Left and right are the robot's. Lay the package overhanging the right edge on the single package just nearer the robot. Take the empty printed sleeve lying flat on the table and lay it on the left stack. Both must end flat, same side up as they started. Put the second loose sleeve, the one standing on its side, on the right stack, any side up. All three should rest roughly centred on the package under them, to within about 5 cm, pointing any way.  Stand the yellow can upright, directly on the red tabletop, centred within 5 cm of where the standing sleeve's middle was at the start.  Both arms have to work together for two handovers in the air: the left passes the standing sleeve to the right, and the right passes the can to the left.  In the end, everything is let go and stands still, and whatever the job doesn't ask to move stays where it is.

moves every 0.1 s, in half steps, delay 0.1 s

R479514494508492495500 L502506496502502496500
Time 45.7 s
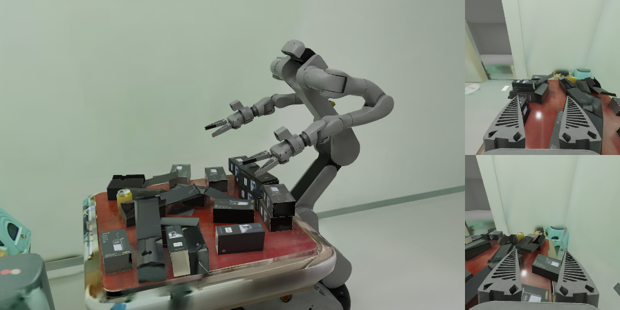C520 R467650755412536469467501594117e628605791 L513655634413534464463503593119e669599689

R459528486515484489500 L503512490503504492500
R444528475519476486500 L501512484503506492500
R439528471521474488500 L498512480501506494500
R458510478512482495500 L497506488
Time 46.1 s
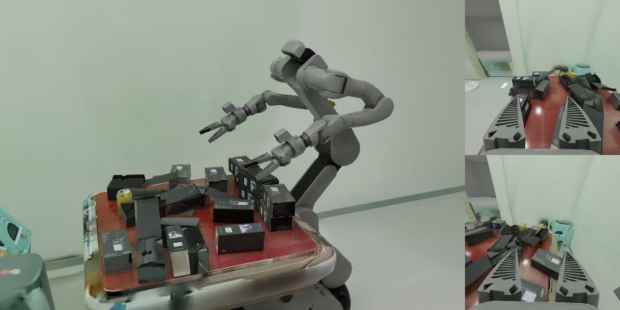C520 R460658753420548464456494590117e615621797 L515658631414540467465504594119e668601687

R458514482512482495500 L499510484500504498500e498514476
R452538482517476490500 L502520474501504494500e497520468
R463522487514482495500 L498516482
R461522487514480495500 L498514480502504498500
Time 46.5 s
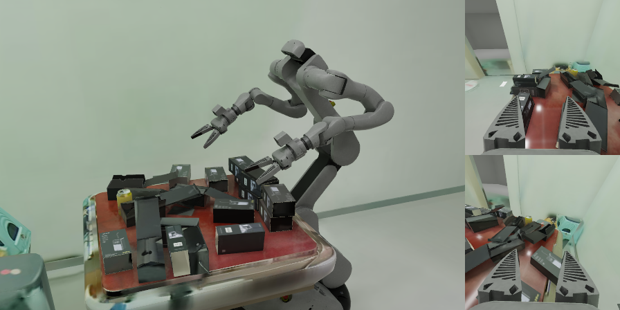C520 R452663750428556459444488582117e592636806 L515661626415542469468505594119e667604683

R454540484519474490500 L503522470502504496500
R463524493516482495500 L500516480
R465520493515482493500 L498514480500504498500
R461538489519474488500 L503522468502504496500
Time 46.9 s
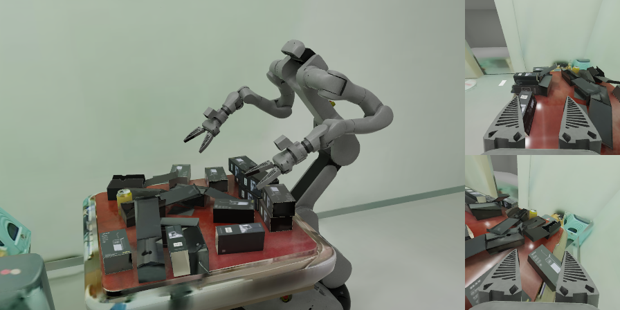C520 R445670748437564456432483572117e572639815 L516664622416545470470506595119e666608679

R451538496523472488500e357466563 L505526461501504494500
R452534500525472486500 L503522462501504494500e492516455
R455526510529474485500 L503522462503504494500e492514451
R455518516529478485500 L503522462503506492500
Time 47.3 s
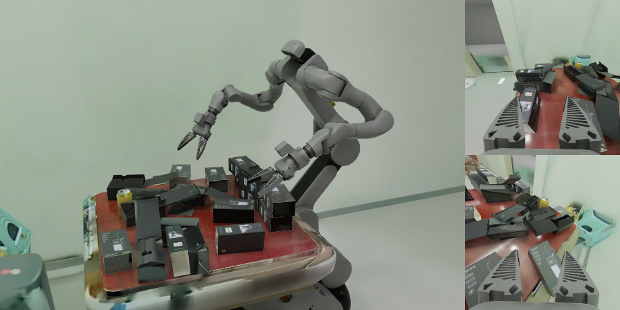C520 R439680746454577456418482554117e547633824 L518669614417549473472506596119e665611673

R459510518529478485500 L503520460503506492500
R460502522529480485500 L503520460503504492500
R458494526527482488500 L503520460503504492500
R454488524527482488500 L501520460505504492500
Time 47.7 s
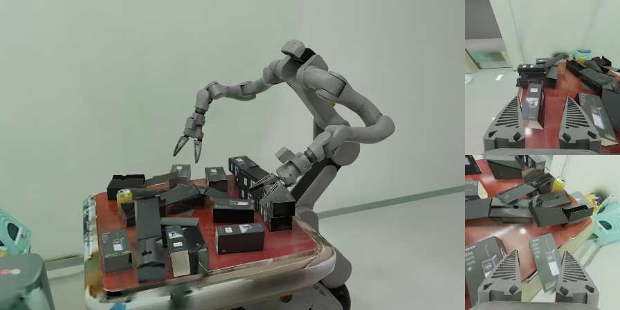C520 R437687747471589465408485537117e524621828 L519673606419554476475506597119e663613664

R454486520527480490500 L501520460505506492500
R445476517525480492500 L501520460505506490500
R448476506521480492500 L499524464505506488500
R457480496517482492500 L494522472503504490500
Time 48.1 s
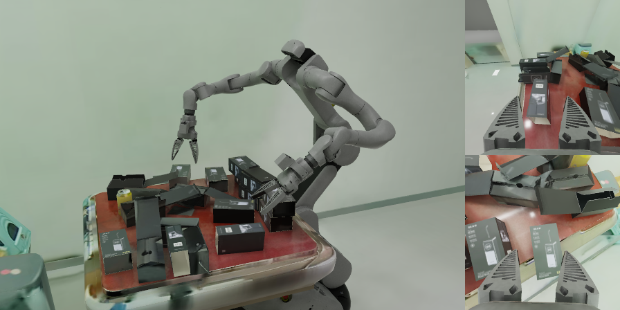C520 R435692754490598484402493519117e505609822 L521679597423561481479504598119e659614653

R469486491512486495500 L494516480501504494500
R477494490508490497500e464470477 L493514491
R490508495508492495500e470470482 L492514497502502498500
R479496494504494500500 L492512497
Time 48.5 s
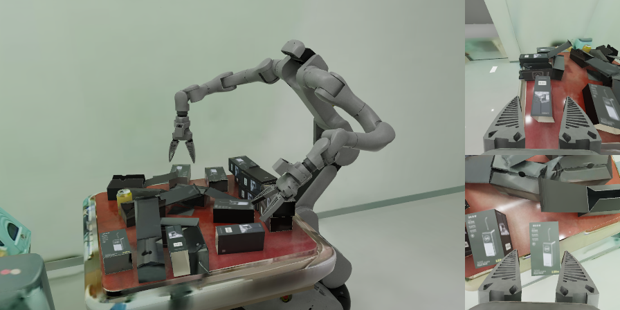C520 R432694755498600493400498509117e496605815 L520683594426565483481503598119e656615646

R483498491502494500500 L496510496502502498500
R496508496504494498500 L497508494
R498508496504496498500e483480489 L496506496
R498508496504496498500e481474490 L496508498500500498500
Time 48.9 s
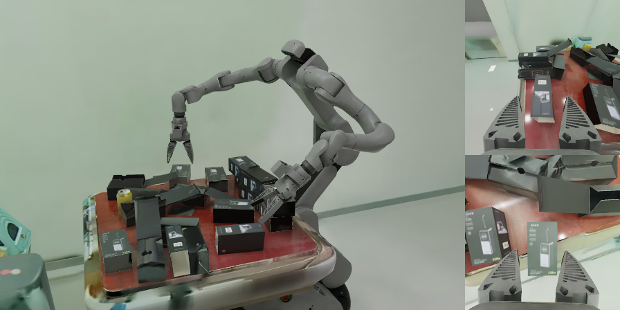C520 R432696754500600496400500505117e493603812 L519685593426566485482502598119e654615644

R483494493502496500500 L496508496
R487496493502496500500 L497508494
R498500496 L499504494
Re494490499 L499500494
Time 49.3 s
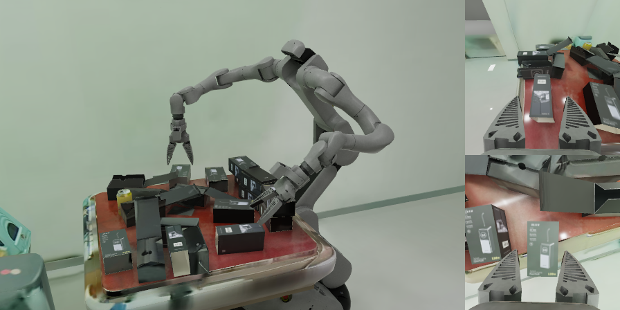C520 R431697754501600499400501503117e491600811 L519686594427566485482502598119e654615643

Re496490500 L498498496
R494494497 L498498496
R496498498 L500500496
hold
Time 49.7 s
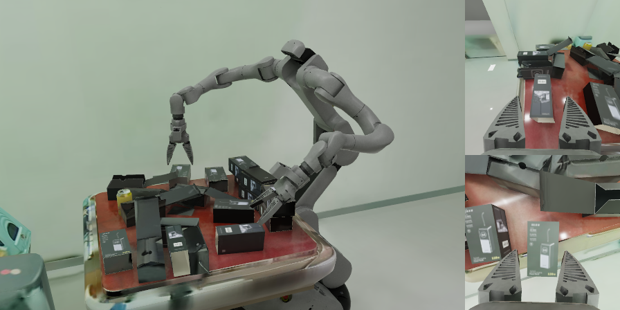C520 R431697754501600499400501502117e490599811 L519686593427566485482502598119e653616643

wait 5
R498518498 L490520495500500498494
R496536498 L481538492500500498494
R502550496 L473548490500500500493
R504554496 L471554490
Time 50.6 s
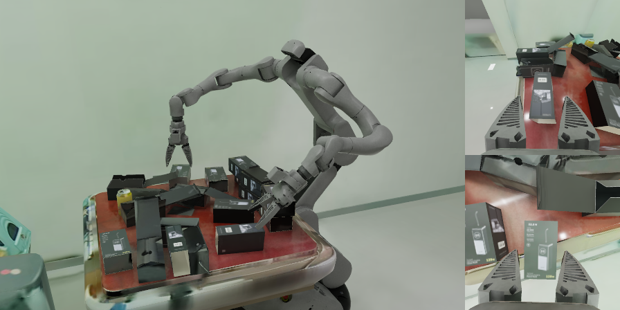C520 R429699754500600499400500503117e490600810 L517691593428567485482503598112e652617641

R506544495e497506492 L477540492
R506532495e497498494 L483526491
R496508496500500502494 L490512495500500502494
R496500496500500500494 L496502496500500502494
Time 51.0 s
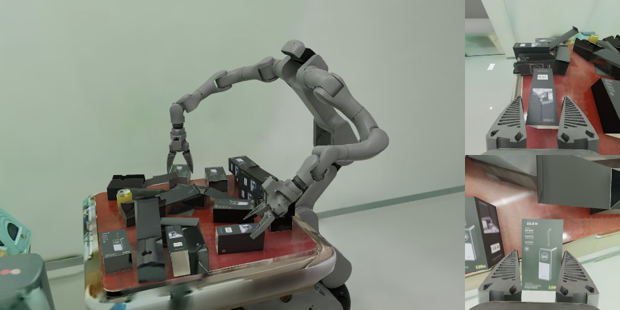C520 R430709754501600499400501503116e490603808 L513700592427567485482502598107e648620639

R502500498500500500488 L498498498500500500488
R504500498500500500488 L498498500500500500488
R504500500500500498488 L500498502500500500488
R502502502500500500488 L500498502500500500488
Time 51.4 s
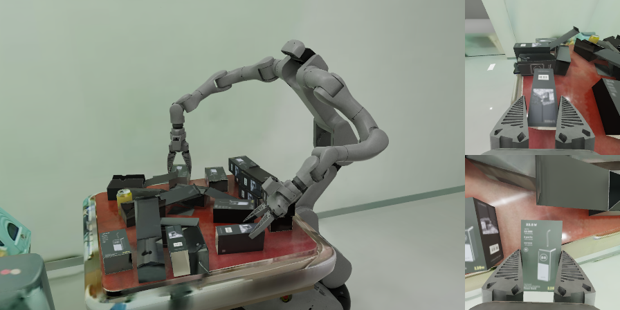C520 R429709753501600499400501502100e490602808 L513700591427567485482502598088e647620639

R502502500500500500488 L498498500500500500488
R504500500500500500488 L500500500500500500488
R504500500500500498494 L500500500500500500488
R502500500500500498494 L500500500500500500488
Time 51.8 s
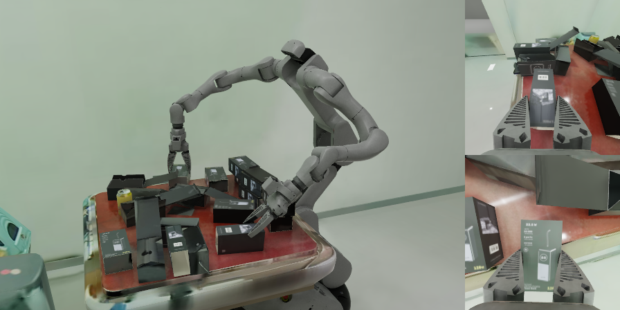C520 R429709753500600499400500502096e490602808 L512700591427567485482502598074e647620639

R504502500500500500494 L500500502500500500488
R504500498500500500504 L500500502500500500488
L500498500500500500494
L500498500500500500494
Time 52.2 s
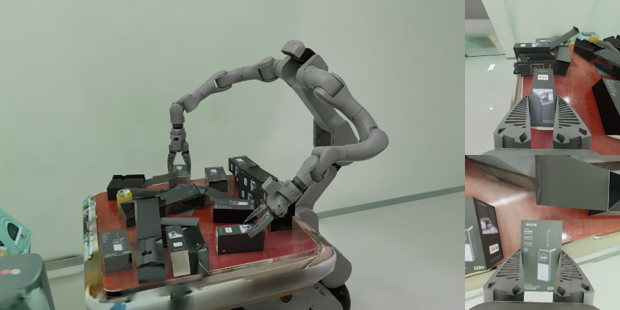C520 R429709753500600499400500502096e490602808 L512700591427567485482503598072e647620639

R508478505 L500472502500500500494
R513458509 L500446502500500500504
R511448509 L497436506
R509450511 L497442508
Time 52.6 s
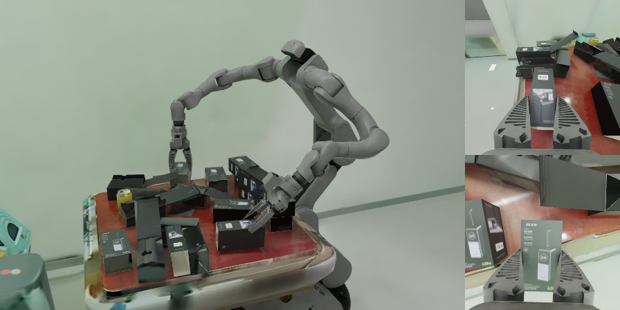C520 R431704754501600499400501502096e491600810 L513694590428567484481503598072e648619639

R505470508 L497464508
R498488504 L497486508
L497496508
L497496506
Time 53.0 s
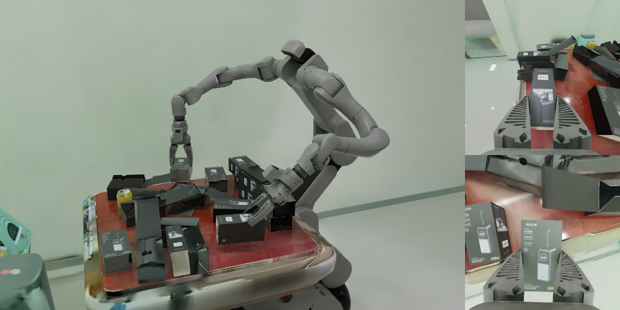C520 R432699755501600498400501503096e491598812 L513688591428567484482503598072e648619638

L497496506
L497496506
L497496506
L497496506
L498496504
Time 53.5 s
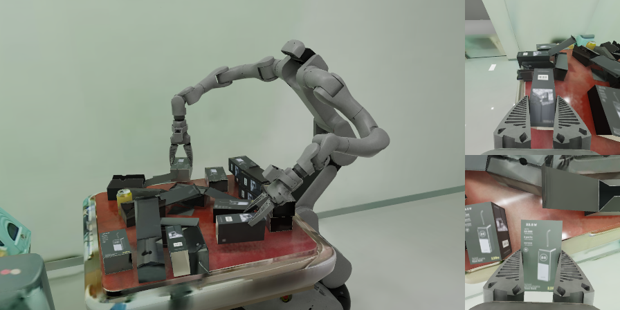C520 R432699755501600499400501503096e491598812 L513688591428567484482503598072e648619638

hold
hold
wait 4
R510482501500492500500 L500492502500506502500
R518464504500486500500 L498484504500510502500
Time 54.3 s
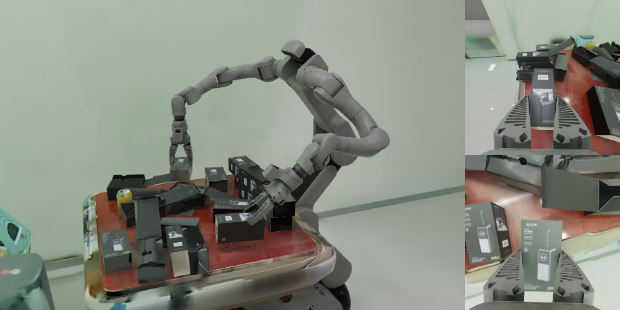C520 R432698755501600499400501502096e491597813 L512687592427567486483503598072e648618638

R530450499500486500500 L501484506500510502500
R542448496502488500500 L499482510502510502500
R540456495502490500500e502460518 L501486510502510502500
R545462492500490500500e502460518 L499488514500510502500
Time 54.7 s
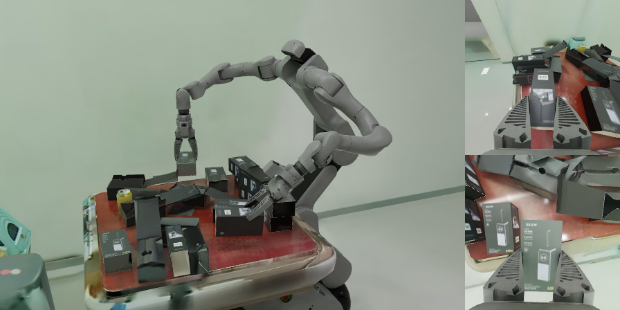C520 R439691755502600500400502493096e492593817 L512684594425566491489501599072e649615636

R544454480498490502500 L498490520500510502500
R554458479500490500500 L496488524500510502500
R567472480500488498500 L495486531500510500500
R564480478498488500500 L495488535498510500500
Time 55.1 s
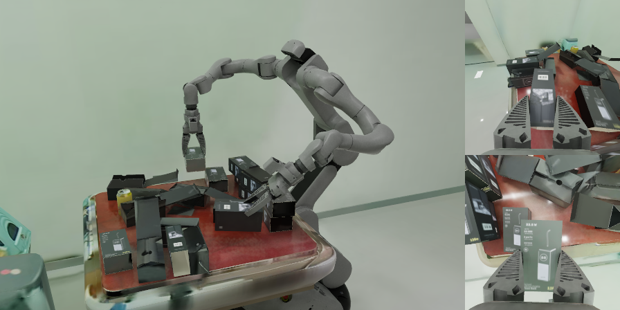C520 R450683753503600501401503486096e493587820 L511681597424564497496501600072e650613635

R566486478498488502500e503476510 L495490535498508500500
R539492485498492502500e498474504 L498494520
R530486479498490502500 L498494524500506500500
R548492474498488502500 L495492537500508500500
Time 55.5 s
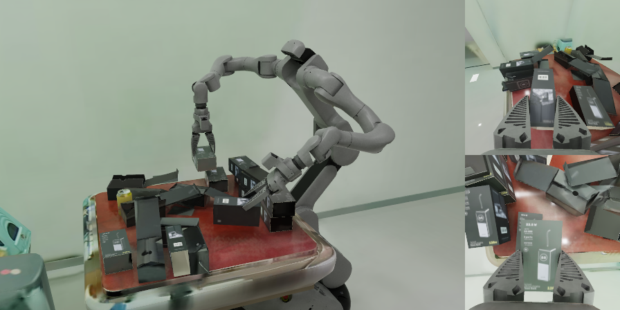C520 R463681749502600501403502477096e494584822 L510678604423564500502502600072e651612634

R562500475498488500500 L495492539500508500500
R558516477498486500500 L494492545500510500500
R558530477498482500500 L493492553502512500500
R545540482498486498500e497506494 L493490559502512500500
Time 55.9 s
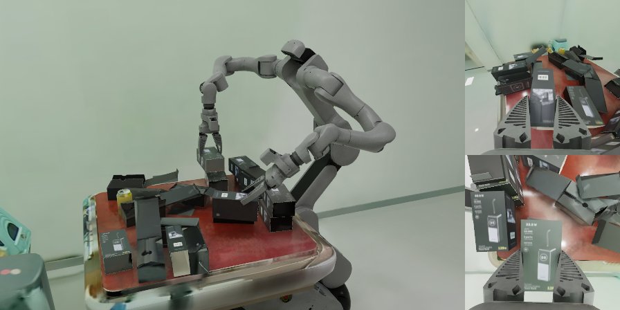C520 R473682744501600500405501468096e493585821 L508676612423564505508502600072e651611634

R523546490500490498500e497506494 L493490559500510502500
R505530492 L493490561500510502500
R499524494 L493490557500510502500
R500516496498500500520 L493490557500510500500
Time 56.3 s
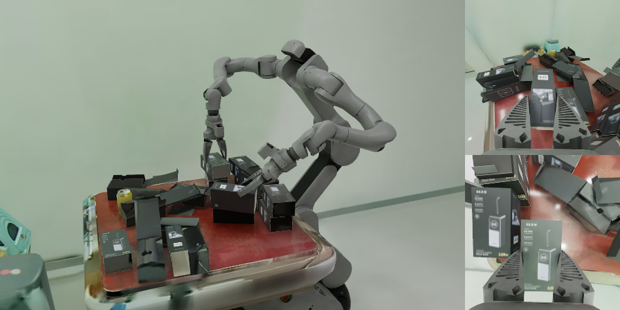C520 R478689743502600500407502463096e493586820 L506673624423562512516502599072e651611634

R500510496498500500520 L495490559500510500500
R500504498500500500514 L495490559500510502500
L495490557502508504500
R500480496498498500500 L495490557502508504500
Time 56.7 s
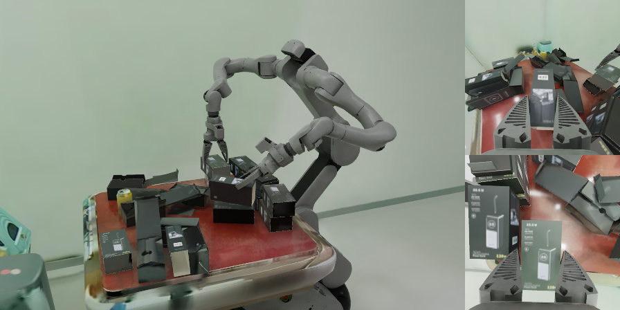C520 R478691743502600500407502463112e493587820 L505670636423562517523501597072e651611634

R498460496 L495490559502510504500
R495442484496492496500 L497490552500508504500
R493432470493484493500e488454495 L496492549500508502500
R487442471494486495500e487456493 L497494536
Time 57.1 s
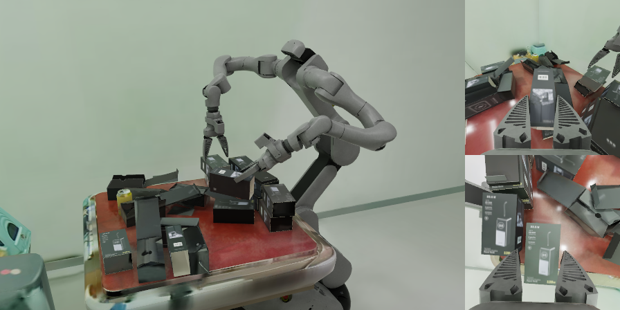C520 R479683741505600499409504459112e493583820 L504668647423560523529501596072e651611635

R488446459495486494500 L497496532502504502500
R496448448495482492500 L495494537502506504500
R497448440495480492500 L497492536502506504500
R501452440495482492500 L497494536500506504500
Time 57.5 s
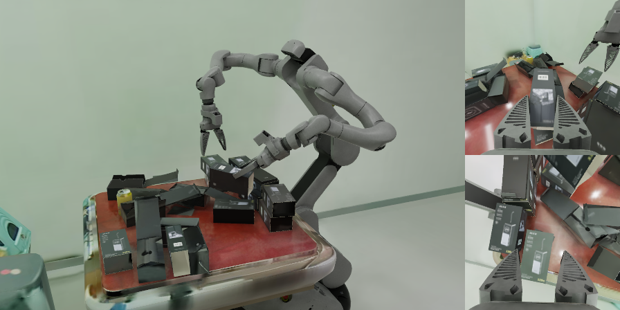C520 R477673735509600497413506450112e489577817 L504667654423558527533500594072e651611635

R505454437493484491500e472460458 L497494536500506504500
R506454435493484491500e474456458 L497494534500506504500
R496450430492484495500 L495496533500506504500
R506454433489484493500 L495496533500506504500
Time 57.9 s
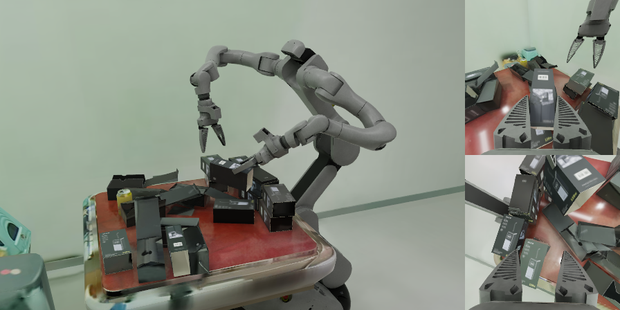C520 R478664723516599495420509441112e484570809 L504665663423556532537499593072e651611635

R510458435489486491500 L495494533500506504500
R514460435489486489500e485470461 L495494535500506504500
R516464432489486489500e486468459 L493494535500508504500e490494483
R506458429487486491500 L491494533500508504500e488494481
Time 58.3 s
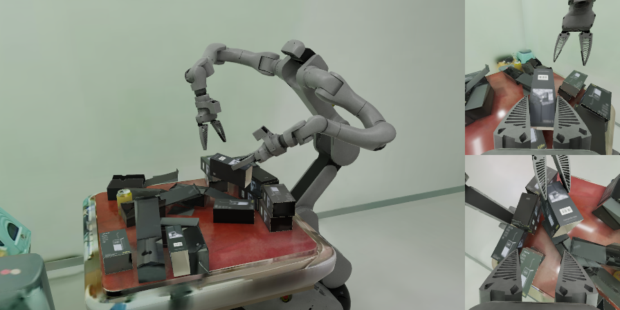C520 R480655709524597490428510431112e480566801 L503664671424553537543499590072e650612634

R514468427485484489500 L487494537500510504500
R520480430485482487500 L483492534500510504500
R523488442487484487500e491496465 L482492528500508504500
R517494466491490491500e496482480 L489496513
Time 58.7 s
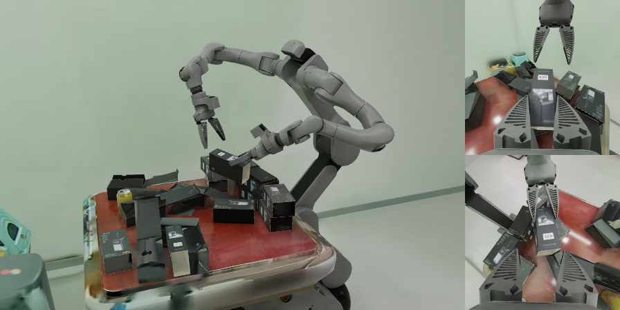C520 R482649696532593484436508423112e477565793 L501662679425551542549499587072e647612630

R506508477494494497500 L489496507500502502500
R506518479494494497500 L485496507
R511524483495494494500 L485498507500502502500
R509524487496496496500e499498492 L486498505
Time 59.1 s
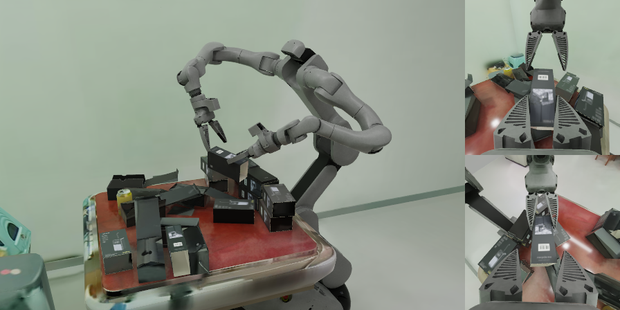C520 R484651692536591482441507420112e477564791 L498661682426550544551499586072e644614628

R507520489496496498500e499490494 L488498503500502502500
R505506486496496498500 L490500503e487498485
R505504488 L492500503
R507508491498498496500 L492500501
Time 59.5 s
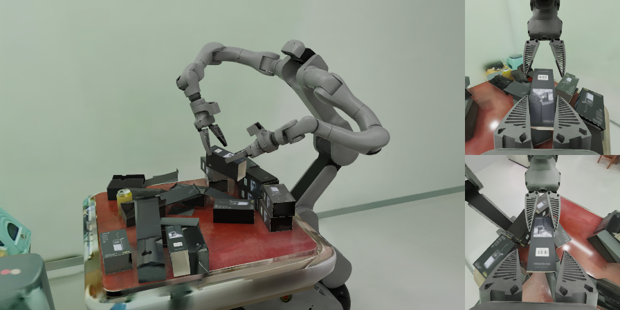C520 R485655691537591482443507418112e476564789 L497661683426549546552499585072e641614626

R509510491 L492500501500502500500
R509512491496498496500e499486494 L494500503
R507510491e499482494 L494500503
R499494486
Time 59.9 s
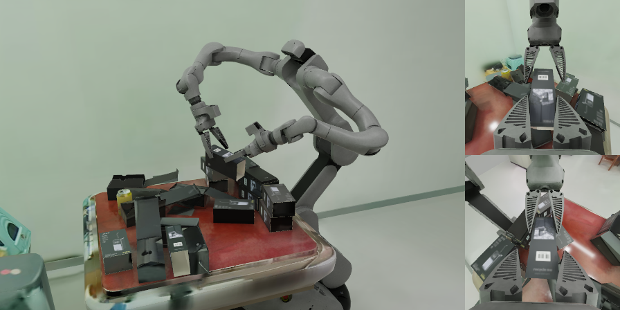C520 R486658691539590482444508417112e476564789 L496661684426549546553500585072e640614625

R501494490
R503498494
R503498494
R503496494
R503496494
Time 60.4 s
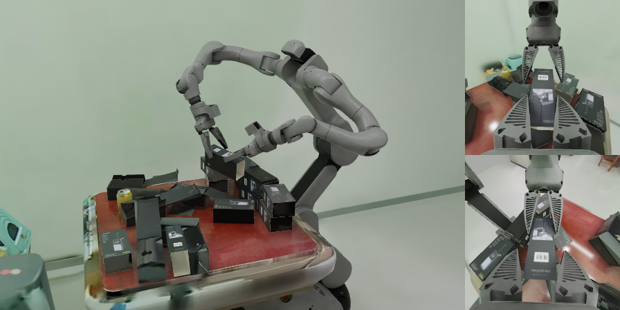C520 R486657690539590481444507417112e476563788 L495660684426549546553500585072e639615625

R502498496
R502498496
R502498496
hold
hold
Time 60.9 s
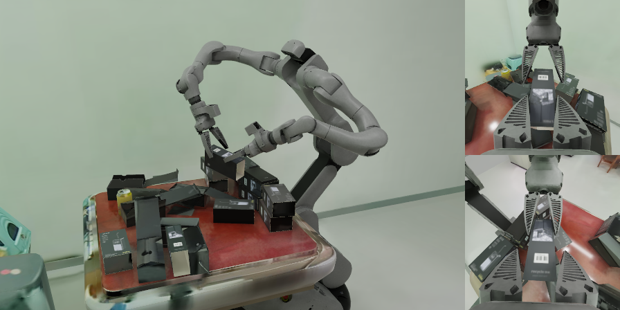C520 R486657689539590480444506417112e476563788 L495661684426549546553500585072e639615625

hold
R500500500500500500494
R500500500500500500494
R500500500500500500488
R500500500500500500488
R500500500500500500488
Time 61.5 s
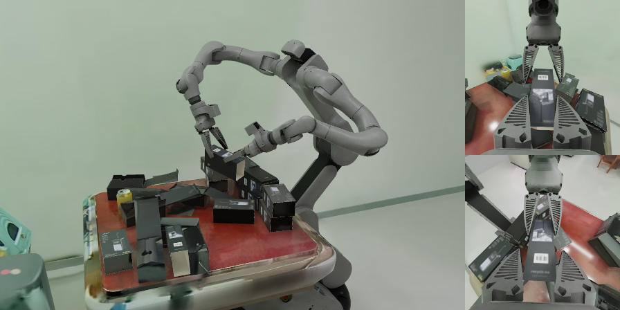C520 R486657689539590480444506417103e476563788 L495661684426549546553500585072e639615625

R500500500500500500488
R500500500500500500488
R500500500500500500488
R500500500500500500488
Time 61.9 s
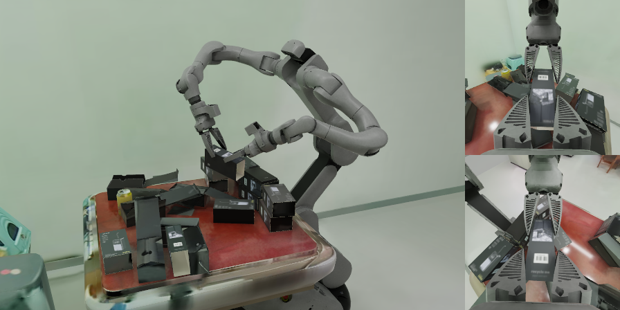C520 R486657689539590480444506417084e476563788 L495661684426549546553500585072e639615625

R500500500500500500488
R500500500500500500488
R500500500500500500488
R500500498500500500488
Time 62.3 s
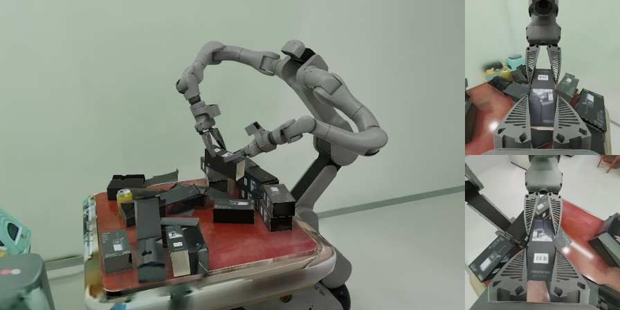C520 R486657689539590480444506417074e476563788 L495661684426549546553500585072e639615625

R500500498500500500494
R500500500500500500494
R502500500500500500494 L500500500500500500535
R502500500500500500504 L500500500500500500535
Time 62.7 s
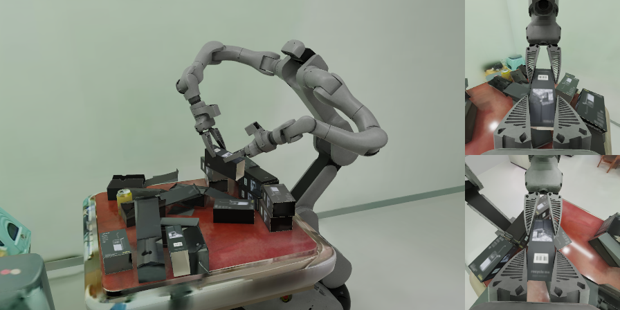C520 R486657689539590480444506417073e476563788 L495661684426549546553500585078e639615625

L502500500500500500521
hold
hold
hold
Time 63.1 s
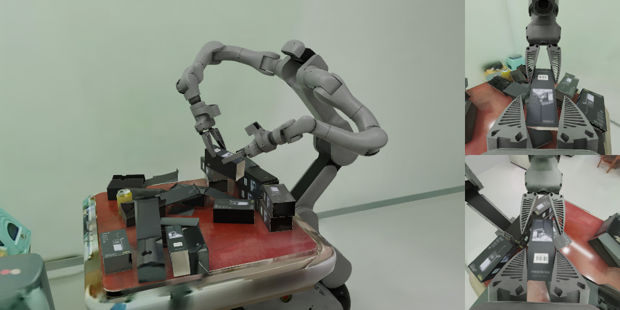C520 R486657689539590480444506417073e476563788 L495661684426549546553499585105e639615625

hold
R485494517 L507486493500500502507
R473488532498498498500 L517474486500500502507
R489488553495496494500 L521466482502500502500
R510490567495496492500 L518466474504498502500
R522490568495496492500e521490562 L516470473504498504500
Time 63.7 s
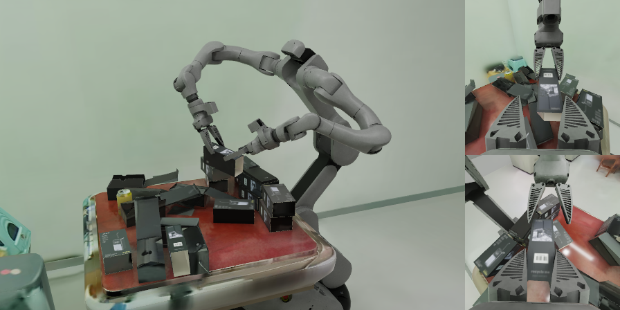C520 R485655696543588479446506416073e478563794 L498655680425548546552500585111e643612627

R526490564495496494500e525486562 L501482466505498506500
R531484558494496497500 L486494455505496508500
R535488561494498495500 L479498442505494510500
R522494546 L484500457503496506500
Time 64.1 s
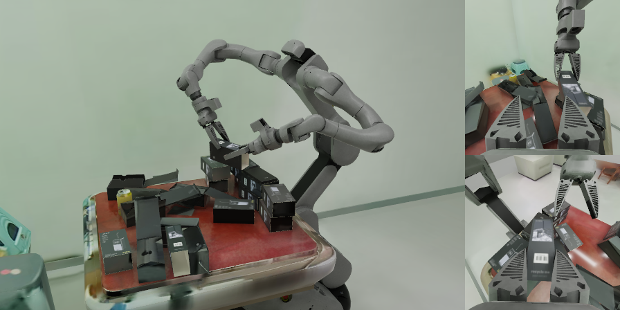C520 R491653707547585478448506415073e482562805 L498652674423544546551500586111e647611630

R522498546498498498500 L482506457501496506500
R529500560498496496500e535498551 L478508450501496508500
R536500567496498496500e543502558 L473512444503496508500
R518496543 L480508460503496506500
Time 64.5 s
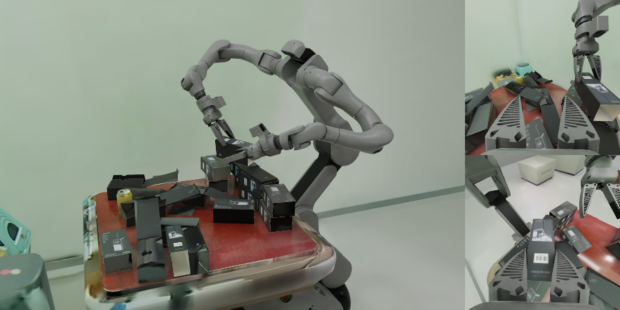C520 R498653720551583476449506414073e489564817 L493653663419539544548501588111e646613630

R520500542496498498500 L482510459501496506500
R529508558496496496500 L480516452501496506500
R531510562496498496500 L479518448501496506500
R522506544496498498500e539502535 L485512461501498506500
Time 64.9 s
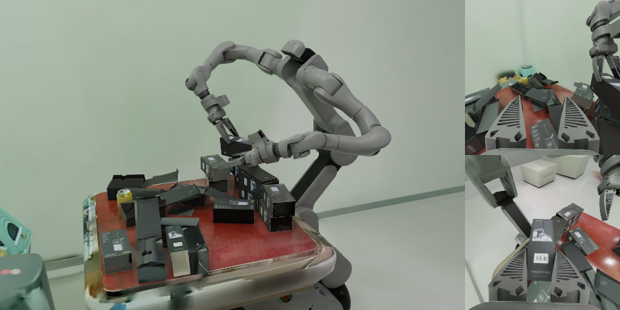C520 R504654730553581474450505414073e497566826 L489655654417535543546501589111e644615630

R515518529496498498500e521492516 L487510467501496506500
R497522514 L487510469501496506500
R499526516498498500500 L490510475501496506500
R503524514 L492508479
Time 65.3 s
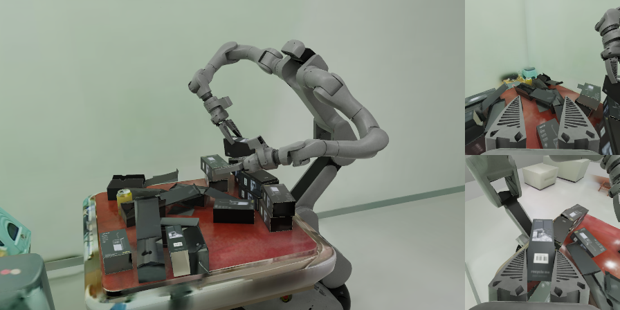C520 R507657735554579473451504413073e502567830 L487657648414531541544502590111e643617630

R503524514e498484498 L494506482500498504500
R503520512500500498500e495474494 L495506486
R493508507 L495506488
R496508504 L495504490500498502500
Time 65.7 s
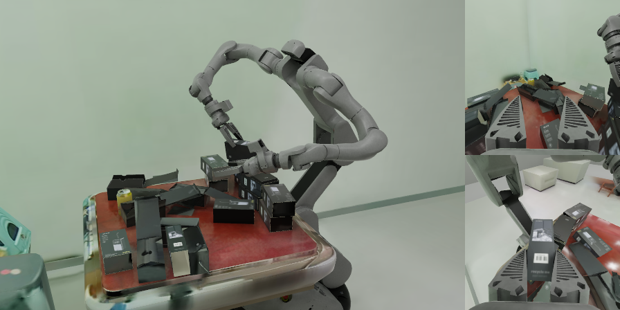C520 R509661737556578472451504413073e502565830 L486658645413529540543503590111e642618631

R501510506 L495504492
R501512508498498500500e495484494 L495504490
R501514510e494482495 L495504490498500502500
R496506504 L497504494
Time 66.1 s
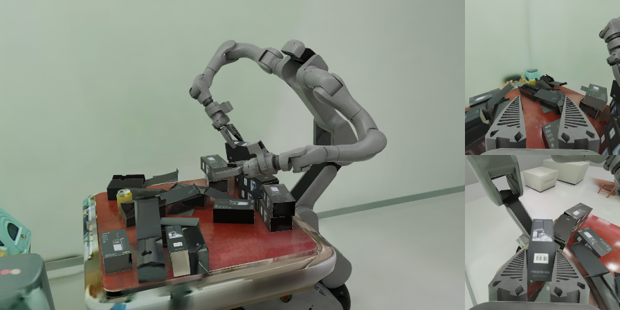C520 R509663738556578472451504413073e502564830 L485659643412528539542502591111e642619631

L498502496
hold
R498502504
R498502504
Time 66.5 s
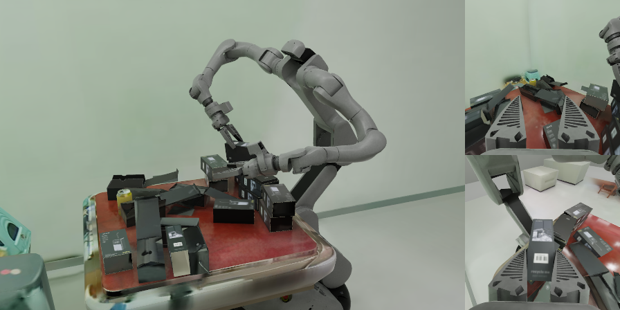C520 R509664738556578471451503413073e501563829 L485659642412527539542503591111e641619631

hold
hold
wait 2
R500502502500500500532
R500502502500500500532
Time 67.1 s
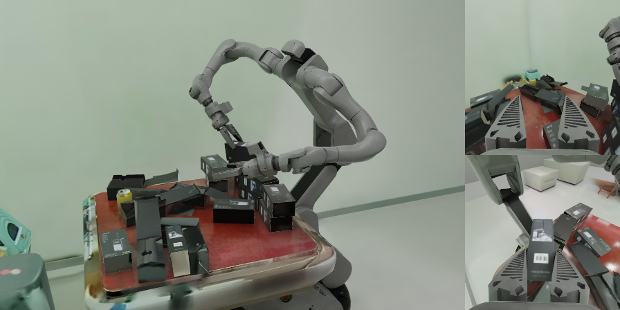C520 R509664738556578471451503413078e501563829 L485659642412528539542503591111e641619631

R500500502500500500520
R500500502500500500505
hold
hold
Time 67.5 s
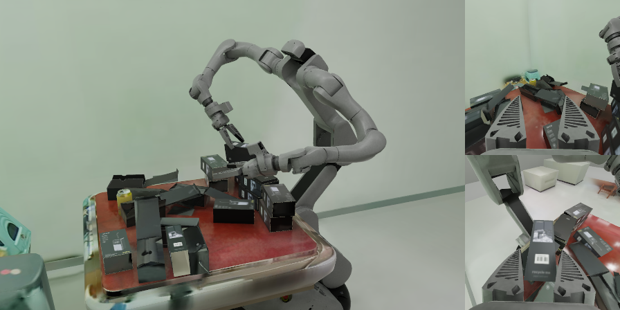C520 R509664738556578471451503413101e501563830 L485659642412528539542504591111e641619631

hold
R494478501
R488456497500502500500
R460444475498516500500
R436446459496528500500
R428466456496530500500
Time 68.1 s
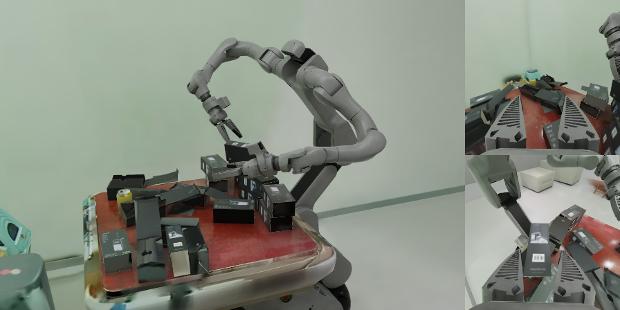C520 R504656736554578467446503416101e502561830 L485659642412528539542504591111e641619631

R430482458496528500500
R434492460496526500500
R436498459498526498500
R434502460498526498500
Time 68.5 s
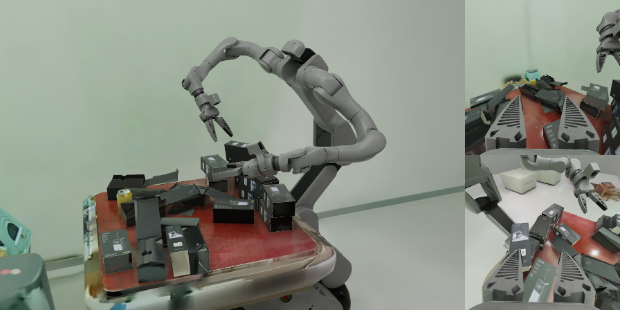C520 R489652728546577456431500428101e502561830 L485659642412528539542504591111e641619631

R435506464498526500500
R437508463496526500500
R436508461496526498500
R436510461498526498500
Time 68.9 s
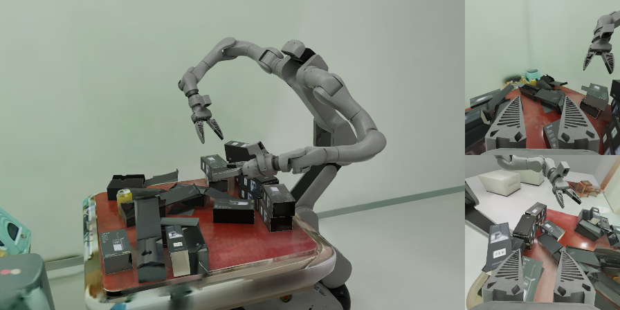C520 R476653720537576446419498441101e499561827 L485659642412528539542504591111e641619631

R435512464498526498500
R435514466496526498500
R435516466496526498500
R464510479498514498500
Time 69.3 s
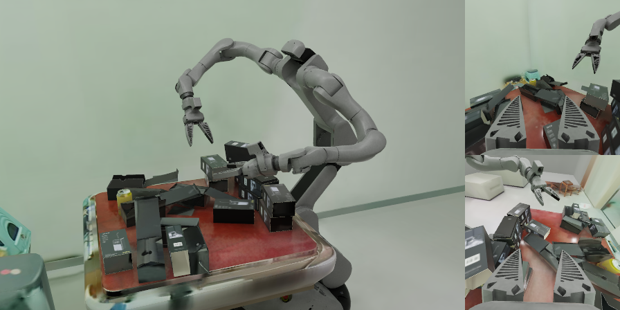C520 R462654713527574438410497457101e496562825 L485659642412528539542504591111e641619631

R464512479498514498500
R445512469496522498500
R435518466496526500500e487526489
R462514479498516500500e494522495
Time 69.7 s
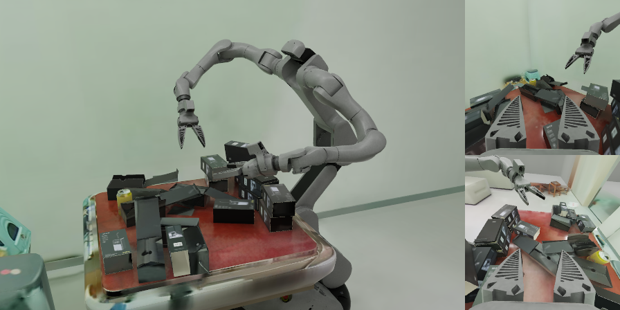C520 R452656707519572433405496469101e494563822 L485659642412528539542504591111e641619631

R467522485498516496494
R446520475496522496494
R435522469496524498488
R437526471496524498488
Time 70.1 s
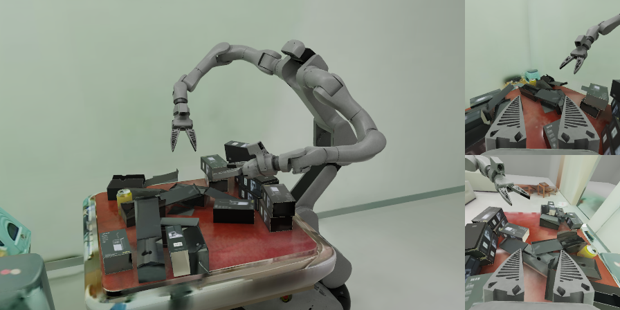C520 R441659702510570429402496482094e492567820 L485659642412528539542504591111e641619631

R437528469494526499488e487532485
R439528471494526499490e489536485
R444536477496526496494
R442536475496526496500
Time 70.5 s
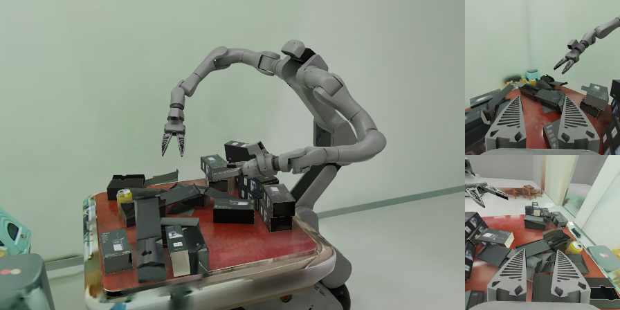C520 R427663696497567426400495500078e489572817 L485659642412528539542504591111e641619631

R441532471494524499500
R441532473494524499500
R441532471492526499500
R445530471492524499500e490544475
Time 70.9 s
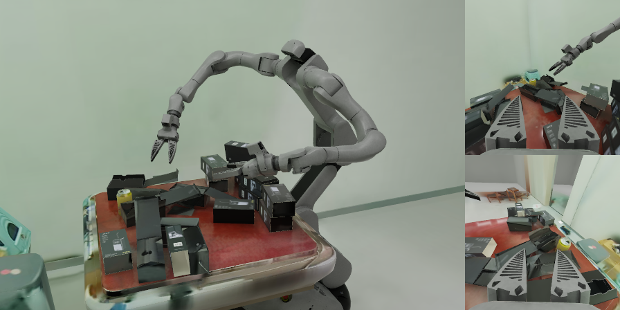C520 R414668691483563424402496518077e486577812 L485659642412528539542504591111e641619631

R447534470494524499500e492546475
R446544477494528497500
R456542480494526495500
R458536474494526497500
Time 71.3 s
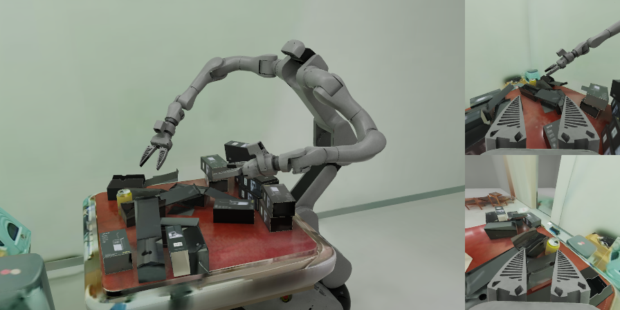C520 R402672687471560425406496534077e484584808 L485659642412528539542504591111e641619631

R457532472494526499500
R466530473494524499500
R484520483496514498500
R490518483496510498500
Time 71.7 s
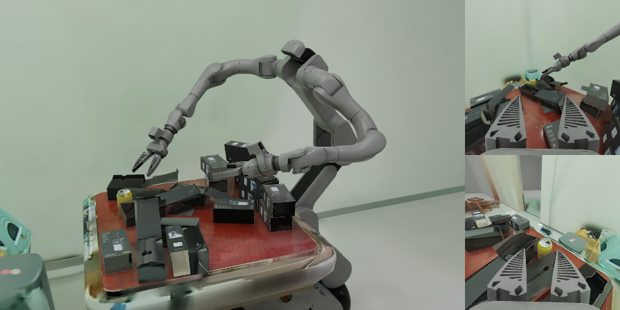C520 R392678682458557429414499551077e483591801 L485659642412528539542504591111e641619631

R483514483496512498500
R486516481496512498500
R489516485498510498500e503526484
R491514487498508498500
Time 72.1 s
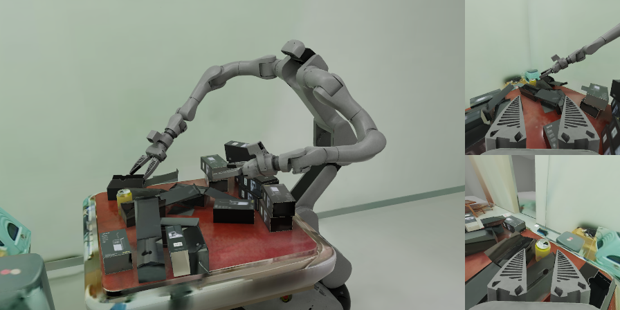C520 R389680680453555431417500556077e483594798 L485659642412528539542504591111e641619631

R497522494500506498500
R497516494
R495508490498506498500
R493506491498508498500
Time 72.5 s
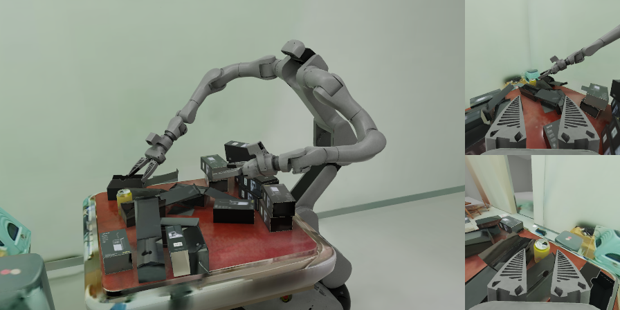C520 R387683679451555432419501559077e483597796 L485659642412528539542504591111e641619631

R495508490498506498500
R497506492
R500504496
hold
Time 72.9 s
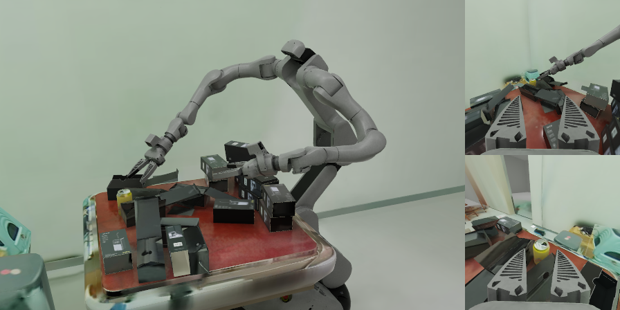C520 R386684677449554434421501562077e483598794 L485659642412528539542504591111e641619631

hold
hold
hold
hold
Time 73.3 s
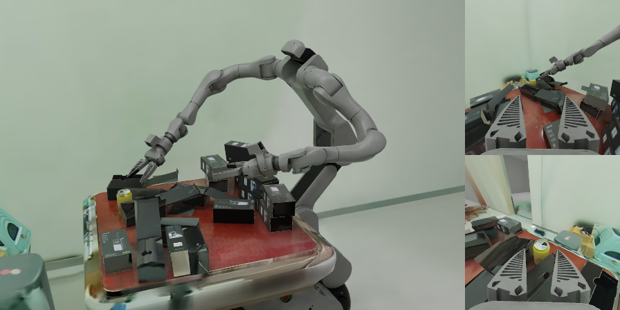C520 R386684677449554434422502562077e483599794 L485659642412528539542504591111e641619631

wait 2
R489510489
R480522478
R478536460
R476546452
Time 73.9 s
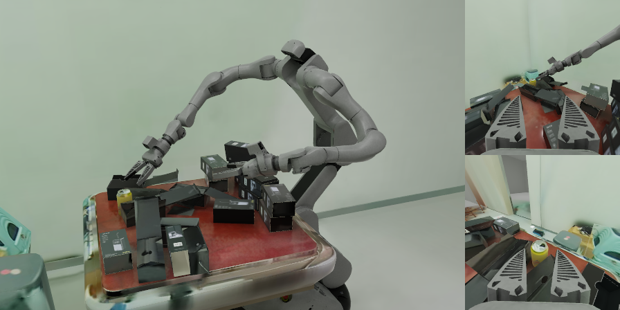C520 R382686675448554434422502563077e483602789 L485659642412528539542504591111e641619631

R489534465
R493530470
R485530469
R489530469
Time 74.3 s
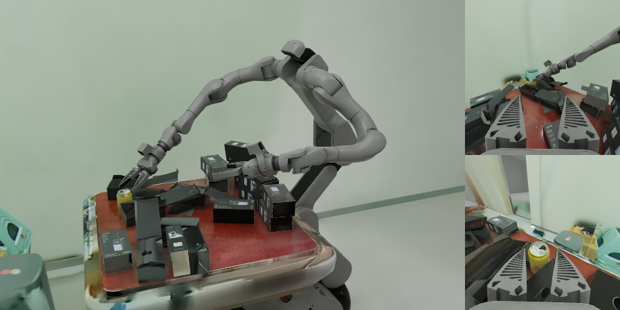C520 R378691669448554434422502563077e484608778 L485659642412528539542504591111e641619631

R498528474
R503518486502498498494
R507512493502498498494
R506506497500500500488
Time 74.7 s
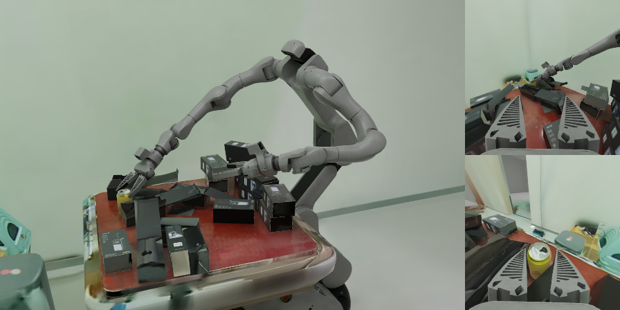C520 R375695665448554434422502563075e489614765 L485659642412528539542504591111e641619631

R504504500500500500488
R504502500500500500488
R502502502500500500488
R500502502500498498494
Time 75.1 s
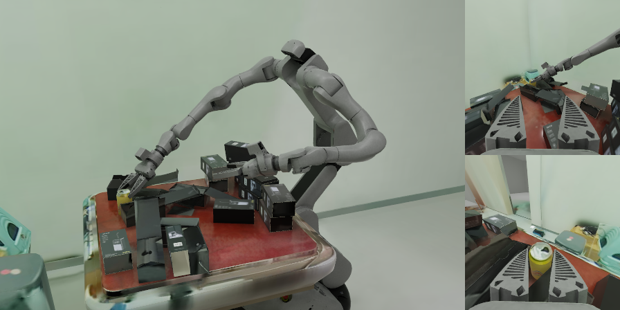C520 R376696664448554434422502563064e489614766 L485659642412528539542504591111e641619631

R500502502502498498494
R500482498502500500494
R498460496500500500504
R486430503
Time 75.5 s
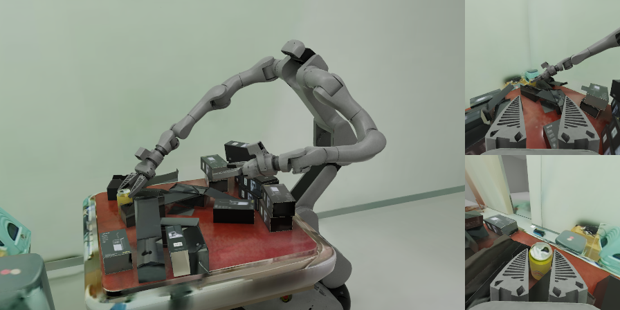C520 R376695664448554434422502563064e488613766 L485659642412528539542504591111e641619631

R480414506
R482422506
R484440505e488474521
R490470505e497494510
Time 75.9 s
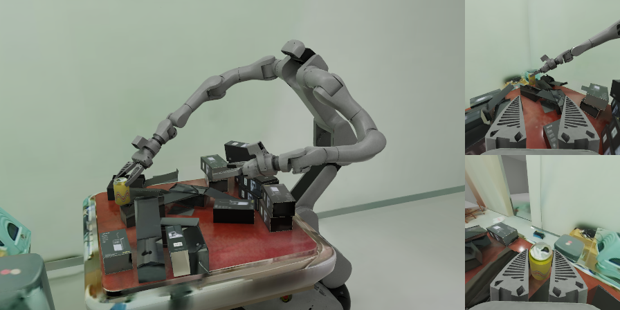C520 R374679663448554433422502563064e482603774 L485659642412528539542504591111e641619631

R499498510
R505510508
R500504504
R500504504
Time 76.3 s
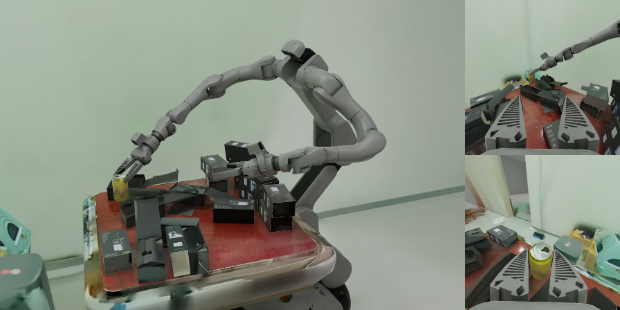C520 R373677664448554434422503563064e482603775 L485659642412528539542504591111e641619631

hold
hold
hold
R504480500502496500500 L498504498500498502500
R506456499502494500500 L496506498
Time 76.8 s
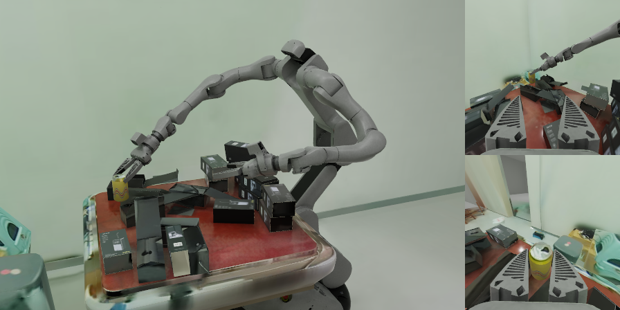C520 R373677664448554434422502563064e482602776 L485660642412527539542504591111e641619631

R520438494500484502500 L494508495
R537438491500476502500 L491508493502500502500
R534456493500480500500 L493506493
R541466490500480500500 L493506493
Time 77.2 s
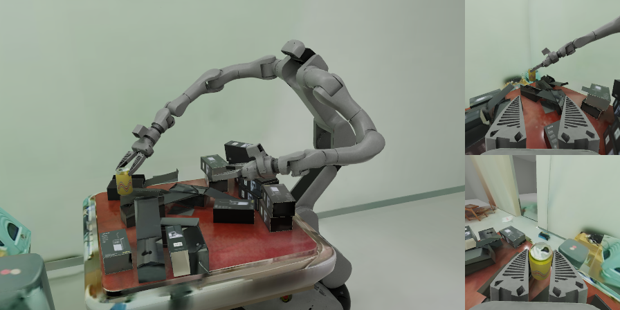C520 R379667662456554428415502553064e479596781 L484661641412526539542503591111e640620631

R559476487502476500500 L494508495
R561476485500476500500 L494510495
R561478485500476502500e502494522 L492510495
R567482484500476502500e502498522 L491510493
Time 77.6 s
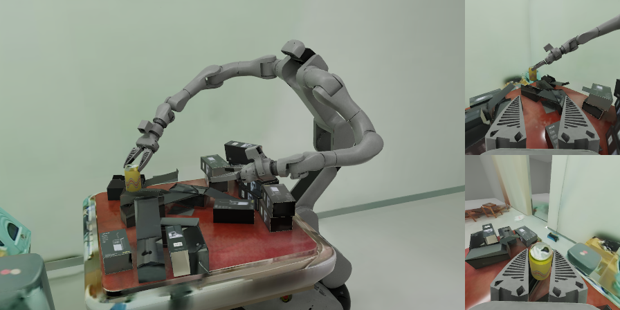C520 R389663659467555423409503541064e479592785 L483662640412526539541503591111e638621630

R573488484500478498500 L491510493
R543496492500488498500 L495506494
R541492490500486500500 L494508495500498502500
R559492487502482502500 L492512495
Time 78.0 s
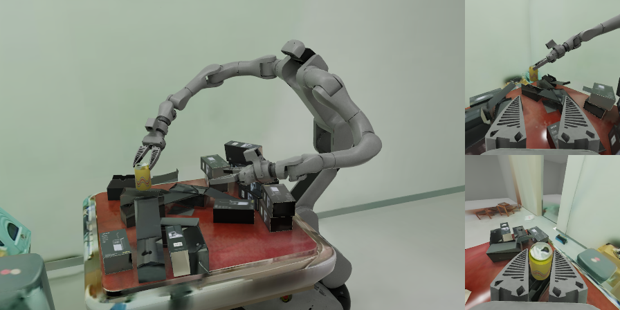C520 R402660656479554419404503527064e479591788 L481665639412526539541503591111e636622630

R573488482500478502500 L489512493
R545490488498486500500 L491506493
R543492488500488500500 L489508493
R561492485500484500500 L486512495
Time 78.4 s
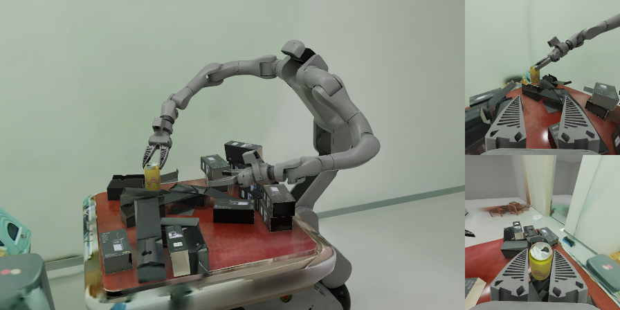C520 R413659653487554417401502517064e479590790 L480666639411525539541503591111e635623630

R575492481500480500500e503506508 L483512493
R547496490500486500500e502508504 L487506493
R551504492500488498500 L486506497
R565506488502484500500 L482508502
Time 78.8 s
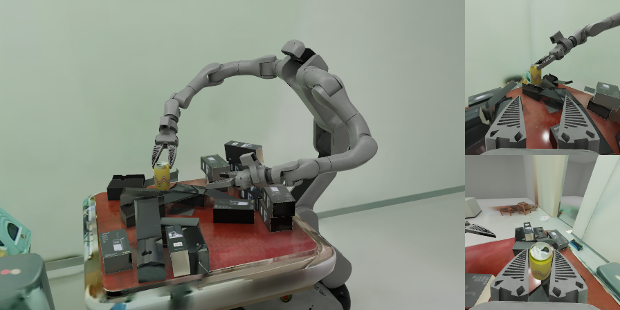C520 R424657649496554416400502506064e479590790 L477668638411525539541503591111e633625629

R577500483500480500500 L480508500
R549496488500486500500 L486506497
R551498486500488500500 L486504499
R565498482500484502500 L482506502
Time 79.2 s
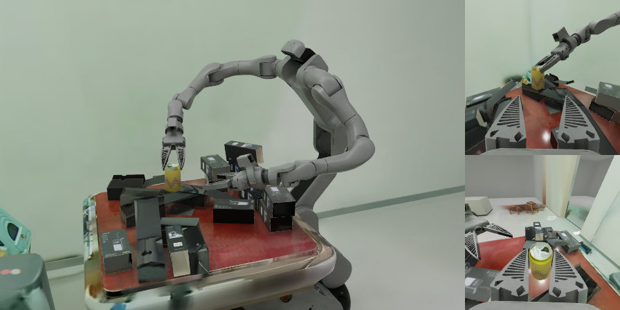C520 R437658647505554416400503495064e479590791 L474670639411525539541503591111e630626628

R577500481500480502500 L480508502500498502500
R553498485500486500500e502510496 L486504499
R553498485500486500500e501514492 L486502501
R567506486500482498500 L482506506
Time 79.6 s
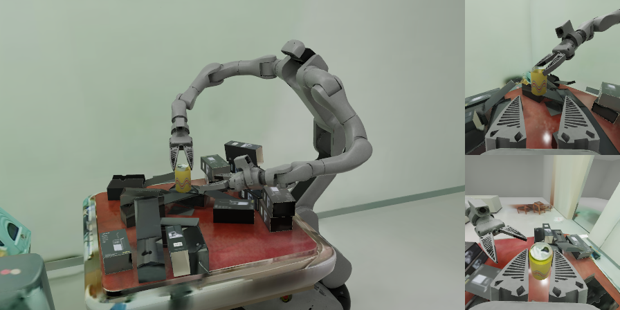C520 R449657643513554417401501485064e479590790 L471671640411524539541503591111e627628628

R573508484500480498500 L480506506
R553500483500486500500 L486504501
R543500486500488500500 L488504499
R541502488500488500500 L488506501
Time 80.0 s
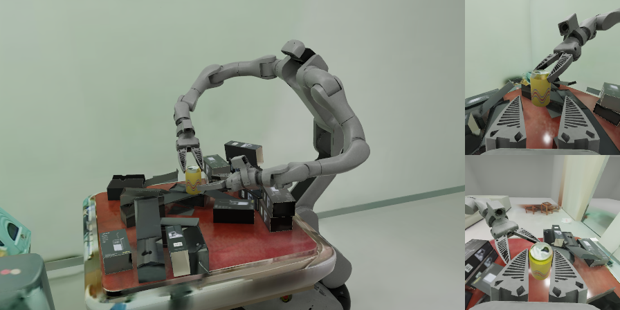C520 R459658641521554419403502476064e479592788 L468672641411524539541503591111e625629628

R535502489500488500500 L490504501
R529502491500490500500 L492504501
R526504494500492500500 L494504501
R522504496500494500500 L494504499
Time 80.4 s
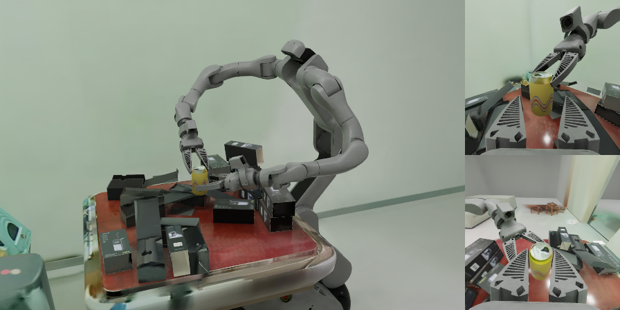C520 R466658638528554420405502468064e479592785 L466673642411524539541503591111e624630628

R516504497502494500500 L494504499
R516502497 L496504498
R514502497500496502500 L496504500
R512502499500496502500e502510496 L496504500
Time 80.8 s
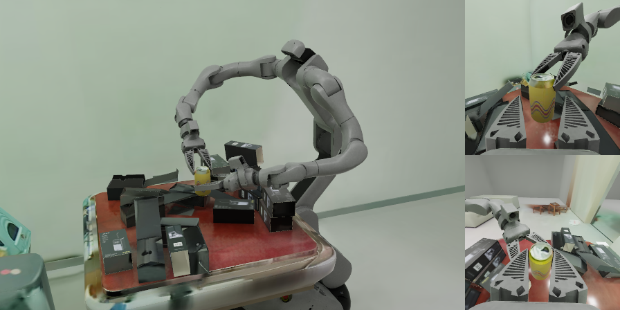C520 R469658638530554421406502466064e479592783 L465673642411524539541503591111e623630628

R512502497500496500500 L496504498
R514504499 L498504498
R508506501
hold
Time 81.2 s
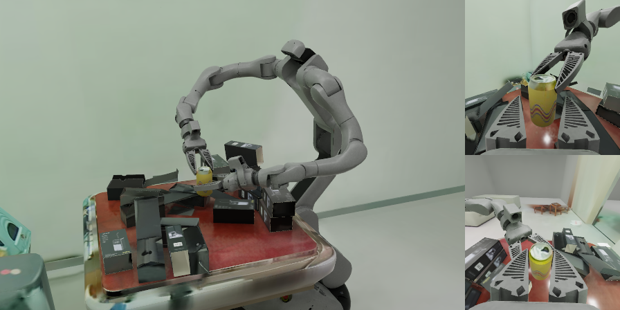C520 R471658637531554422407502464064e479594783 L465673642411524539541503591111e623630628

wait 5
L500500500500500500494
L500500500500500500494
L500500500500500500488
L500500500500500500488
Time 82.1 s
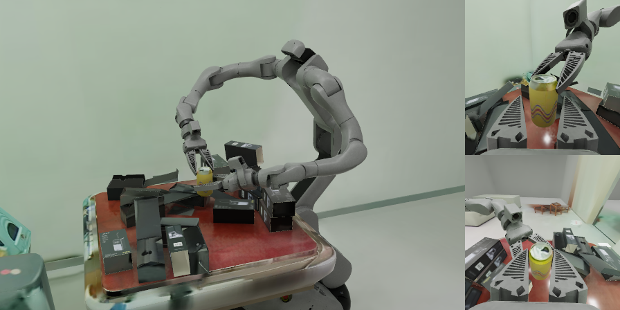C520 R471658637531554422407502464064e479594783 L465673642411524538540503591102e623630628

L500500500500500500488
L500500500500500500488
L500500500500500500488
L500500500500500500488
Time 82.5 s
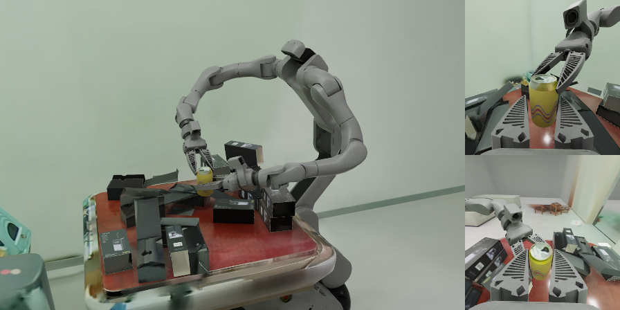C520 R471658637531554422407502464064e479594783 L465673642411524538540503591083e623630628

L500500500500500500488
L500498496500498500488
L500498496500498500488
L500498496500498500494
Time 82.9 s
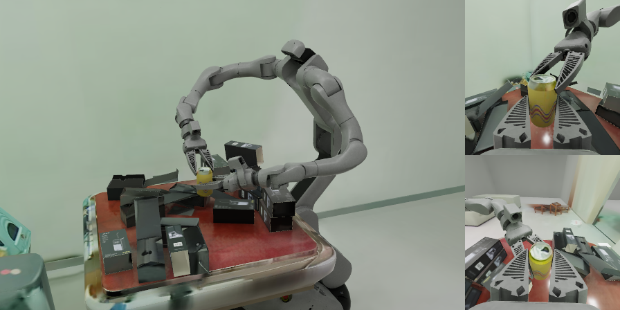C520 R471659637531554422407502464064e479594783 L465673643411524539541503591073e623630628

L500498496500500500494
R500498500500498500540 L500498496500500500494
R500498500500498500540 L498498496500500500504
R496498498500500500527 L498498496
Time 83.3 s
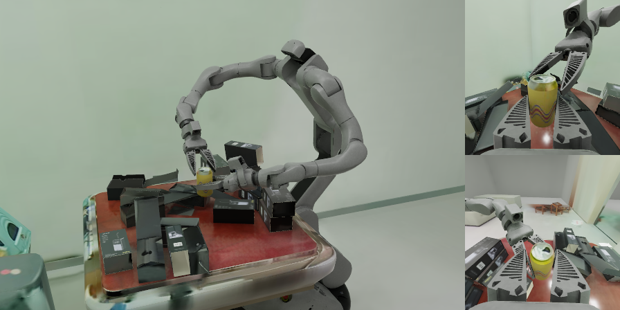C520 R472659637532554423407503463086e479594783 L465674643411524538540503591073e623630628

R494498499500502502508 L500496498
R494498499
R492498499
R490500501
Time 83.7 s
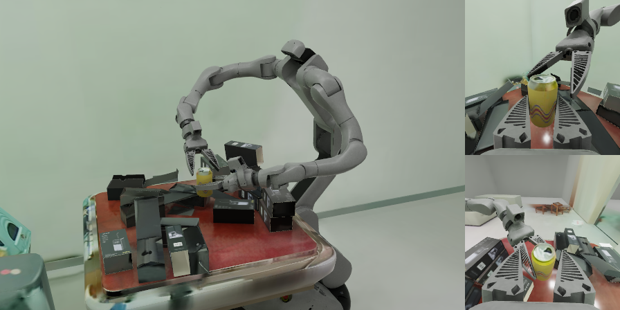C520 R473658637533554423407503463101e479594782 L465674642411525538540503592073e622630628

R490500501 L500496500
R485482515500498502519 L503504492
R480466528500496504519 L508510481
R487468535505486512511 L515518467500496500500
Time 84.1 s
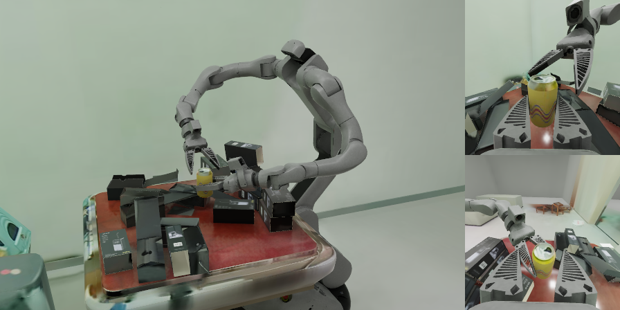C520 R473658638533555423408503462109e479593783 L465674642411525538540503592073e622630628

R497478536510474517500 L520520458
R506498528512470519500 L532528453500494500500
R517512515510470519500 L538528449500490502500
R514510505507482513500 L527520470502494500500
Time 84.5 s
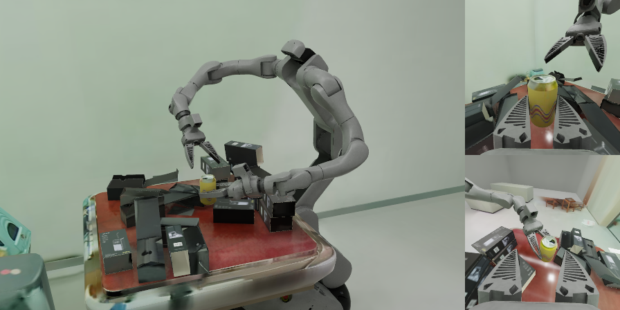C520 R474655646540563434416496445116e477587781 L470679632409525534536504593073e625629628

R518516504507482513500 L529522469502496500500
R527530510509476515500e499502470 L536522457500492500500
R520522504505482512500e500506476 L529518467502494500500
R526526504505480512500 L531518469502494500500
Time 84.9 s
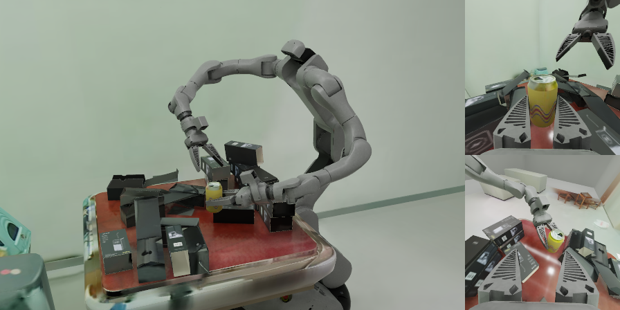C520 R478659648543571444425493434116e476585775 L475683624408525530532504595073e628629630

R533538509509474515500 L538520455502492502500
R526526504507480511500 L531516467502494502500
R526526502507480511500 L531518469502494500500
R533540509509474515500 L541520458502492500500
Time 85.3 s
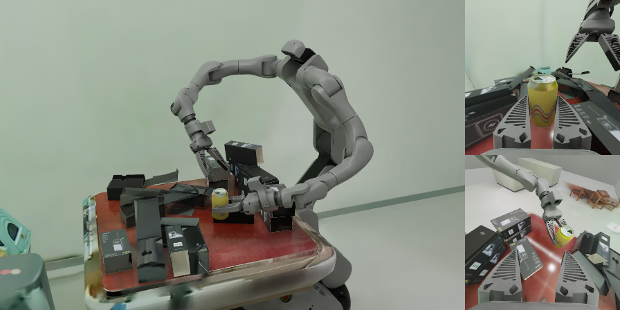C520 R486666649545577455438491422116e477585769 L482687616407525526528504596073e630628631

R526528504507480511500 L531518467502494500500
R526528504507480511500 L531520469500492502500
R531542509509474515500 L538522457500490502500
R527530506507480509500 L531520467502494500500
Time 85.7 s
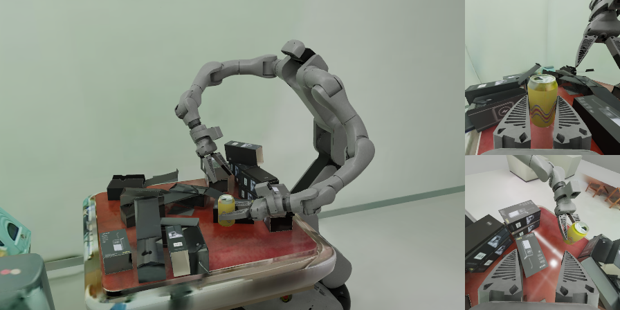C520 R492674651544584467452491413116e478585762 L489691608405525521522504597073e632628632

R526530504509480509500 L531522469502494500500
R529544508511474513500 L537526459500490502500
R528532504507480509500 L527520468500492502500
R524530502507482509500 L520524476502492502500
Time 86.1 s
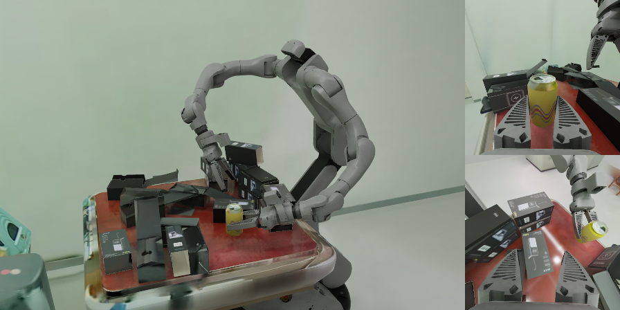C520 R498681653542588479467494406116e480586753 L496697601404525516517504598073e632629633

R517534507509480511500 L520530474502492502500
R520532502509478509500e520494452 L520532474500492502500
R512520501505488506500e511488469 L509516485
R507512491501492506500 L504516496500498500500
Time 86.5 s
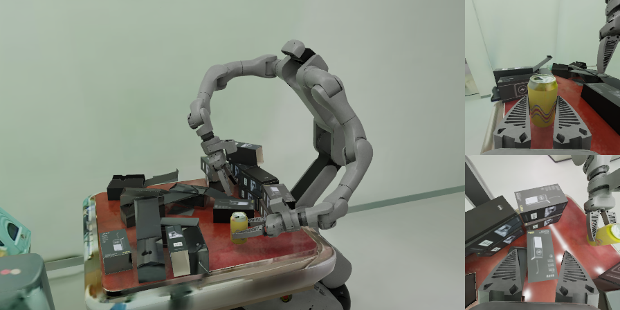C520 R502688655538592490480498402116e483587746 L500702595404524510512503599073e631630634

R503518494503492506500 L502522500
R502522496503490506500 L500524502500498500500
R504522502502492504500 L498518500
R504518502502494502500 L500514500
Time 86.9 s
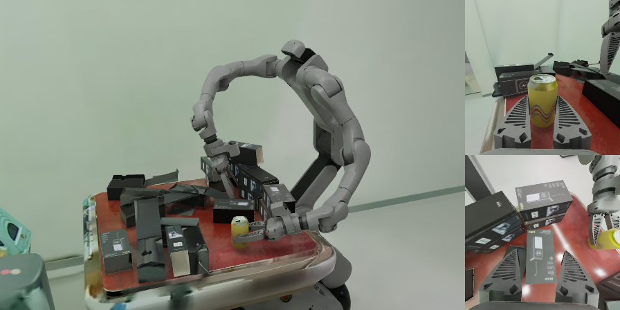C520 R503690654536593494485499401116e485587742 L500706595404525509510503599073e629632635

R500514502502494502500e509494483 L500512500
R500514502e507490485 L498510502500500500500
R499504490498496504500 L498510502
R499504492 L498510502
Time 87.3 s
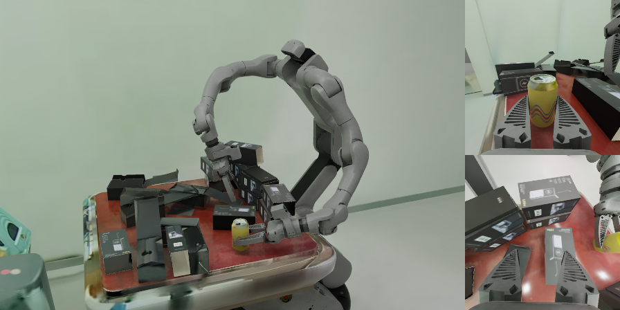C520 R504694656535594497489501401116e487587739 L501709594403525508510504599073e627633634

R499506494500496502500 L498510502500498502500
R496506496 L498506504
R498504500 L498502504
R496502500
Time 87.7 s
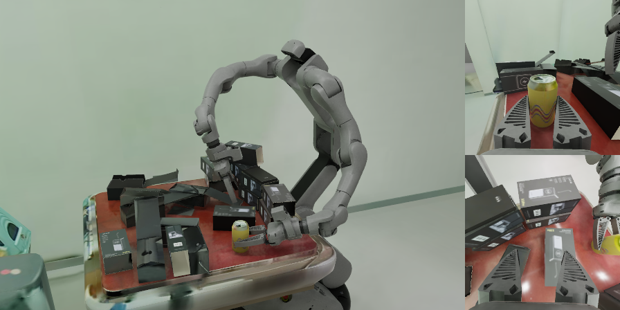C520 R505695655534594498491501400117e488588737 L501711594403524507508503600073e626634635

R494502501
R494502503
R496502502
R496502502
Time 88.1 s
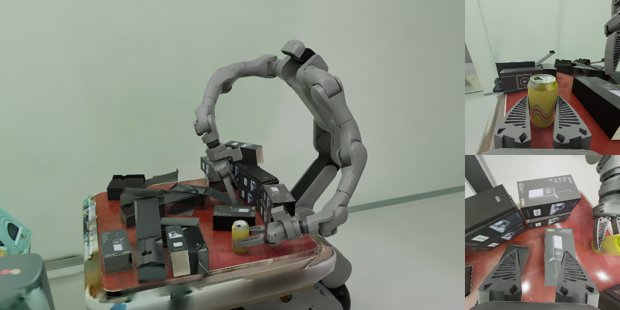C520 R505695655534594498491501400117e488588737 L501711594403524507508503600073e626634635

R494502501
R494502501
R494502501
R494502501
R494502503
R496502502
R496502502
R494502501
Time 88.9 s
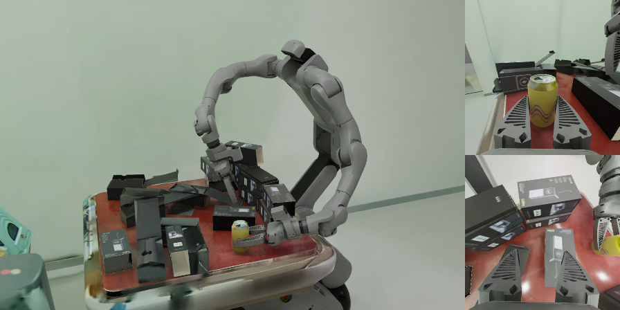C520 R505695655534594498492501400117e488588737 L501711594403524507509503600073e626634635

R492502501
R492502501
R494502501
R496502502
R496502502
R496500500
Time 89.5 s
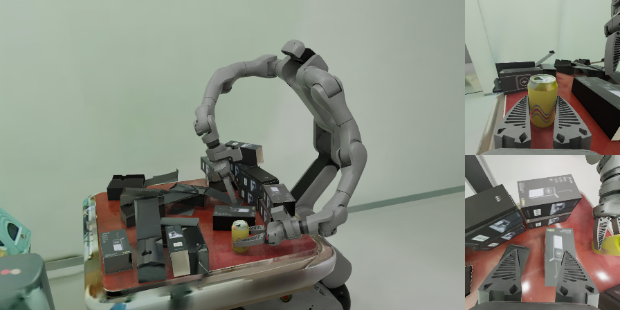C520 R505695655534594498492501400117e488588737 L501711594403524507509503600073e626634635

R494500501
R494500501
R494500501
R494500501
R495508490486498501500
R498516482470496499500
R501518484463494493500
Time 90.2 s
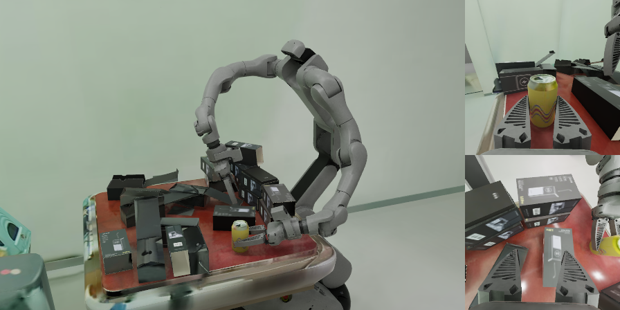C520 R505696653534594492493494400117e487588740 L501711594403524507509503600073e626634635

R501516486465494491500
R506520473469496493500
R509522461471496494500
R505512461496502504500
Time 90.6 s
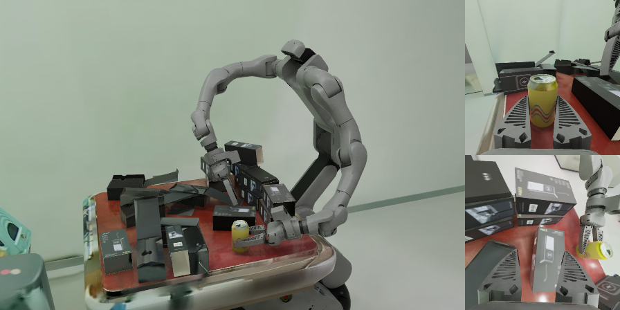C520 R505700647538588472497471404117e483590748 L501711594403524507509503600073e626634635

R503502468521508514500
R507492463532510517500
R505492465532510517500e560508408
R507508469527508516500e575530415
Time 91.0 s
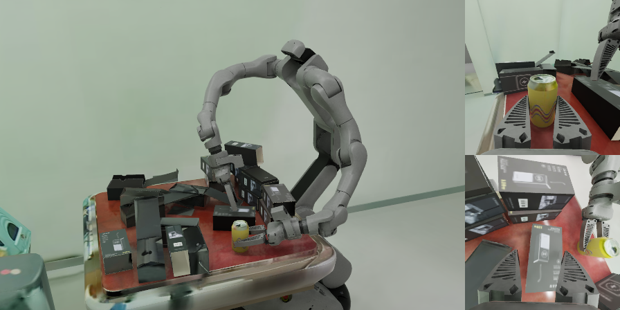C520 R504701642528594483494484401117e489592738 L501711594403524507509503600073e626634635

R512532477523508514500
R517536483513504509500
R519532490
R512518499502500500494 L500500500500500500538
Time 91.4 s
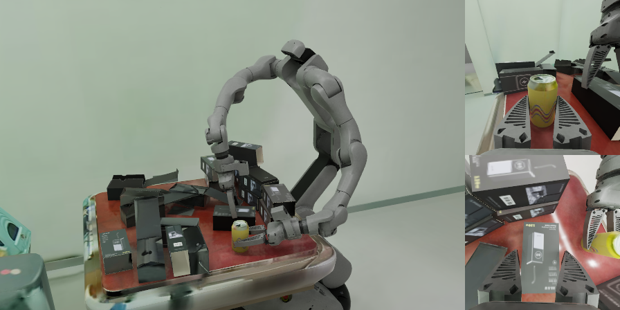C520 R504706639519598494490496401117e503598725 L501711594403524507509503600073e626634635

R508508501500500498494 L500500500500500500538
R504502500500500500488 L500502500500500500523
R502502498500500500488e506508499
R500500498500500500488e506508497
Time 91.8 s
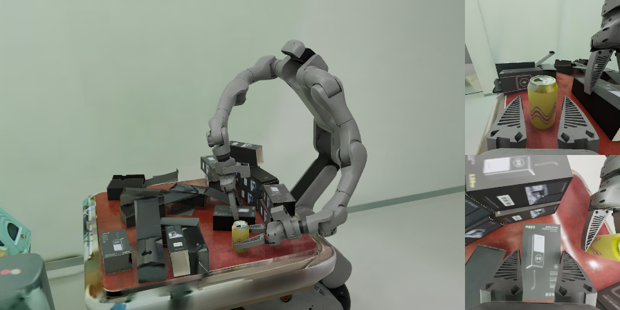C520 R505708639520598495491497400105e505600724 L500710594403524507509504600109e626634635

R504500500500500498488
R504500500500500498488
R502500500500500500488
R502500500500500500488
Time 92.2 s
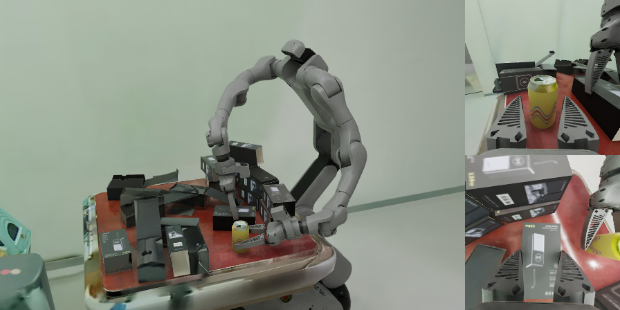C520 R505708639520598495491497401099e506601724 L500710594403524507508504600109e626634635

R502500498500500500494
R500500500500500500494
R500500500500500500494
R500500500500500500504
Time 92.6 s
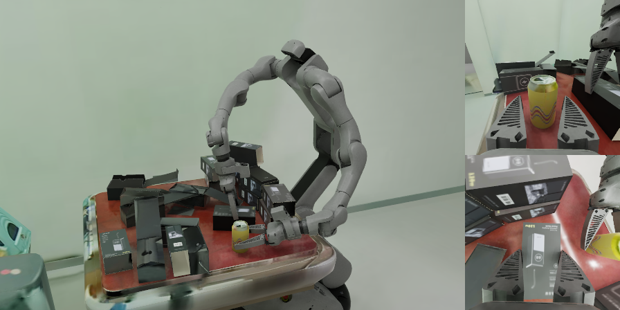C520 R505708639520598495491497400099e506601724 L500711594403524507508504600109e626634635

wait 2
R498490502 L512486499
R498480504 L526470498
R498468502 L541454492
R500462500 L549450492
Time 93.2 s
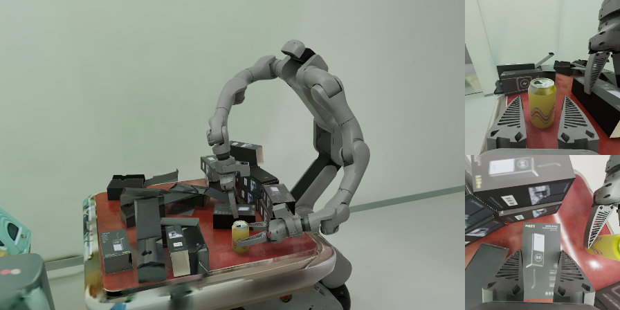C520 R505706640519598496492498400099e503598725 L503707594403524508509504600109e630632636

R498468500 L544460496
R498474498 L538466499
R500476498 L534466497
R502478498 L530470497
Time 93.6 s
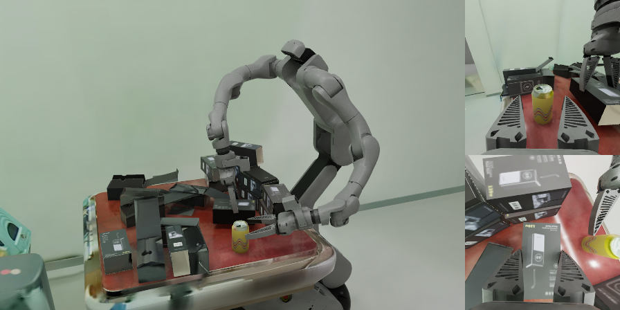C520 R505701641519598496492498400099e498594727 L510699593403524507509504600109e638627637

R502480498 L524476498
R502484496 L520478498
R501488494 L514482497
R504490496 L512486497
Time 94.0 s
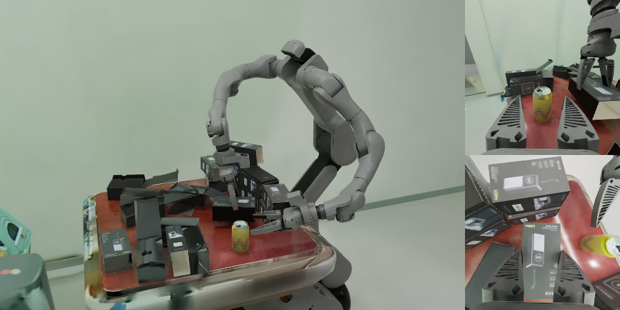C520 R505698642519598496492497400099e496591728 L515694593403524508509504600109e643623638

R506490495 L510486497
R504490496 L508486497
R504490496 L508486497
R504490496 L508488497
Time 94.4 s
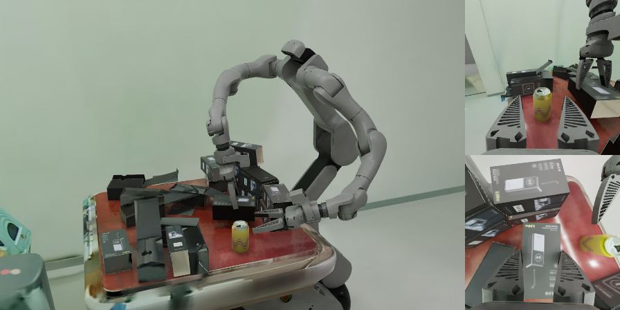C520 R505697642519598496492498400099e495590729 L517692593403524508509504600109e645622639

R503490494 L508488497
R503492494 L508488497
R506494495 L504490498
R506494495 L502494498
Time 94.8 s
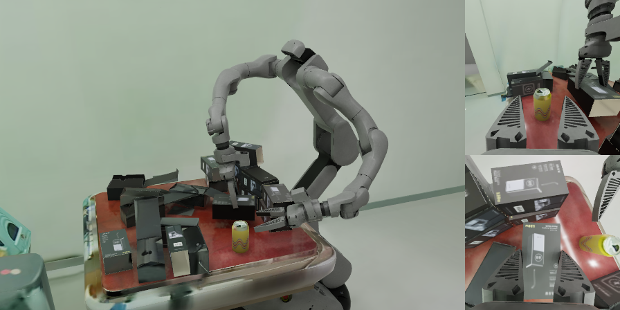C520 R505696642519598496492497400099e495589729 L518691593403524508509504600109e646621639

R503494494 L500494496
R503496494 L500494496
R503496494 L500494496
R503496494 L500494496
R504496496 L502494496
R506496495 L502496498
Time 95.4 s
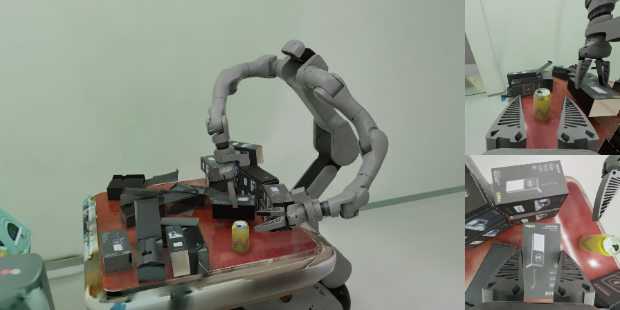C520 R505696642519598496491497400099e495589729 L519691592403524508509504600109e646621639

R506496495
R505496494
R505496494
R503496494
R505496494
R505496494
R506496495
R506496495
R505496494
R505496494
R505496494
R506496495
R508496495
R505496494
R503496494
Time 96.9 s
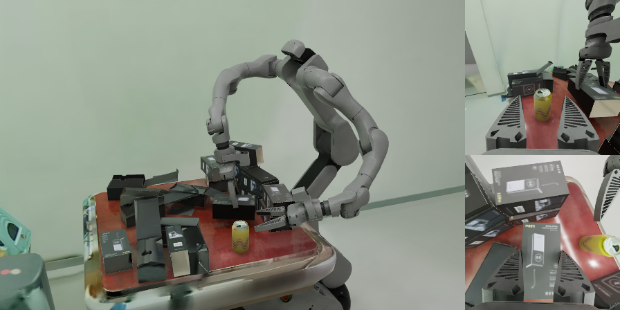C520 R505696642519598496491498400099e495589729 L519690592403524507509504600109e647621639

R505496494
R508496495
R508496495
R505496494
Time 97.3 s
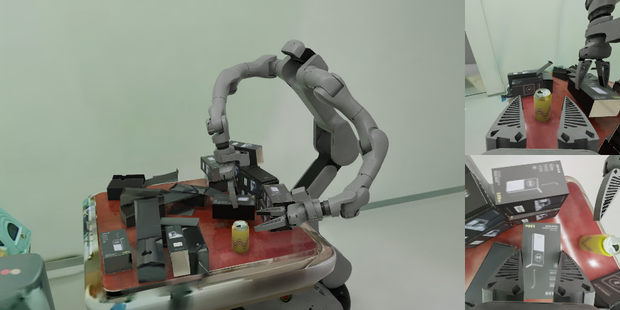C520 R505696642519598496491498400099e495589729 L519690592403524507509504600109e647621639

R503496494
R503496494
R505496494
R505496494
R506496495
R506496495
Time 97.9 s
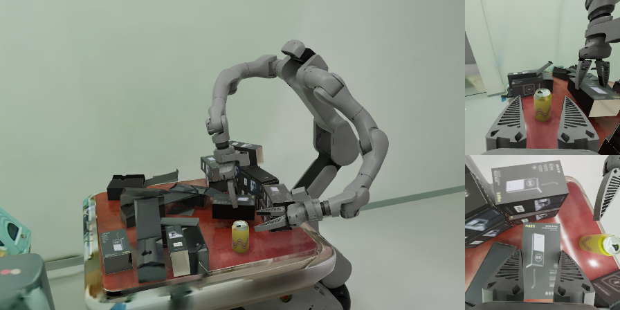C520 R505696642519598496491497400099e494588729 L519690592403524507509504600109e647621639

R504476500500504498500
R500454502
R497424508498508500500
R497402512498512502500
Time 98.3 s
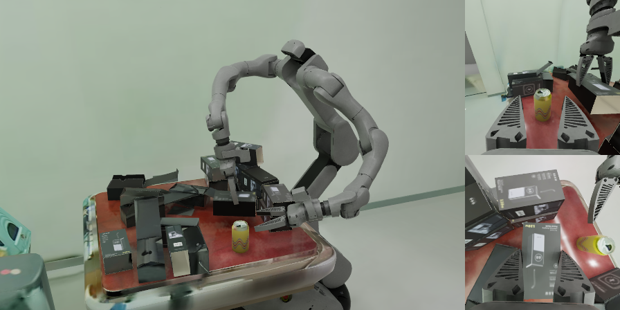C520 R506690642520598495489497401099e492584731 L519690592403524507509504600109e647621639

R505388508498516502500
R516386505496518502500
R549408506496516502500
R575430508498514502500
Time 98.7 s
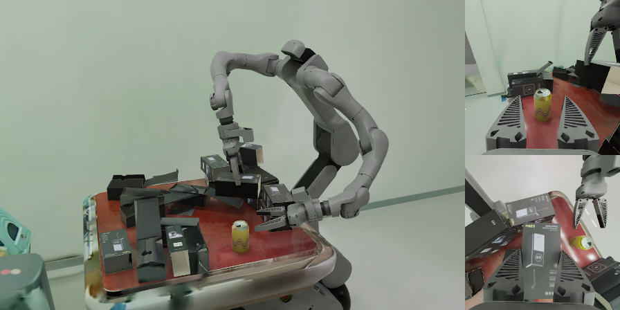C520 R510669644519598491479496402099e487569736 L519690592403524507509504600109e647621639

R581462509500508502500
R571482508502506502500
R573492508
R551496504
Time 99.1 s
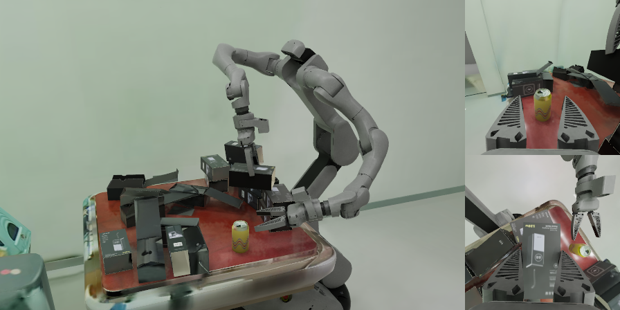C520 R524662645518598490473496404099e487561735 L519690592403524507509504600109e647621639

R551502506500502500500
R565504504500504500500
R575506510502504500500
R573516510502504500500e516528475
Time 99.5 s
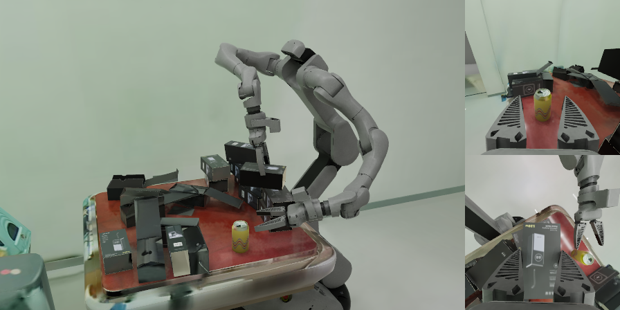C520 R537661646517598490470496405099e490561732 L519690592403524507509504600109e647621639

R573526510502504498500e518540474
R549522508
R533528507502504498500
R526538504
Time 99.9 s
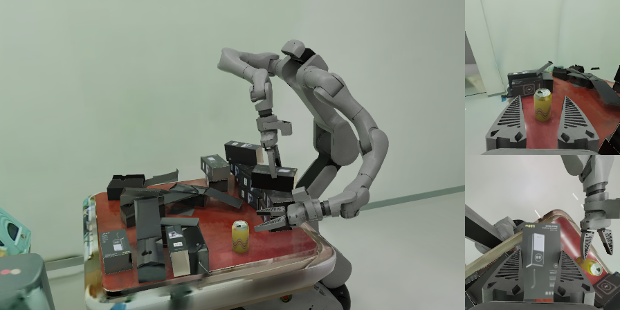C520 R548665647518598490468496405099e493566728 L519690592403524507509504600109e647621639

R521538506
R511532507502502500500
R504518502500502500522e502524498
R502508502500502500522e500518500
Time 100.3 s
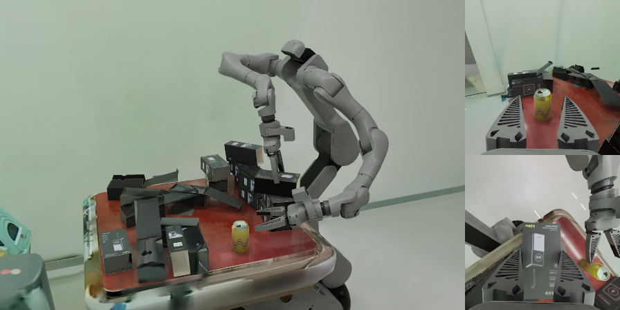C520 R550671647518598490466497406099e494570726 L519690592403524507509504600109e647621639

R502502502500500500515
R500500502500500500505
hold
hold
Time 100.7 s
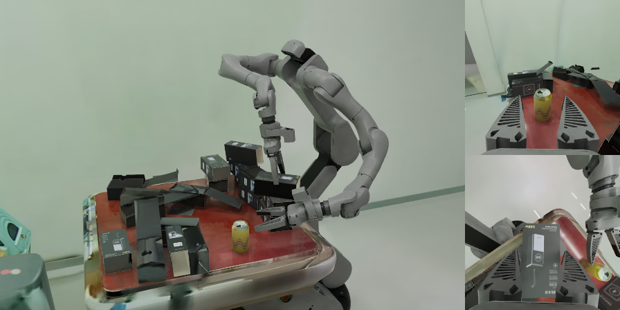C520 R551672647518598490466496406117e494571726 L519690592403524507509504600109e647621639

hold
R498480502
R496462502
R492444503
R493436507
R493448507
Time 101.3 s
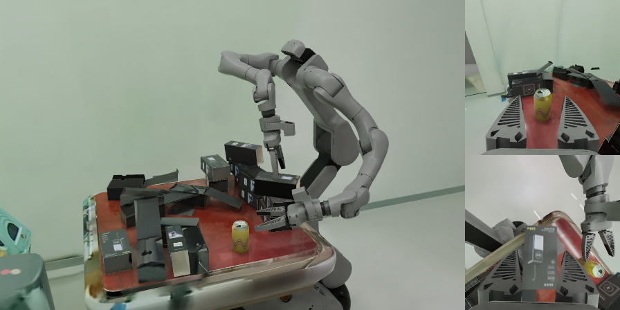C520 R551665647518598490466496406117e493568727 L519690592403524507509504600109e647621639

R495462506e498488502
R498480504e500500500
R498496502
hold
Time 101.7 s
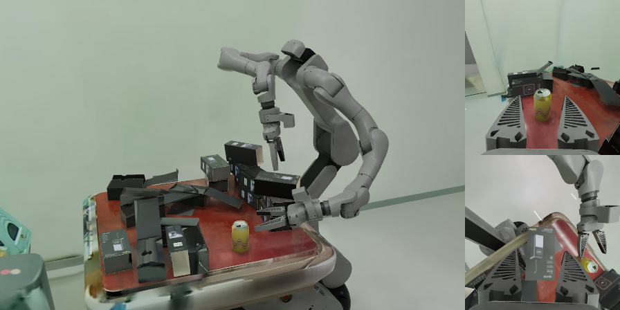C520 R550657648518598490466496406117e493564728 L519690592403524507509504600109e647621639

hold
hold
hold
hold
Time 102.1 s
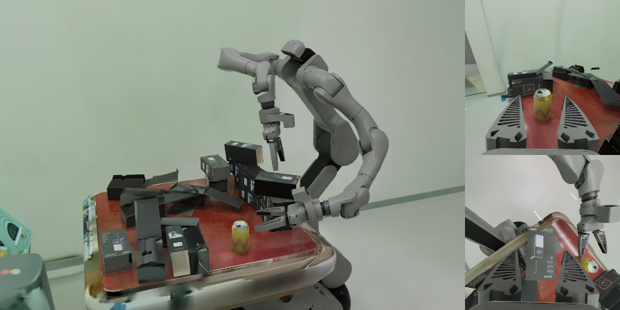C520 R550657648518598490466496406117e493564728 L519690592403524507509504600109e647621639

hold
hold
hold
hold
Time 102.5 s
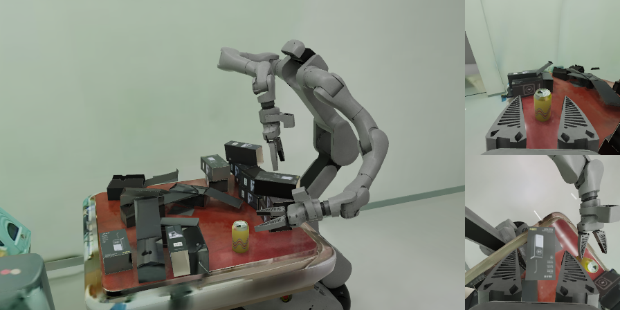C520 R550657648518598490466496406117e493564728 L519690592403524507509504600109e647621639

hold
hold
hold
hold
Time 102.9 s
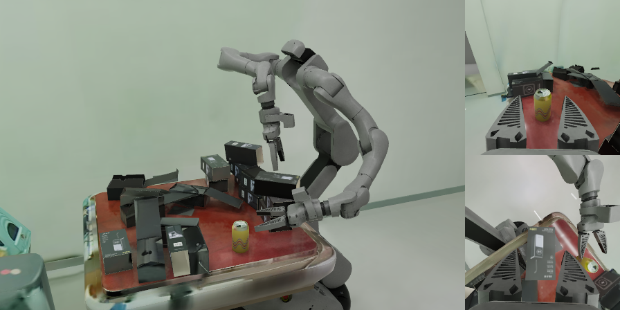C520 R550657648518598490466496406117e493564728 L519690592403524507509504600109e647621639

done
